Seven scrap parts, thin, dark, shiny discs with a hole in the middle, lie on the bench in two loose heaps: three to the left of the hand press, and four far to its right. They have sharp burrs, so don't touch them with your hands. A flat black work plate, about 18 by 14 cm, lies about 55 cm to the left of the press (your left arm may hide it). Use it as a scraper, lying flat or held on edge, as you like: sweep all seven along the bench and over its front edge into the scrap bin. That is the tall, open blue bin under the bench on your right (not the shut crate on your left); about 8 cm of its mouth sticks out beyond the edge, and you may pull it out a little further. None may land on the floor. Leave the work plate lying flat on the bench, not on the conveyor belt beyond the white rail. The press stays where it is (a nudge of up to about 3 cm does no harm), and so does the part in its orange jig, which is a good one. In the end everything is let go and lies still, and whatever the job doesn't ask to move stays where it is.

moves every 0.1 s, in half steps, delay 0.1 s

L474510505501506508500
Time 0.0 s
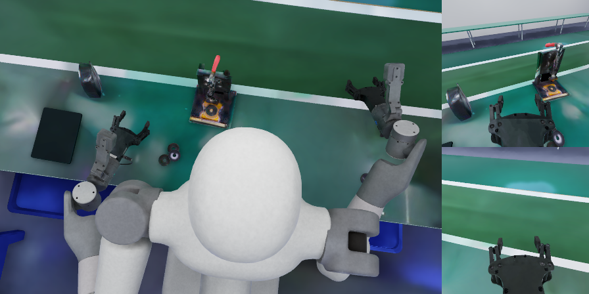C578 R605766356491559580599500511071e582757234 L438765327538528588592502460070e434723198

L449518510502514518500
L433522514505516524500
L431524514505516524500
L437522513502514520500
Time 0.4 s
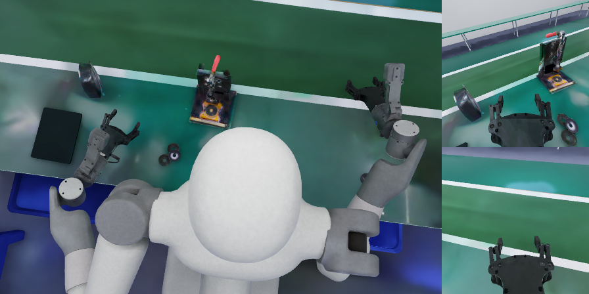C578 R605766356491559580599500511071e582757234 L429769329543531585587513452070e426724202

L437520515502514522500
L433522514503516524500
L435522513504516522500
L435522515504516522500
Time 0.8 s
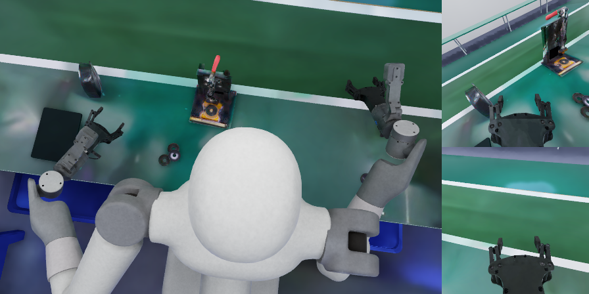C578 R605766356491559580599500511071e582757234 L416774331547536580577527443070e416726209

L433524516502516522500
L435520515502514520500
L435520513502514522500
L433522514505516524500
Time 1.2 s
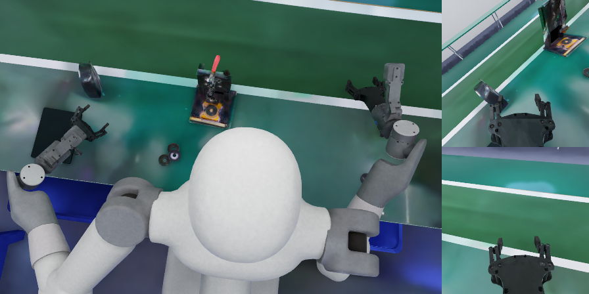C578 R605766356491559580599500511071e582757234 L405779333550541576567537436070e408727217

L437520515504516520500
L437522513502516520500
L433524514503518524500
L443520512502514520500
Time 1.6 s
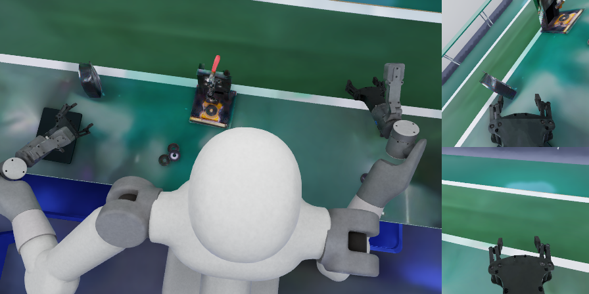C578 R605766356491559580599500511071e582757234 L391784335552548571550550429070e400726229

L443520510502516522500
L439524509503520526500
L451516510502514520500
L451516510502514520500
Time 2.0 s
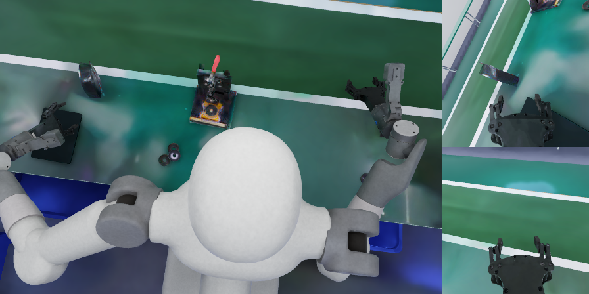C578 R605766356491559580599500511071e582757234 L379788337551556565532558425070e394725241

L442522506505520528500
L435518509497518530500
L436516507491512527500
L440514505483508528500
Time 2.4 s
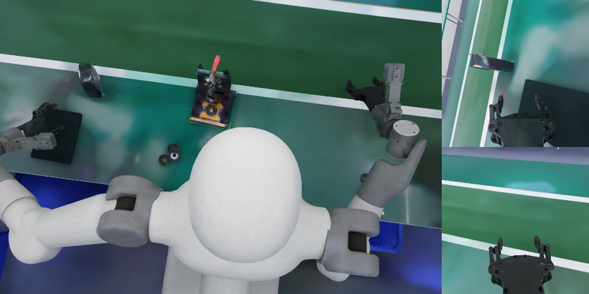C578 R605766356491559580599500511071e582757234 L367794337547567558511561421070e391724251

L446516500477502529500
L451512497475502529500
L459510495475502527500
L465508490473502527500
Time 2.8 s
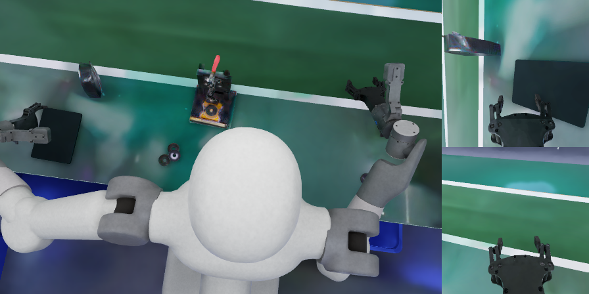C578 R605766356491559580599500511071e582757234 L356797336533584544498547412070e389720257

L470508485473504529500e486466498
L474508481473504529500e486464498
L473510477471504529500
L478508480475504527500
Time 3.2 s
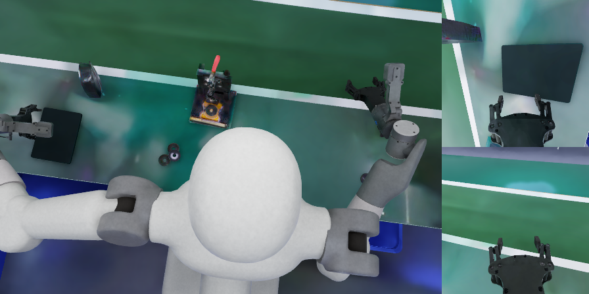C578 R605766356491559580599500511071e582757234 L350799333517594529490531405070e387715258

L482506486480502522500
L487504487484502516500
L493502493489502509500
L494500499493502509500e493480511
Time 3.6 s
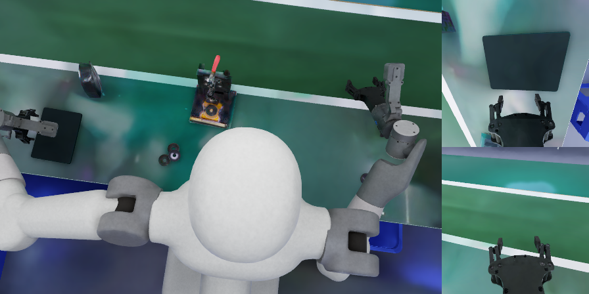C578 R605766356491559580599500511071e582757234 L346801329501599512485512402070e386711259

L491502495491502509500e493478511
L489502489487502512500
L491502493489500511500
L492502497491502511500
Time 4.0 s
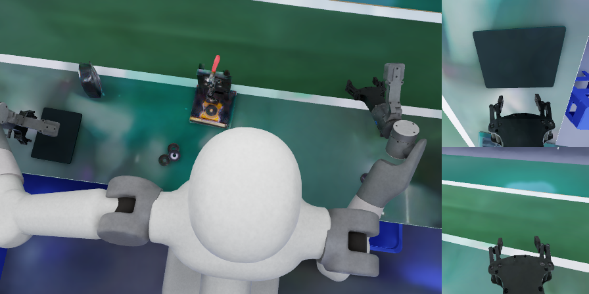C578 R605766356491559580599500511071e582757234 L344801328494600505484504401070e385709261

L494502497493502507500
hold
Le496486504
Le496486502
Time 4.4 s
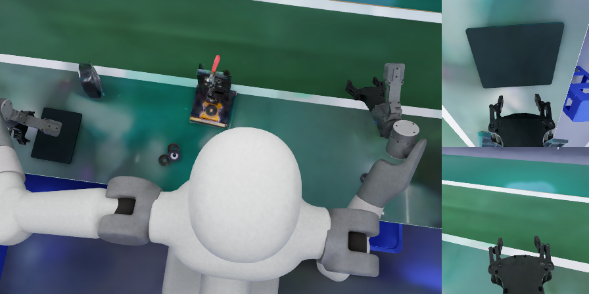C578 R605766356491559580599500511071e582757234 L343801327490599502483500402070e385709262

L498498498
hold
hold
hold
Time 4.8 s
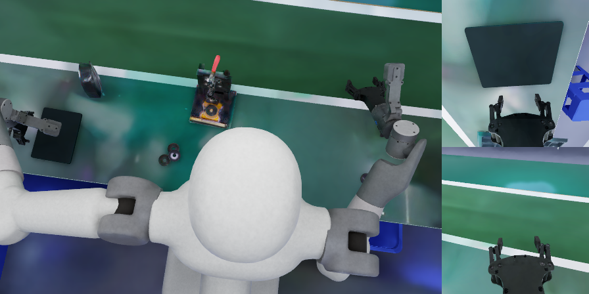C578 R605766356491559580599500511071e582757234 L343801327490599501483499401070e384708263

hold
hold
hold
hold
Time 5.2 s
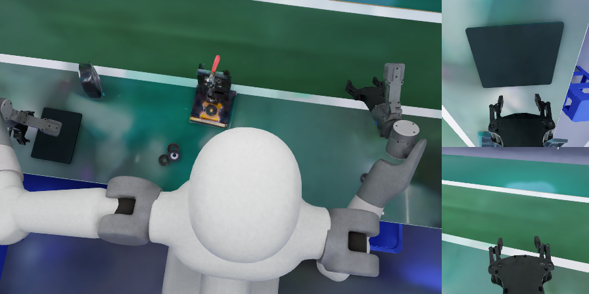C578 R605766356491559580599500511071e582757234 L343801327490599501483500401070e384708262

L486518504504500514500
L474536505505500526500
L480544500503500526500
L486540502503500524500
L500530504504502514500
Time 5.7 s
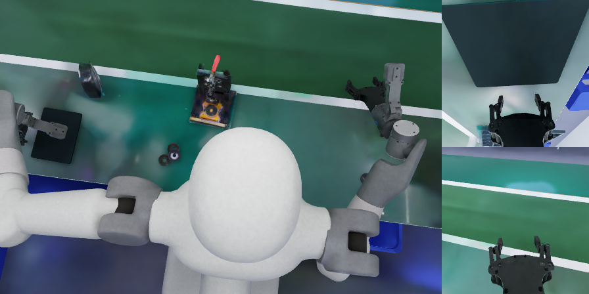C578 R605766356491559580599500511071e582757234 L337807328473596504483499401070e385710261

L512526501
L520516496
L528510495
L544502495497504494500
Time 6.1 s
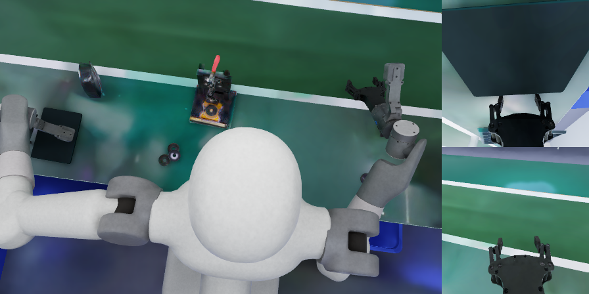C578 R605766356491559580599500511071e582757234 L340811328469595506483500402070e386712260

L556500494497508490500
L567502490497510490500
L571502488497510490500
L563502489497508490500
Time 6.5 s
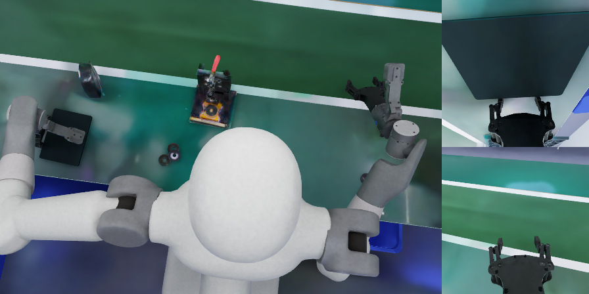C578 R605766356491559580599500511071e582757234 L351812327475597506478500402070e385709257

L563502485497506490500
L568500482497504488500
L566502482497504488500
L566502482497502490500
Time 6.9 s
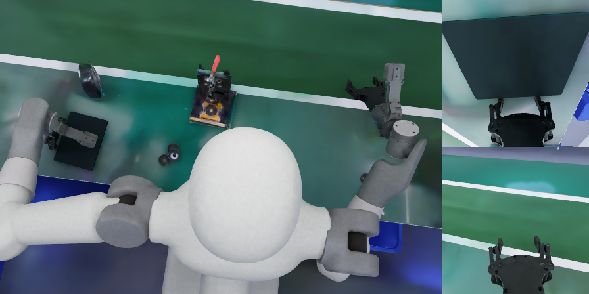C578 R605766356491559580599500511071e582757234 L364812325482598504474500403070e384707254

L570502480499498488500
L566502480499498488500
L564502479497498490500e501496488
L570502478497496488500e499492490
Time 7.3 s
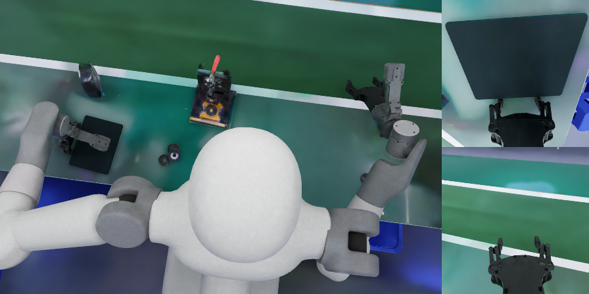C578 R605766356491559580599500511071e582757234 L378812321489599503475500403070e385708250

L564500479497496490500
L564500479497494490500
L566500480499492488500
L562502481499492490500
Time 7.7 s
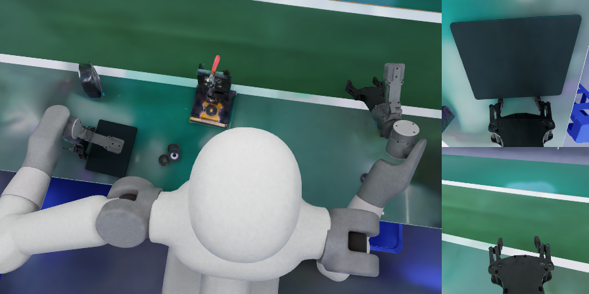C578 R605766356491559580599500511071e582757234 L391812317496600500479500402070e385708248

L537500488499494494500e496486502
L533500490e493480509
L529500491498498500500
L533500490500496500500
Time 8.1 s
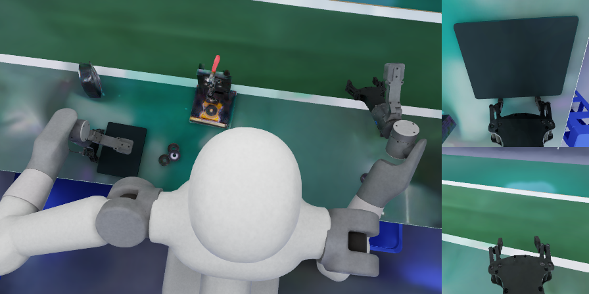C578 R605766356491559580599500511071e582757234 L399812314499600500483500401070e385707247

L527500493
L523500493500498498500e497490506
L517500494e495488511
L513500494
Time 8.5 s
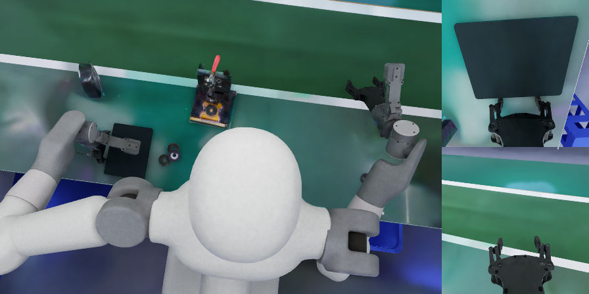C578 R605766356491559580599500511071e582757234 L403812313500600501485500401070e385706248

L513502494498498500500
L515502494
L516500496500498498500
L514500496
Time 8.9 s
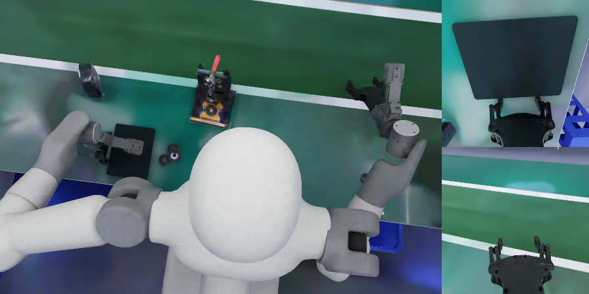C578 R605766356491559580599500511071e582757234 L406812312499600500487500401070e384705249

L506500499e498492504
Le496492504
hold
hold
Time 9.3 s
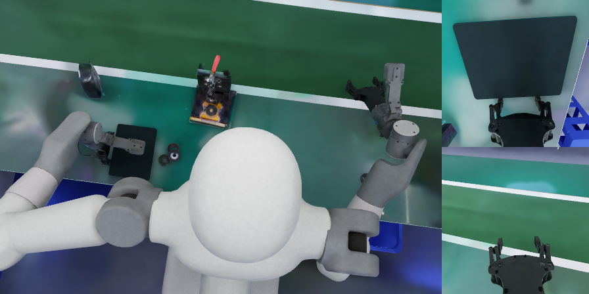C578 R605766356491559580599500511071e582757234 L407812312500600500487500401070e384705249

hold
L524500499500502500500
L546500499500504500500
L568498494500506498500
L576498492500506498500
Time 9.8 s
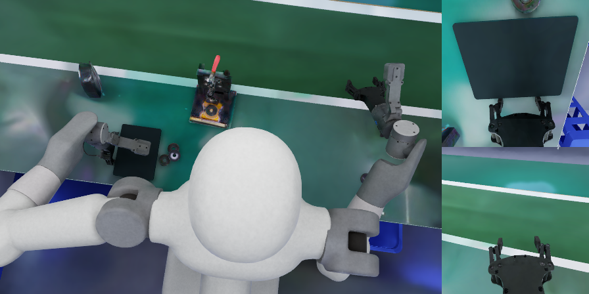C578 R605766356491559580599500511071e582757234 L411812312499600500486500401070e384705251

L550500494
L550500494
L561500491
L555498492
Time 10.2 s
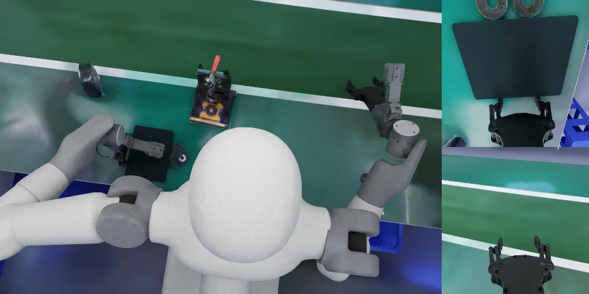C578 R605766356491559580599500511071e582757234 L423812311499600500484500401070e384707254

L555498492e505522511
L563500489500498500500e510534513
L573500488
L575500490500498498500
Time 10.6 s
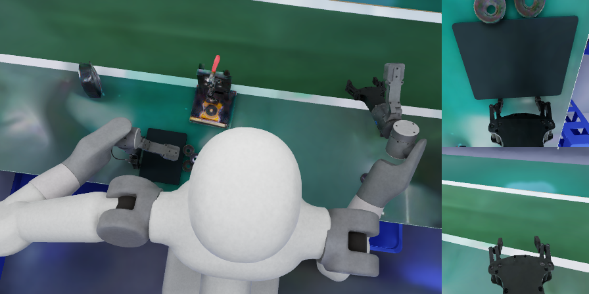C578 R605766356491559580599500511071e582757234 L434812309499600500485500401070e386713256

L500500500500500500500
L500500500500500500500
L468500504501498508500
L496500498
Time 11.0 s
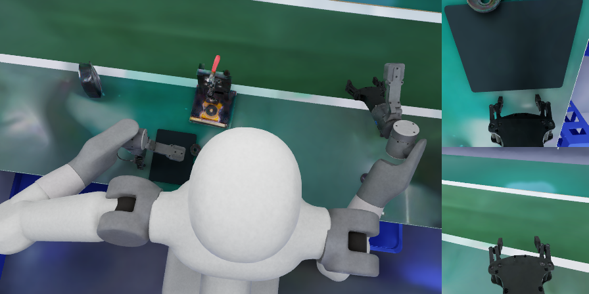C578 R605766356491559580599500511071e582757234 L436812308497600500486500401071e387716256

L496500500
hold
hold
L503496506500500496500
L509494507499500494500
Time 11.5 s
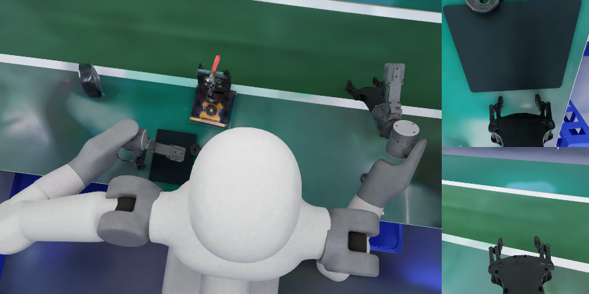C578 R605766356491559580599500511071e582757234 L436812308498600499486499401071e387715256

L505496508
L506500503e497492512
L510500501e498492514
L508500501
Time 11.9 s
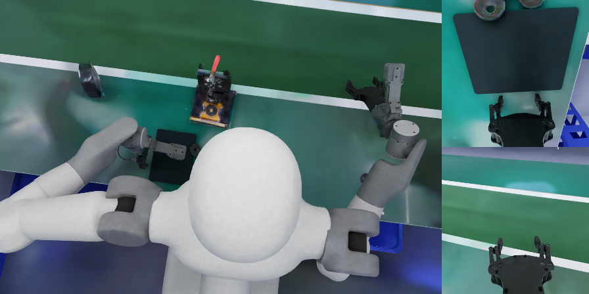C578 R605766356491559580599500511071e582757234 L438811309500600499486499401071e387715257

L512500501
L512502499
L508500499
Le497492506
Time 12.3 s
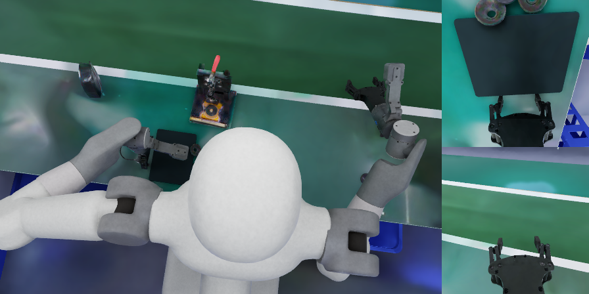C578 R605766356491559580599500511071e582757234 L440812309500600499486499401071e387716259

Le497490506
hold
hold
hold
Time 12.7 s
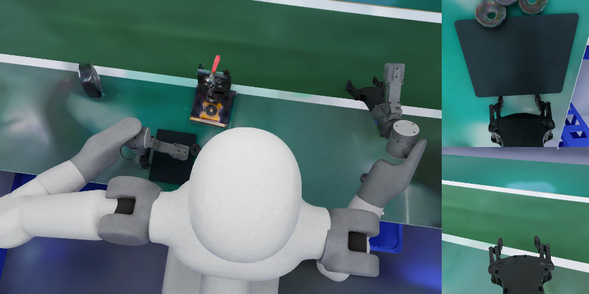C578 R605766356491559580599500511071e582757234 L440812309500600499486499401071e387716260

L520500498
L542500493500502500500
L565500491
L577500487
R489506489498494498500 L583500489499502494500e524540534
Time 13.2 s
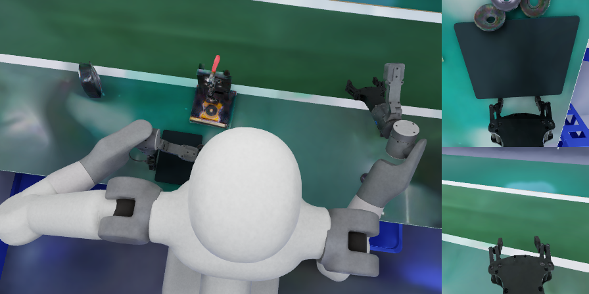C578 R605766356491559580599500511071e582757234 L448812307498600500485499401071e390722261

R479512478494488497500 L583500487499502494500e523534540
R479514476493488495500 L565498491
R472518469491486495500 L567498490499500494500
R459522458489480493500 L573500488499498490500
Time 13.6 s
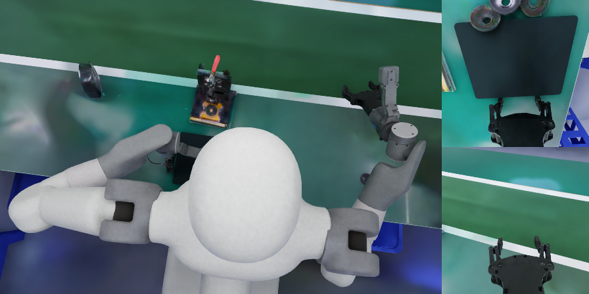C578 R603768353488561578599499517071e584756231 L460812305500600500485500401071e395729266

R461524458489480493500 L571500486499498490500e523524528
R461526454489478491500 L565500487499500492500e522518534
R456528449487476491500 L559498491499502492500
R458526452487476491500 L553498492499500492500
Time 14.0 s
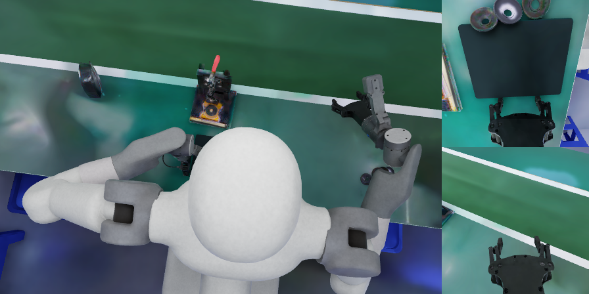C578 R595772345480567571595496530071e588753224 L474812303506600499487500401071e400735271

R457528455487476491500 L545500493
R454528451487476491500e525478473 L545502493500500496500e521512528
R456526453487478493500 L542500493497502494500e517508528
R458526452487478491500 L534500496500502496500
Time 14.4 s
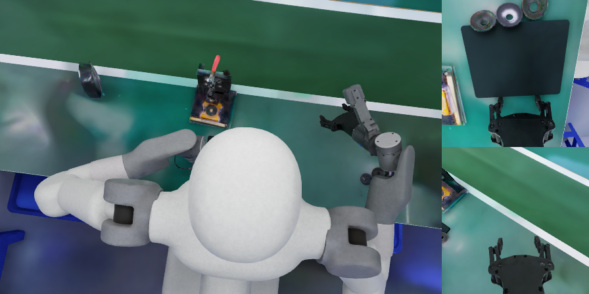C578 R585778334472575560588494548071e594747218 L485811302511599499487500401071e405739275

R456528449487474491500 L534502494500500496500
R456526453487476493500 L531502492
R458526452487478491500 L502494500500498496500e493490507
R452526449487476491500e543464491 L475488507e469474495
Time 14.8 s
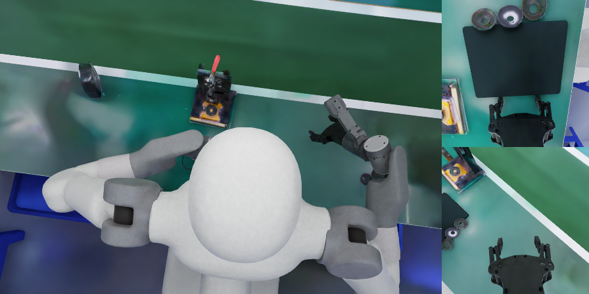C578 R576783325468582548578494562071e599743214 L491811301514599498487500401071e407741276

R456526453487478493500e544464495 L461488514500498498500
R457526455487476491500 L455488513500492496500
R451526455487474491500 L443488516501484494500
R453520461489478493500 L445492512500486496500
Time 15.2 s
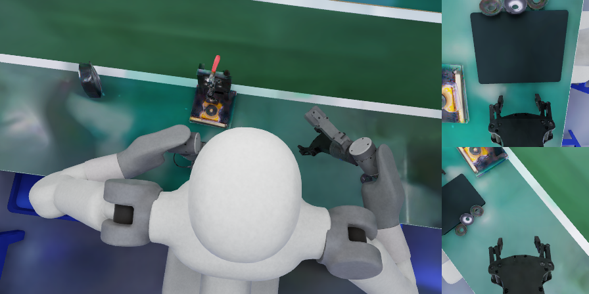C578 R567788315466587535567497574071e607737215 L484808303518598498492500400071e401736273

R450518465491478493500 L443494512500480496500
R442518466491476495500e532488537 L437494513501474494500
R444516470492478497500e528490537 L439498511502474496500
R447514478496482496500 L442498506500476498500
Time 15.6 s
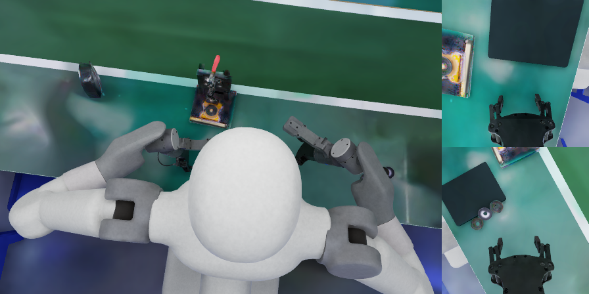C578 R556792308465591523554500584071e612735219 L473807306522597502507500400071e394729262

R437512481500482498500 L444496506500476496500
R429512478500480502500 L441496509502476496500
R452506487500488502500 L460498504500484498500
R451506491500488500500 L458496501500484498500
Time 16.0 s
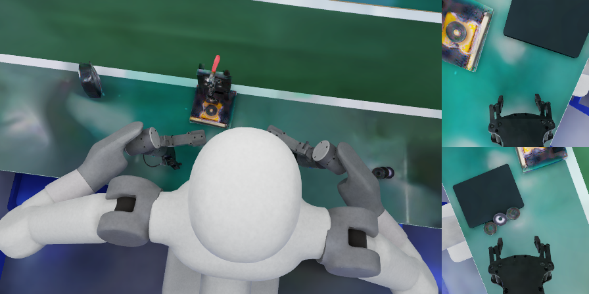C578 R545795304463591517543501590071e612737225 L463806308525597506523500403071e390721253

R439508493502484500500 L448492504501480494500
R424508488500482502500 L436492503503478494500
R451504493500488502500 L456496499502486498500
R449504494500488502500 L453496497500484498500
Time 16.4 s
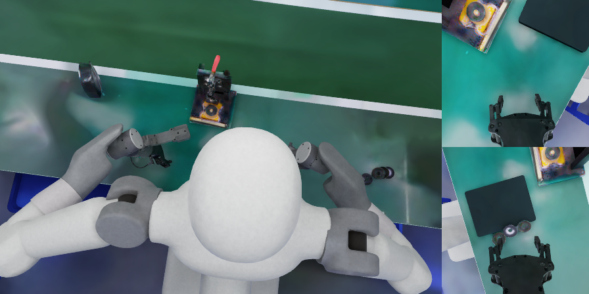C578 R535797302462591514535500594071e610740230 L454804309528595511534501406071e388715245

R439508491500484500500 L446488500501478494500
R428508488500482502500 L436488499503476494500
R451506495500488502500 L455492497502484496500
R461504494500490500500 L463494496502486496500
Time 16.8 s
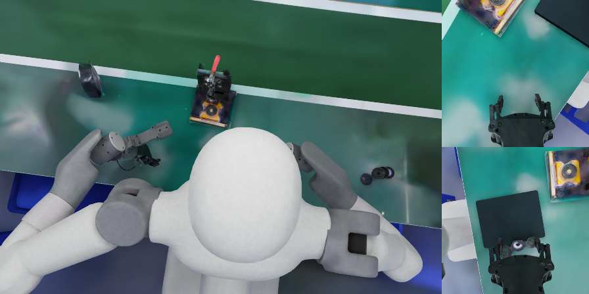C578 R522798300459591510524500597071e606745238 L443802309530594517547501412071e390711233

R463504496500492500500 L466492500502486496500
R461504494500492500500 L466494500502486496500
R471504495500494500500e493506529 L474494501502490496500
R475502497500494500500e497502527 L480496500502492496500
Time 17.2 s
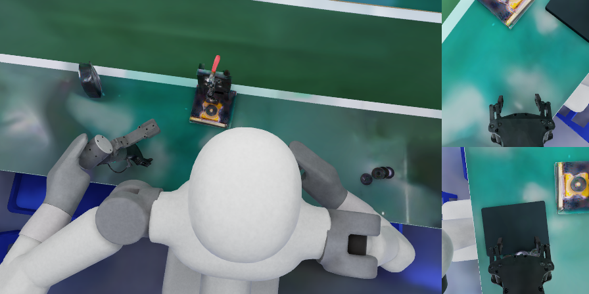C578 R515799299459591508519500598071e603747243 L437800309531593521555500416071e393710226

R484502500500494500500 L484496500502494498500
R486502500 L486498500
R486502500 L488498501500496498500
R486502498500496500500 L488498501500494498500
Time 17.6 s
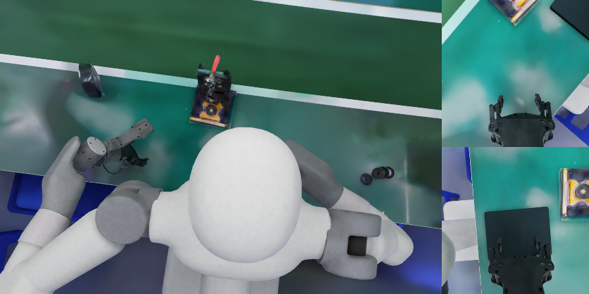C578 R512800298459591506516500599071e602748246 L434799309531592522558500419071e395710223

R488502497 L490498501
R488500499500496500500 L490498501502496498500
R492500499 L494498501
hold
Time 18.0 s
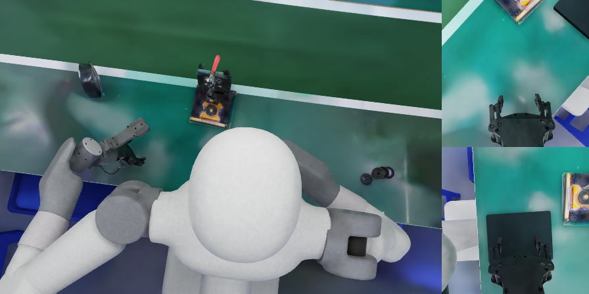C578 R509800298459591505513500599071e601749248 L432799309532592524560500420071e396710222

Le494494505
Le495494507
hold
hold
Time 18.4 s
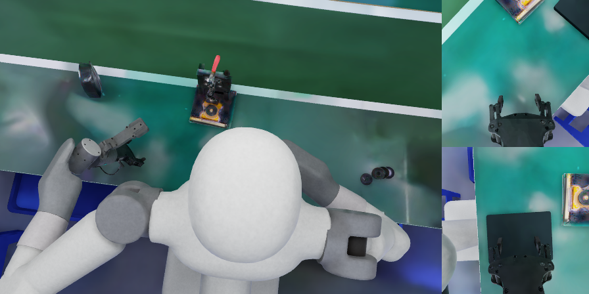C578 R509800298459591505513500599071e601749248 L432799309532592524561500421071e396709221

hold
R478506504
R459512509
R439516509500500498500
R433520512
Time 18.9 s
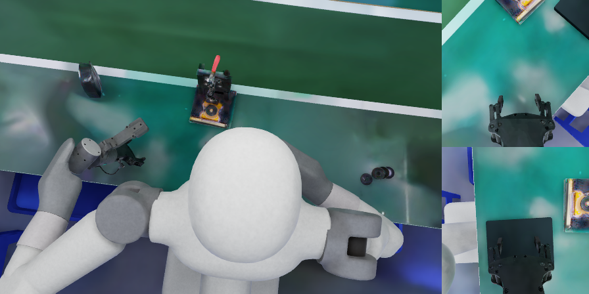C578 R504802299459591505513500599071e596751251 L432799309532592524561500421071e395709221

R441514511
R445516510
R437518513500500498500
R456512507
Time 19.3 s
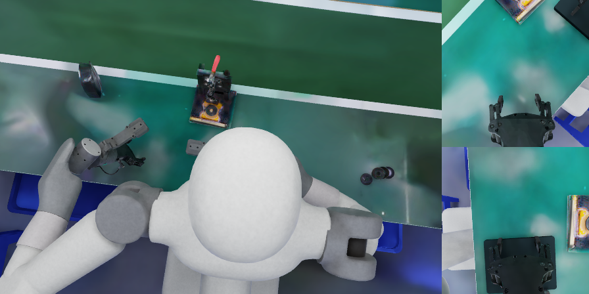C578 R492805301460591505513500599071e586755256 L432799309532592524561500421071e395709221

R475512507
R483522506
R492522501
R508522495
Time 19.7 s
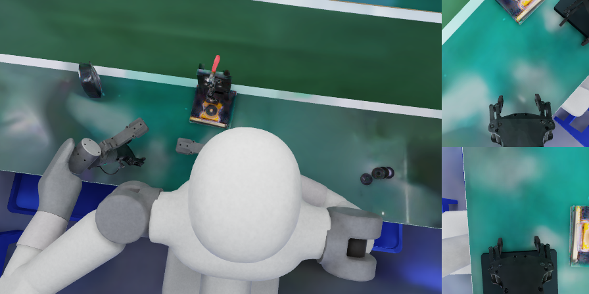C578 R486808302460592505513500599071e580756258 L432799309532592524561500421071e395709221

R522516496
R528510497
R538504496500500496500e520498482
R547502493499496494500e529494487
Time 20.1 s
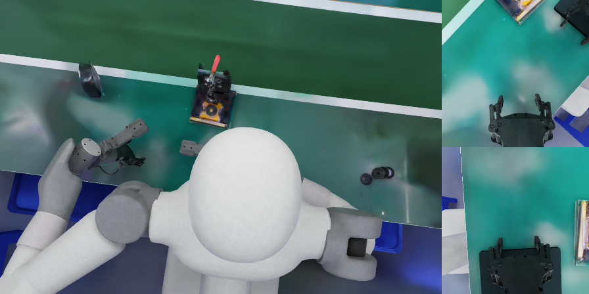C578 R490811302461592505513500599071e583756255 L432799309532592524561500421071e395709221

R561502487499494492500
R577504487499494488500
R566504493501496490500
R564504495501498490500
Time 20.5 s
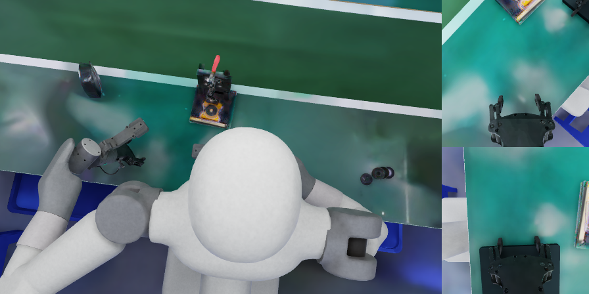C578 R501811299465594503508500600071e591754254 L432799309532592524561500421071e395709221

R572504494499496488500
R578504493499496488500
R576502495501498490500
R578502495501498490500e556462500
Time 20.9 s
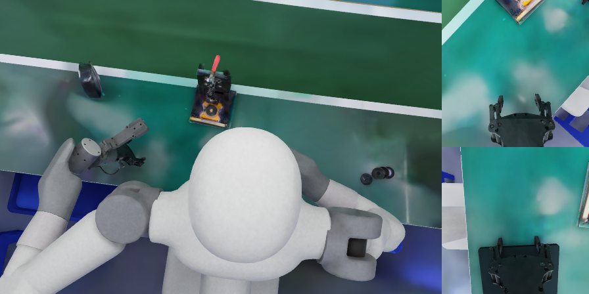C578 R514811298472596502506500600071e600749253 L432799309532592524561500421071e395709221

R576504495499498490500e555460504
R581504501501500488500
R579502501501500490500
R576502497499502490500
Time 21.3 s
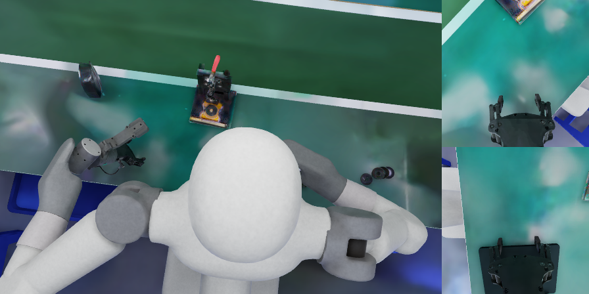C578 R528812297478598501504500600071e609742252 L432799309532592524561500421071e395709221

R576502497499504492500
R578502497499504492500
R576502497501504492500e540456481
R576500497501504492500e538454484
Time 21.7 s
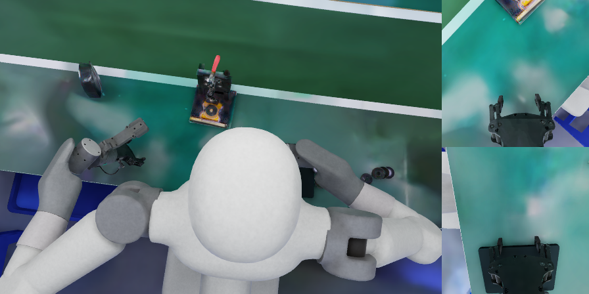C578 R541812296482598501506500600071e616736248 L432799309532592524561500421071e395709221

R580502499499506490500
R574502500499506492500
R574502498499506492500
R578502495499506492500
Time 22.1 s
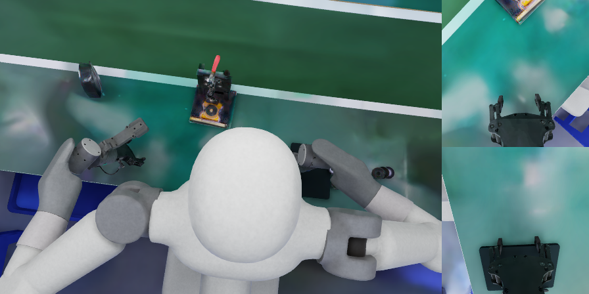C578 R555812296487599501509500600071e623728245 L432799309532592524561500421071e395709221

R578502495499506492500
R576502493499504492500
R574502492501502492500
R573502490499502492500
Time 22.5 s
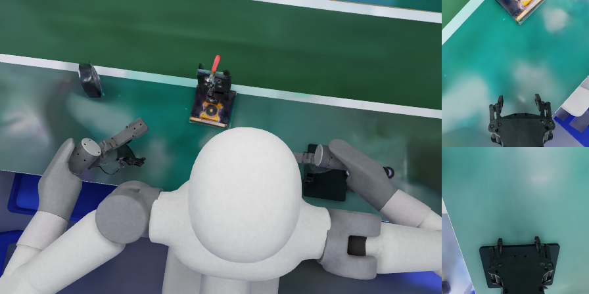C578 R570812295491600501512500599071e628719240 L432799309532592524561500421071e395709221

R573502490
R572500492
R567500490
R561502491
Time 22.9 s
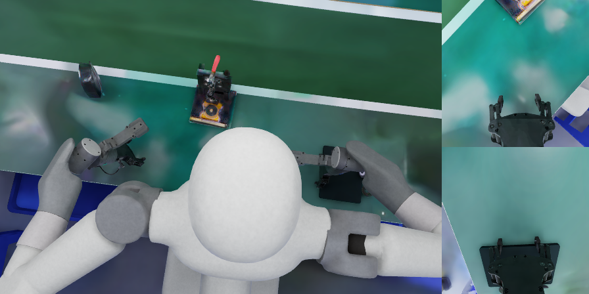C578 R583812293493600501513500599071e631709237 L432799309532592524561500421071e395709221

R536480496
R514458498
R524450517
R548450533
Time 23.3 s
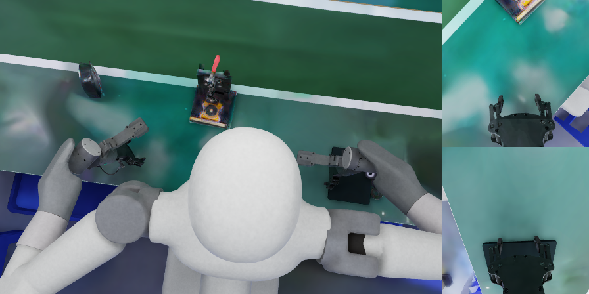C578 R589807293494600500513501599071e633701236 L432799309532592524561500421071e395709221

R556464536
R545478527
R532488519
R526488517
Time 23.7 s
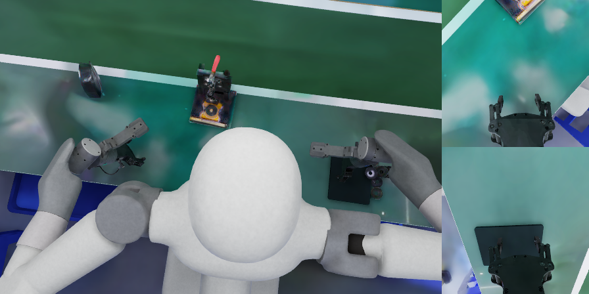C578 R597801298494600500513501599071e634695237 L432799309532592524561500421071e395709221

R519490512
R517492510
R513494509
R513494509
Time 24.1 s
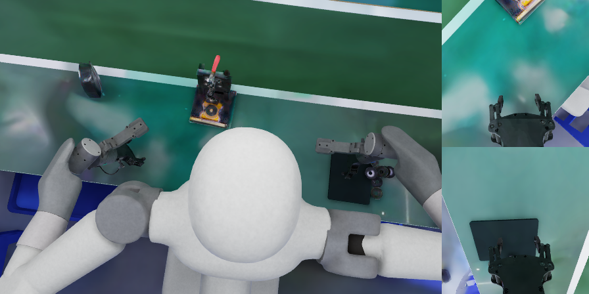C578 R601800300494600500513501599071e635694237 L432799309532592524561500421071e395709221

R513494509
R513494509
R511494507
R506496503
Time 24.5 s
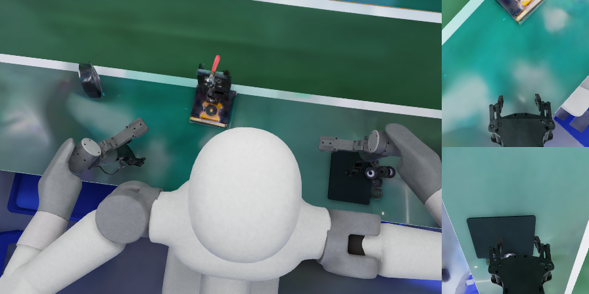C578 R603799302494600500513501599071e635694237 L432799309532592524561500421071e395709221

R502498502
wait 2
R512504517504500498500
R524510534
R532516549506502497500
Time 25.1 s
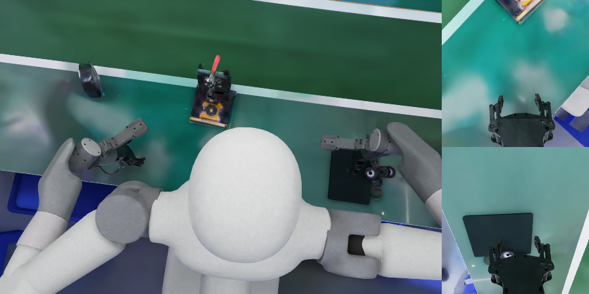C578 R605799304496600501513499599071e634695237 L432799309532592524561500421071e395709221

R535518560508502497500
R527514547506502497500
R527516547506502497500
R532520553506502497500
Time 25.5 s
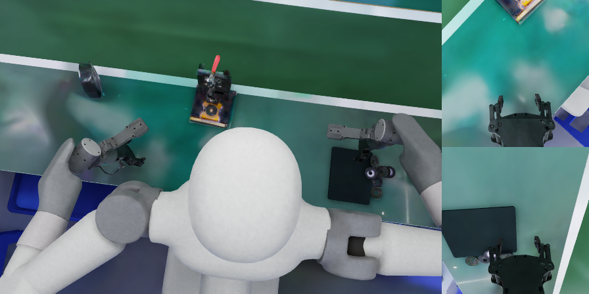C578 R612803314499600505514495599071e633704239 L432799309532592524561500421071e395709221

R527518547506502497500
R525516543506502497500
R525516541506502497500
R515522526
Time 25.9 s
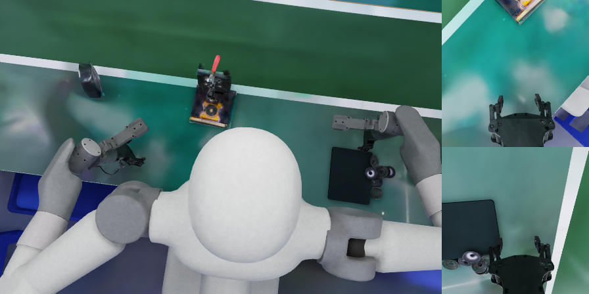C578 R619806323501600509515490598071e631711242 L432799309532592524561500421071e395709221

R505526509
R499522494
R496516486
R493510475
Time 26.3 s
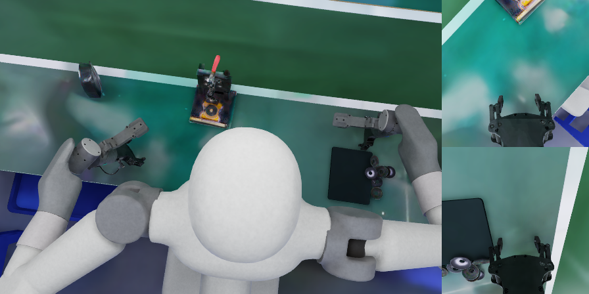C578 R620810325502599511516489598071e630713244 L432799309532592524561500421071e395709221

R490504467e511470487
R483502454e512462481
R477502442
R468504433
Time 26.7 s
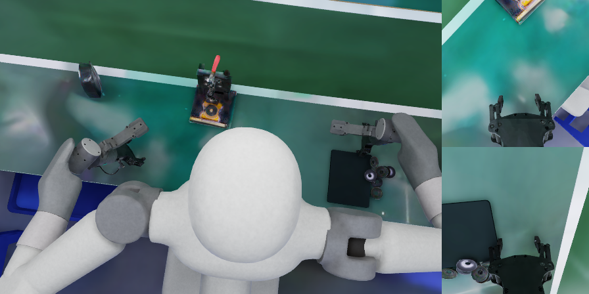C578 R617811319502599512516488598071e632708241 L432799309532592524561500421071e395709221

R468504431
R468504429
R468504429
R473504437
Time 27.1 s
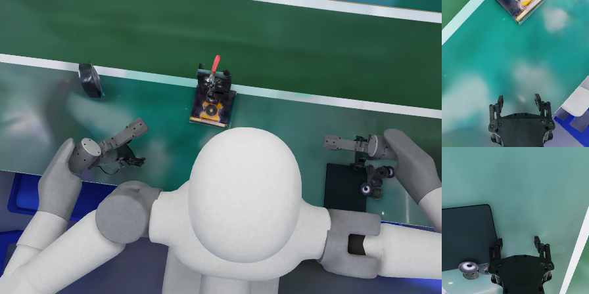C578 R611810307502599512516487598071e634699237 L432799309532592524561500421071e395709221

R476504446
R487486473504500500500
R493468493510500499500
R493468507519504494500
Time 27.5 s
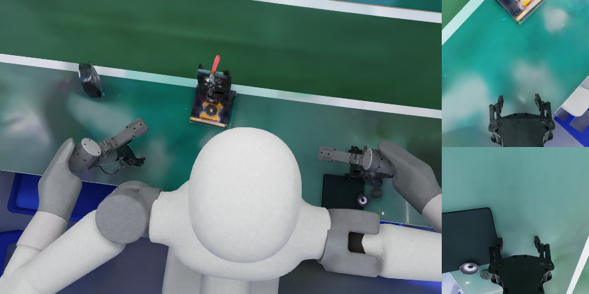C578 R607809301501599514516486598071e635692236 L432799309532592524561500421071e395709221

R485476510527510491500
R472486505529514491494
R468490506529516491494
R464494498531516492492
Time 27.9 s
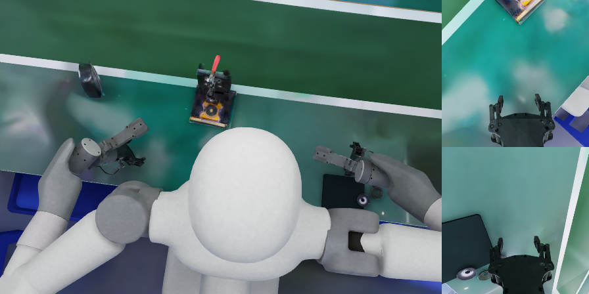C578 R606804304509594532521467592070e635685236 L432799309532592524561500421071e395709221

R465494492531516492495
R471498475529512493493
R476498466531506492495
R485500441531500490492
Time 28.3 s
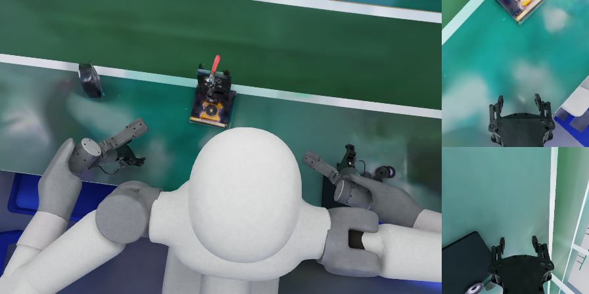C578 R600801304521580556527440576060e634692234 L432799309532592524561500421071e395709221

R489500423531496490494
R494504412527496491491
R500508409523496491494
R500508428517496494500
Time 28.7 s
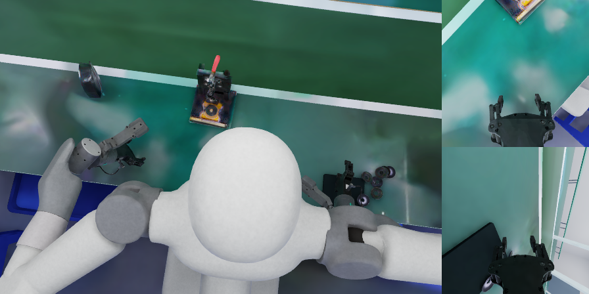C578 R599799292525562574520422559052e633697230 L432799309532592524561500421071e395709221

R500508430513500492495
R498504428515502490495
R496508430511502493500
R496510430507504493495e473526441
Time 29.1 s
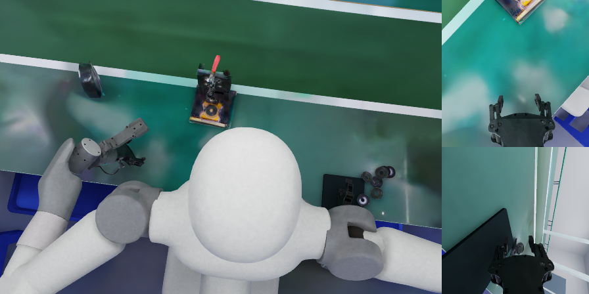C578 R599799279528551582515414548046e630703223 L432799309532592524561500421071e395709221

R496508426507508491500e463524422
R498510414505512491500
R497508442501508494500
R500508444503508494500
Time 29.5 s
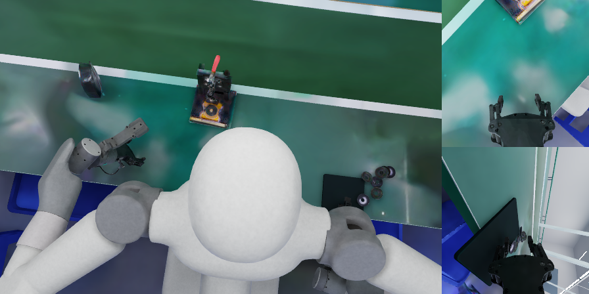C578 R598800266534544583512411543042e623707210 L432799309532592524561500421071e395709221

R497504438507508491500e438502412
R499512420503512492500
R501510441501508494500
R499504456503506494493e450498451
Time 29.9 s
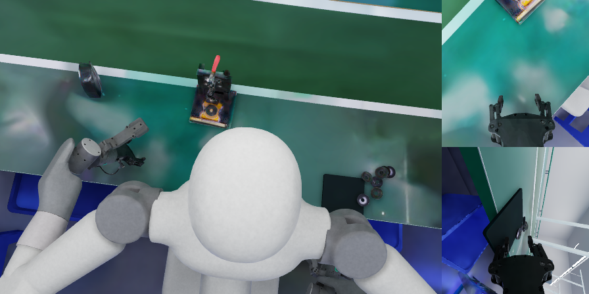C578 R597802254540539583509408539042e613708196 L432799309532592524561500421071e395709221

R500502460503506494493e448496451
R501506456502506496495
R500504466502504496500
R499502474502504496500e460496470
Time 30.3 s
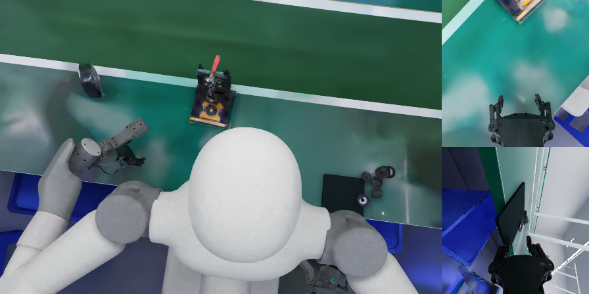C578 R597802247544535583507407536036e605708188 L432799309532592524561500421071e395709221

R500502480e460494470
R502502480502504498500
R502500482
R498500486
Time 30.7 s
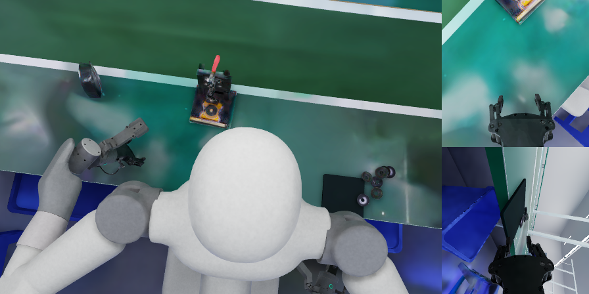C578 R597803243546533582506406535036e598707184 L432799309532592524561500421071e395709221

R499500488502502498500e459492476
R499500488e450490471
R504502485
R503500494
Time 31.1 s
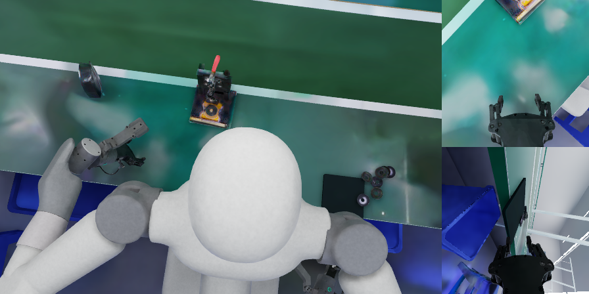C578 R596803241547532582505406534036e592706180 L432799309532592524561500421071e395709221

hold
hold
R504516504510498499500
R509532509520496498500
R512540515524496495500e432570500
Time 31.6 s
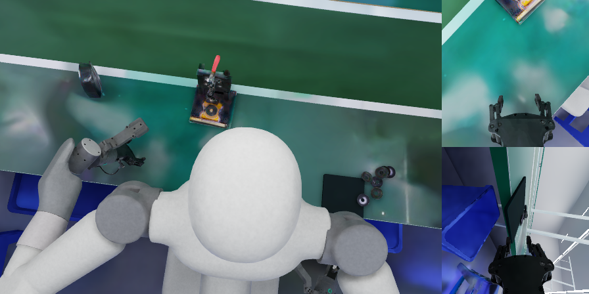C578 R597805241547528584505405529036e589709180 L432799309532592524561500421071e395709221

R510540515524496495500e395570498
R515528524514502496500
R519516542504506498500
R509496547
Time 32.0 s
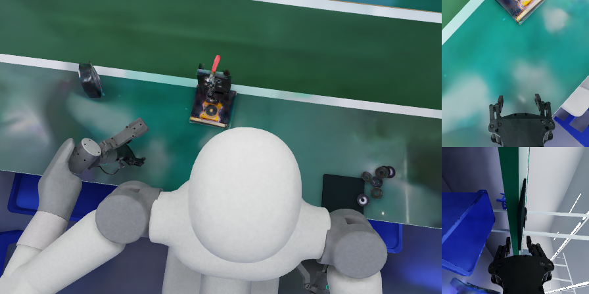C578 R599811245545517588502402518036e576720180 L432799309532592524561500421071e395709221

R506486540e481492492
R504476522500500500464e476480485
R505470506500502500464
R502472500500500500476
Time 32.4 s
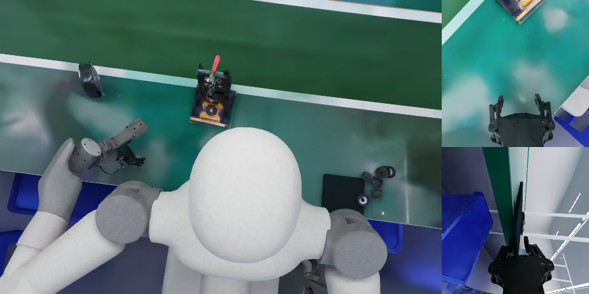C578 R600808252545516588502401517017e574719180 L432799309532592524561500421071e395709221

R502480500500500500491
R502488498498500498492e479488490
R500496498498500498493e473492493
R502498504502502504493
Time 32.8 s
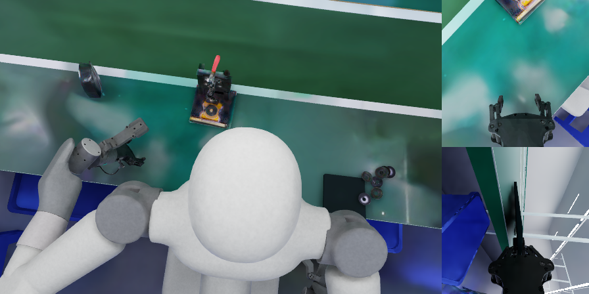C578 R600805253545516588502401517008e573716178 L432799309532592524561500421071e395709221

R504498514505502508493
R507492525508504521493
R508488533510504533493e497484494
R510484531510504537493e499478492
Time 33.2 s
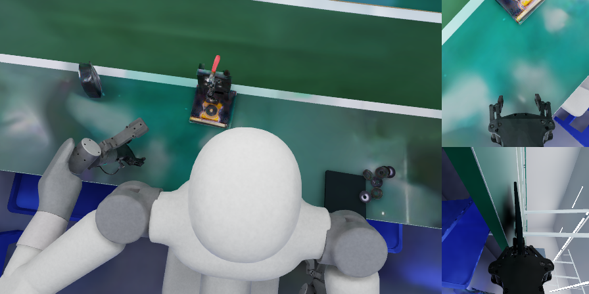C578 R601804256545517588513402513008e572715177 L432799309532592524561500421071e395709221

R511484525510506537493
R508484519512504537493
R506484515512502537493
R501484512508502537493
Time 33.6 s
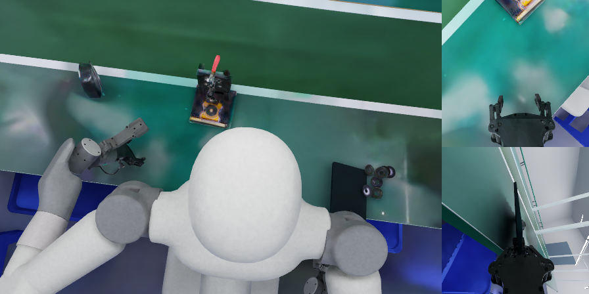C578 R603801260543522587540409504008e574710176 L432799309532592524561500421071e395709221

R499482510506502538493
R491480513506502538493
R484480516508504539493
R478478521508508539493
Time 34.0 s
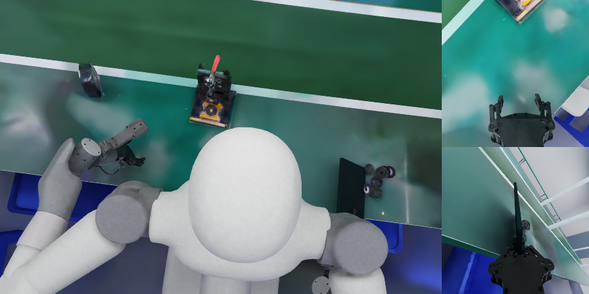C578 R603798263539529587564423497008e578704175 L432799309532592524561500421071e395709221

R478476523508510537493
R483472532508512537493
R492470537508514535493
R499470546510516533493
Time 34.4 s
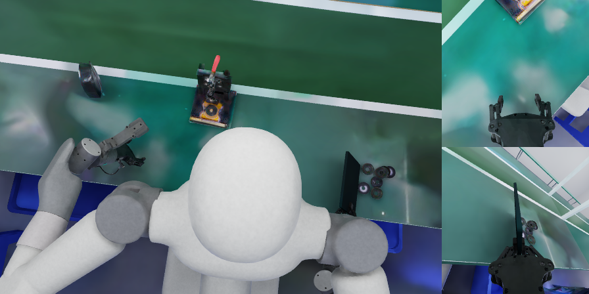C578 R600794267538536585582444487008e580700174 L432799309532592524561500421071e395709221

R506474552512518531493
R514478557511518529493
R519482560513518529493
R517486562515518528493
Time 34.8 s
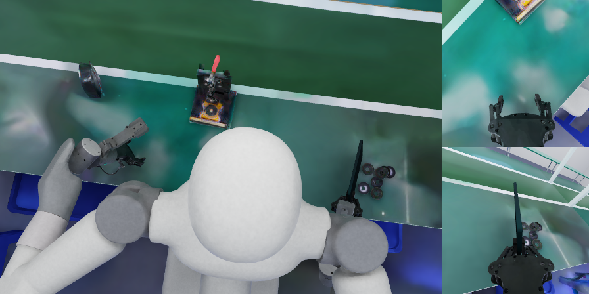C578 R602791276541540582590465472008e582700175 L432799309532592524561500421071e395709221

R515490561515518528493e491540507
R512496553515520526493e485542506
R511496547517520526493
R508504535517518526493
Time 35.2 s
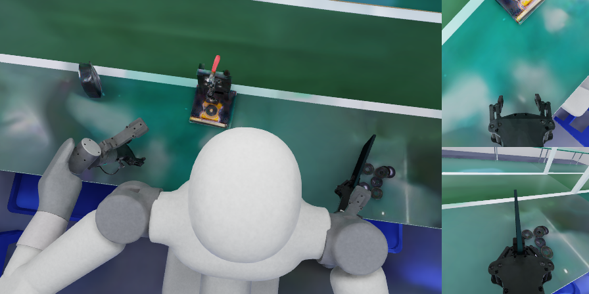C578 R605790286544540580590485458008e581706176 L432799309532592524561500421071e395709221

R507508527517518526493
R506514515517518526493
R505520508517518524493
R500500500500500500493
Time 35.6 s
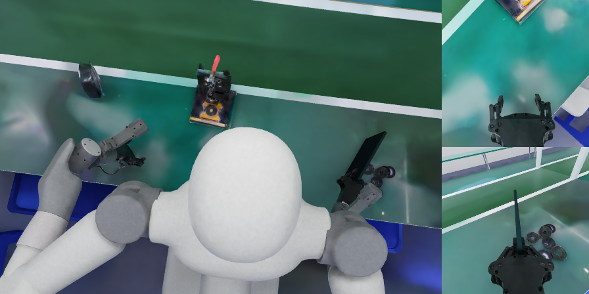C578 R607790291548538579584508446008e579713178 L432799309532592524561500421071e395709221

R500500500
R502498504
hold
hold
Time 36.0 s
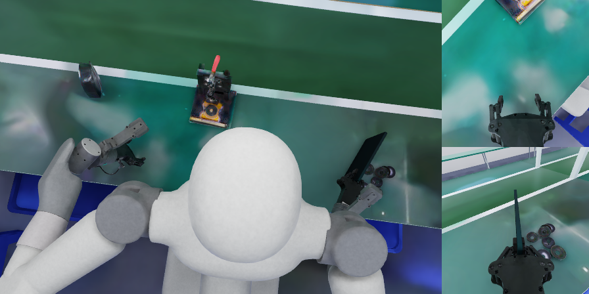C578 R607790291548539579584508446008e579713178 L432799309532592524561500421071e395709221

hold
R503496512504516502493
R509494523504530504493
R508492531507536505493
R508490533507536505493
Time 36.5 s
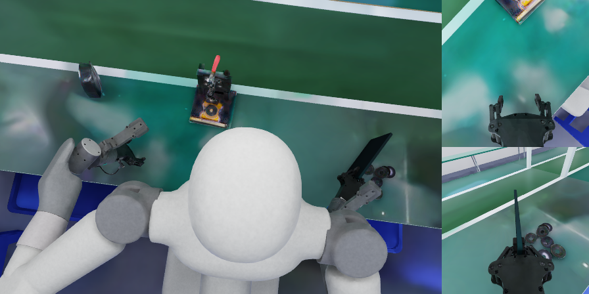C578 R608790292555539574578509437008e575717179 L432799309532592524561500421071e395709221

R506490534507536505493
R506488536507536505493
R506488534507534505493
R506490532506530503493e496560551
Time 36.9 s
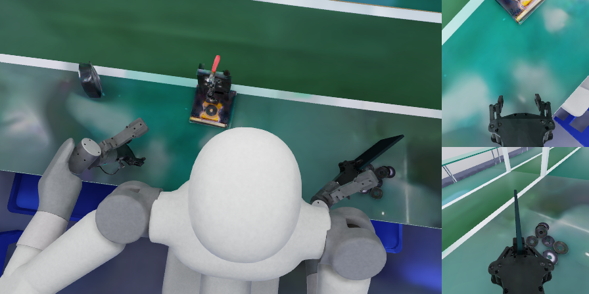C578 R610789298573539556556513418008e563732186 L432799309532592524561500421071e395709221

R503492524504520504493e521544542
R498498520504506502493
R499506508
R500510502e521506508
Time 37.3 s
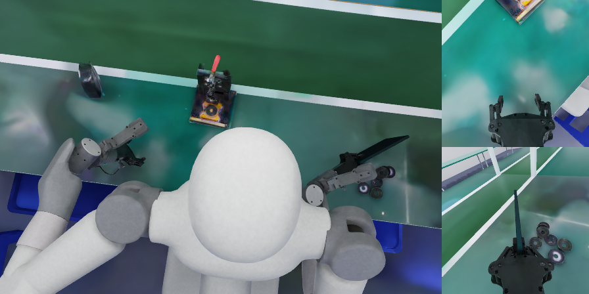C578 R611789302578539548546516412008e563739193 L432799309532592524561500421071e395709221

R498508502e525506507
R498506504
R498508504
R498508502
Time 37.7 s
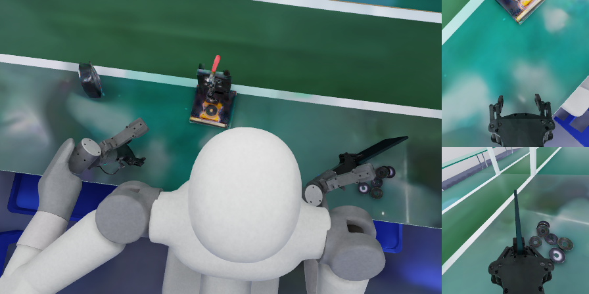C578 R611790302579539548545516412008e566740194 L432799309532592524561500421071e395709221

R498508502
R498508500
R498506500
R498506500
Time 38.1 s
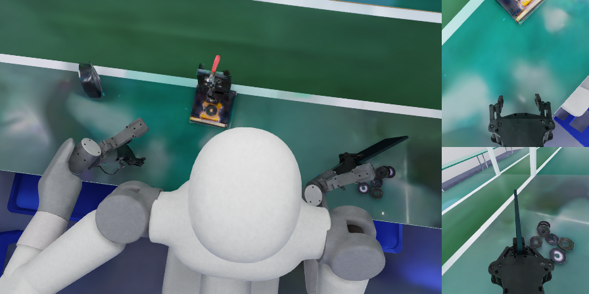C578 R611790302579538548545516412008e566740194 L432799309532592524561500421071e395709221

R498506500
R498506500
R498506500
R498506500
R498506500
R498506500
R498506500
R498506500
R498506500
R498506500
R498498500
R498490500500500498493
R504496485506500501493
R513502472511500505493
R521506457511500505493
R525506451513500505493
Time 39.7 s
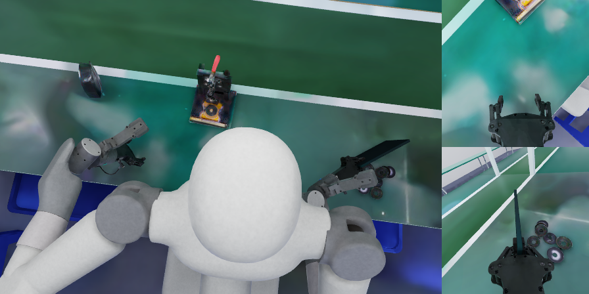C578 R613790298578538550545522413008e568736191 L432799309532592524561500421071e395709221

R528504441506500503493e526450463
R529504434e524446465
R529504432
R527504433
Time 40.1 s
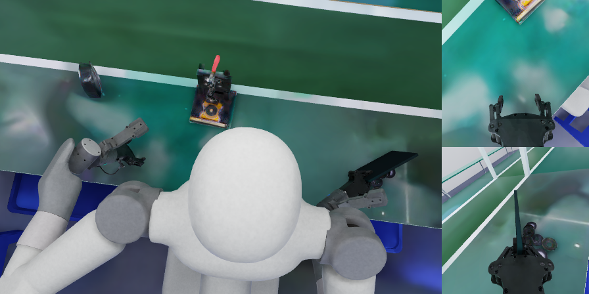C578 R618791288577537552545527415008e572727184 L432799309532592524561500421071e395709221

R528504430
R528504428
R528504428
R528504430
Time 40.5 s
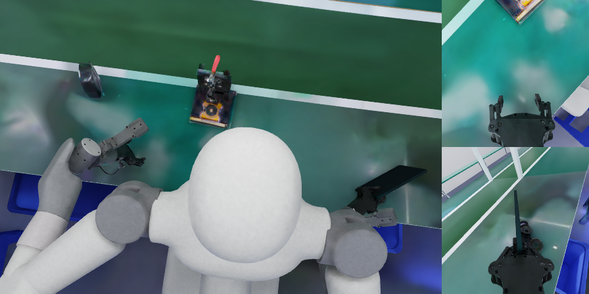C578 R623791277577537552545528415008e575718179 L432799309532592524561500421071e395709221

R525504437
R524506441e498460486
R517506456496512500493e475486491
R512504462496524502493
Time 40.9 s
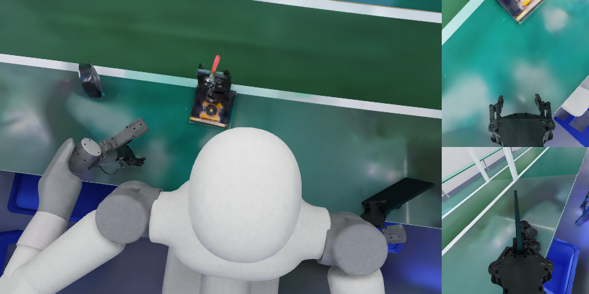C578 R628791265577537552545527415008e576709176 L432799309532592524561500421071e395709221

R507506471498526502493
R505506477498526502493
R502506478498524502493
R500506480500524502493
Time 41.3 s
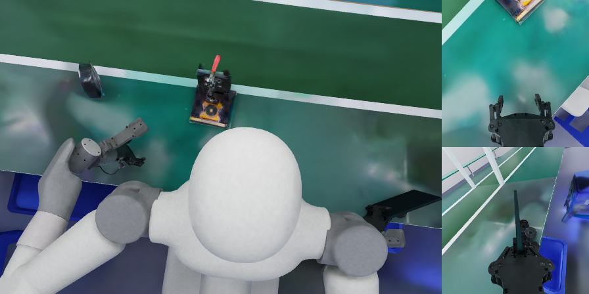C578 R629790260584537538530527408008e569712176 L432799309532592524561500421071e395709221

R500506480500524502493
R500506480500524502493
R498506480498524502493e491524511
R498506480498524502493e501524512
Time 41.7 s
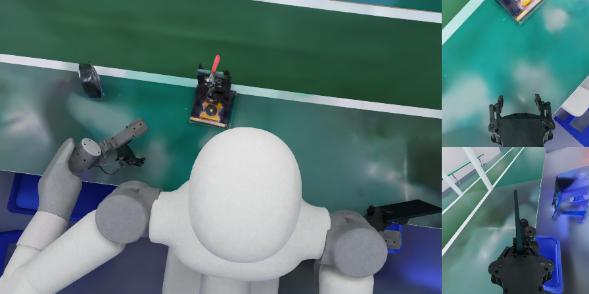C578 R630790257589538524515527405008e563717178 L432799309532592524561500421071e395709221

R496506484500522502493
R496506482500522502493
R496506478500520502493
R495506474500518502493
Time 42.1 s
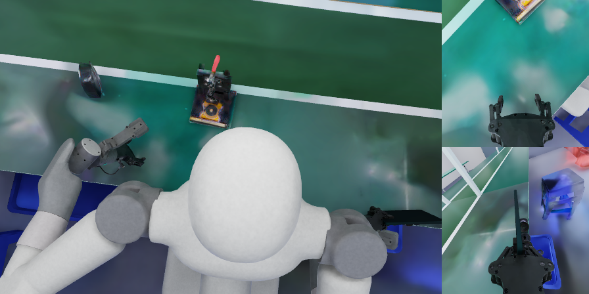C578 R630790254592538511501527404008e561722180 L432799309532592524561500421071e395709221

R494506466498512502493
R494506460498506502493e507478487
R493500458e514468482
R492496465
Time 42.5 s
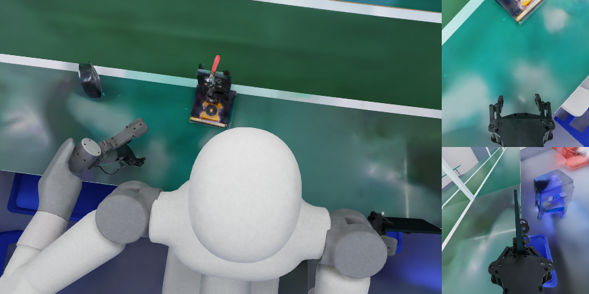C578 R629790248592538506494527404008e559721180 L432799309532592524561500421071e395709221

R493496477
R497478490
R500458500
R502468500
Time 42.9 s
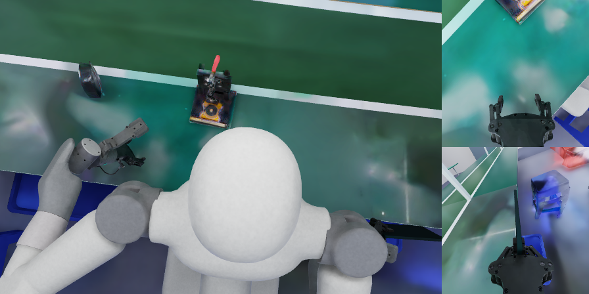C578 R628788244592539504493527404008e560717177 L432799309532592524561500421071e395709221

R502488500
hold
hold
hold
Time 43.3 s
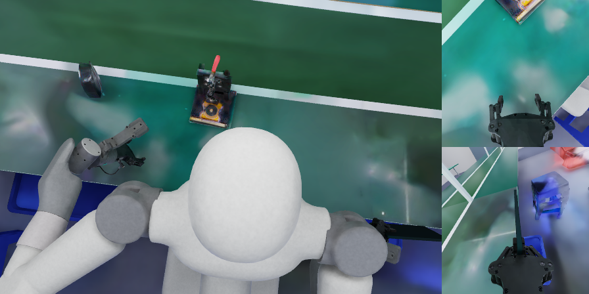C578 R628785244592539504493526404008e560714176 L432799309532592524561500421071e395709221

hold
R517494524496486500493
R533490547490474503493
R545484559488468503493
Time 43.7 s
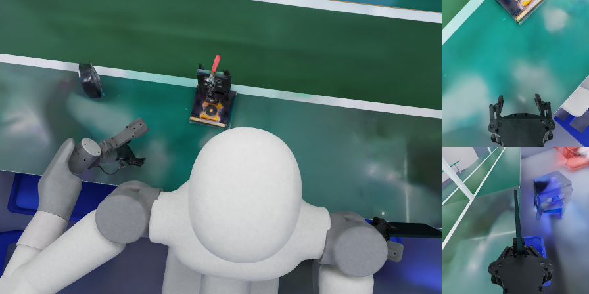C578 R630785247591541509499524403008e563713176 L432799309532592524561500421071e395709221

R547484561490468503493
R531488541494478501493e528488499
R531488539492478501493e520488500
R537490544490476503493
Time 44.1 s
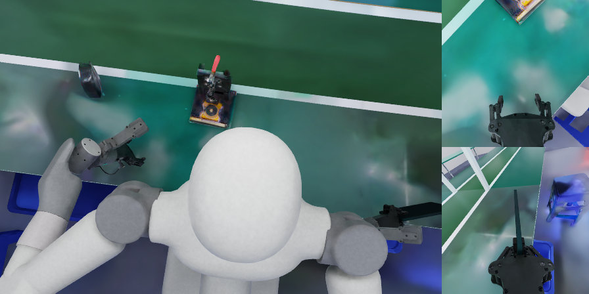C578 R638783258587544524517518403008e576710176 L432799309532592524561500421071e395709221

R533486541494480501493
R531488541494480501493
R536490548490474503493
R531486541492478501493e518490502
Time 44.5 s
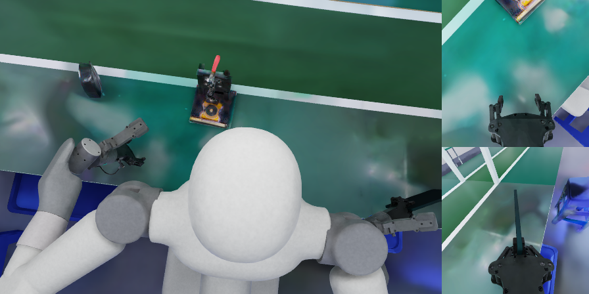C578 R643782265582548532529514405008e582707177 L432799309532592524561500421071e395709221

R530488535494480501493e504498502
R532490537494480503493
R525488527459462478493
R511494509429448458493
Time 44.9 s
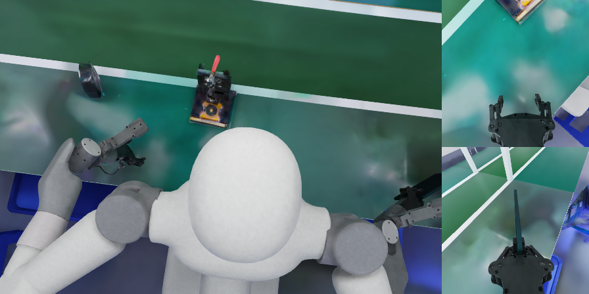C578 R650780274574551543549503413008e589703178 L432799309532592524561500421071e395709221

R500504498418444453493e546468515
R500504496416444451493e530478513
R502502496418446453493
R500498500418444453493
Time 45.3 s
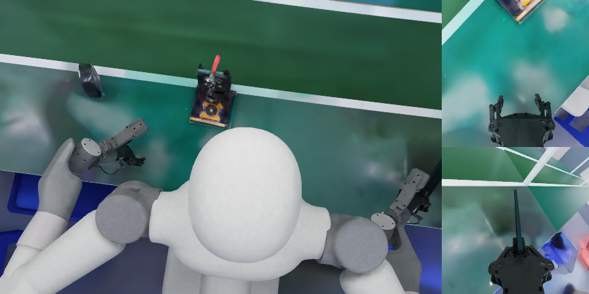C578 R650780275574551544567447448008e598697181 L432799309532592524561500421071e395709221

R500500500418442451493e554464536
R500502500418442451493e520490516
R506520503444464468493
R513536513470482483493
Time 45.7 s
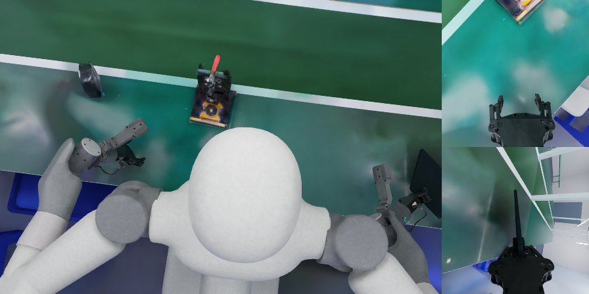C578 R651780275574551544546414523008e610691189 L432799309532592524561500421071e395709221

R516546520478486486493e530538533
R517546522478486486493e526542531
R514538519483490490493
R512528519487490491493
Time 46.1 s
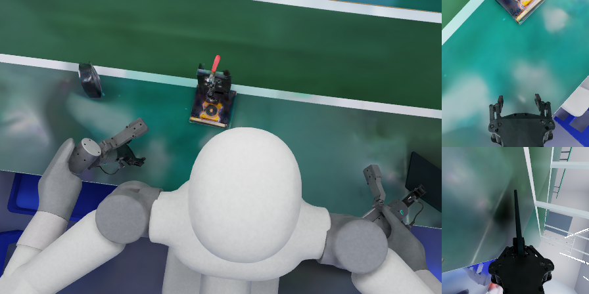C578 R653789278574552543534416542008e616696195 L432799309532592524561500421071e395709221

R507516507493494495515
R504508502498498498515
R500510496500500500528
R497516494500500500519e489518491
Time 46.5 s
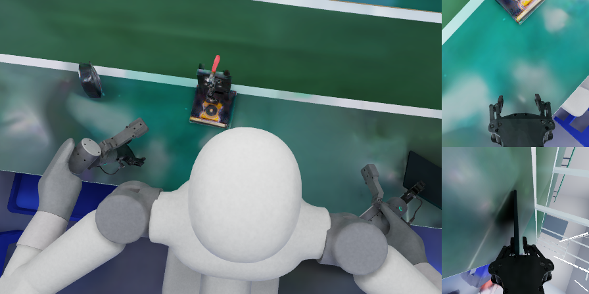C578 R654791280574551544530417547018e619698199 L432799309532592524561500421071e395709221

R497520492500500500526e487522489
R499526488500502500518
R499526492500502500525
R497526494500502500517
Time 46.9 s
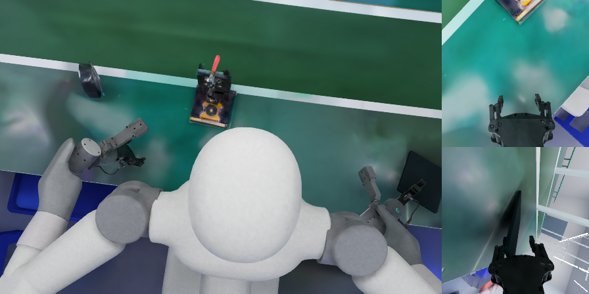C578 R654795279574551544529417547053e617702198 L432799309532592524561500421071e395709221

R498524496500500500515
R497526494500500502507
R497520490
R494516487
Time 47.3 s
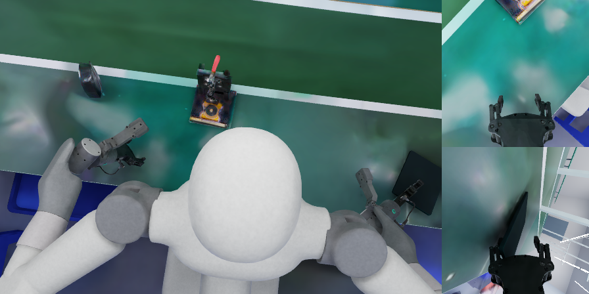C578 R653800278574551544530417547069e616705198 L432799309532592524561500421071e395709221

R485510472
R475504461
R468500447
R465496444
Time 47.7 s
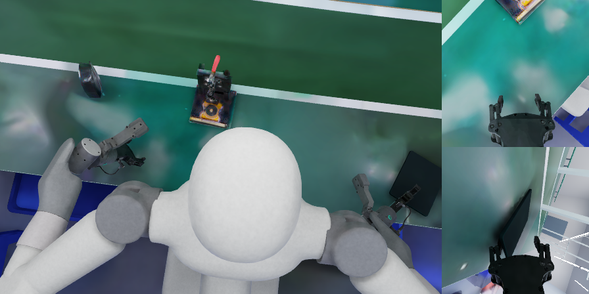C578 R650801273574551544529416546070e614704195 L432799309532592524561500421071e395709221

R472468449
R479440460e474438463
R485416472e470422463
R489406471
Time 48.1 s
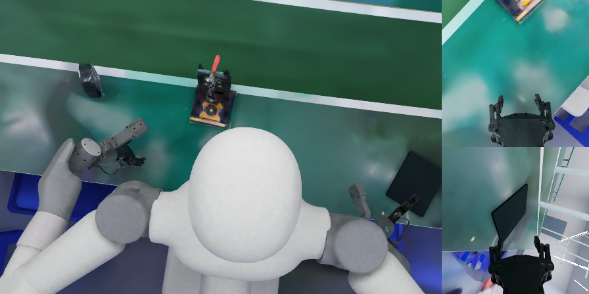C578 R645794267574551545529416546070e610697190 L432799309532592524561500421071e395709221

R496442480
R507474475500508498500e437496463
R503496490
R500504496
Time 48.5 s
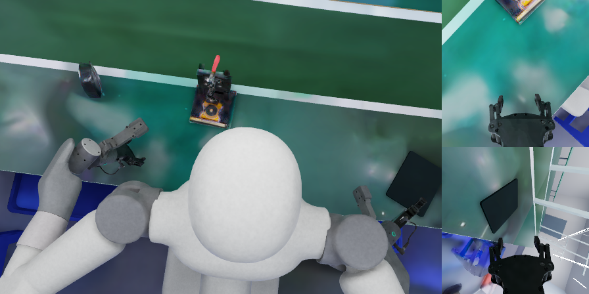C578 R644782264574550544529416546070e595690179 L432799309532592524561500421071e395709221

R500504496
R500502496
R500502496
hold
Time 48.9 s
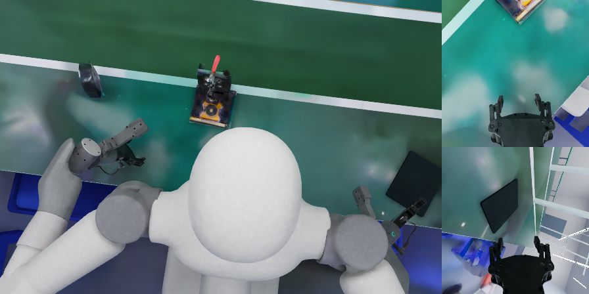C578 R644782264574550544529416546070e595690179 L432799309532592524561500421071e395709221

hold
hold
hold
hold
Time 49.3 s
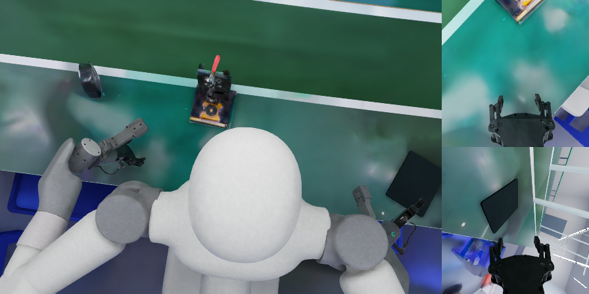C578 R644782264574550544529416546070e595690179 L432799309532592524561500421071e395709221

hold
hold
hold
hold
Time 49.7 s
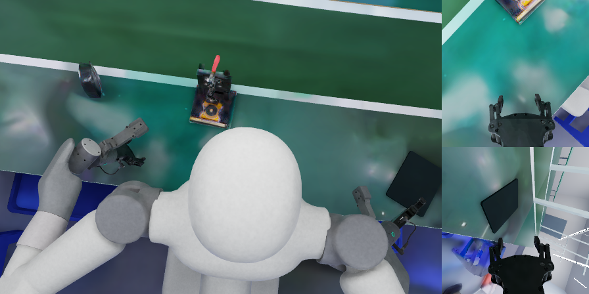C578 R644782263574550544529416546070e595690179 L432799309532592524561500421071e395709221

done
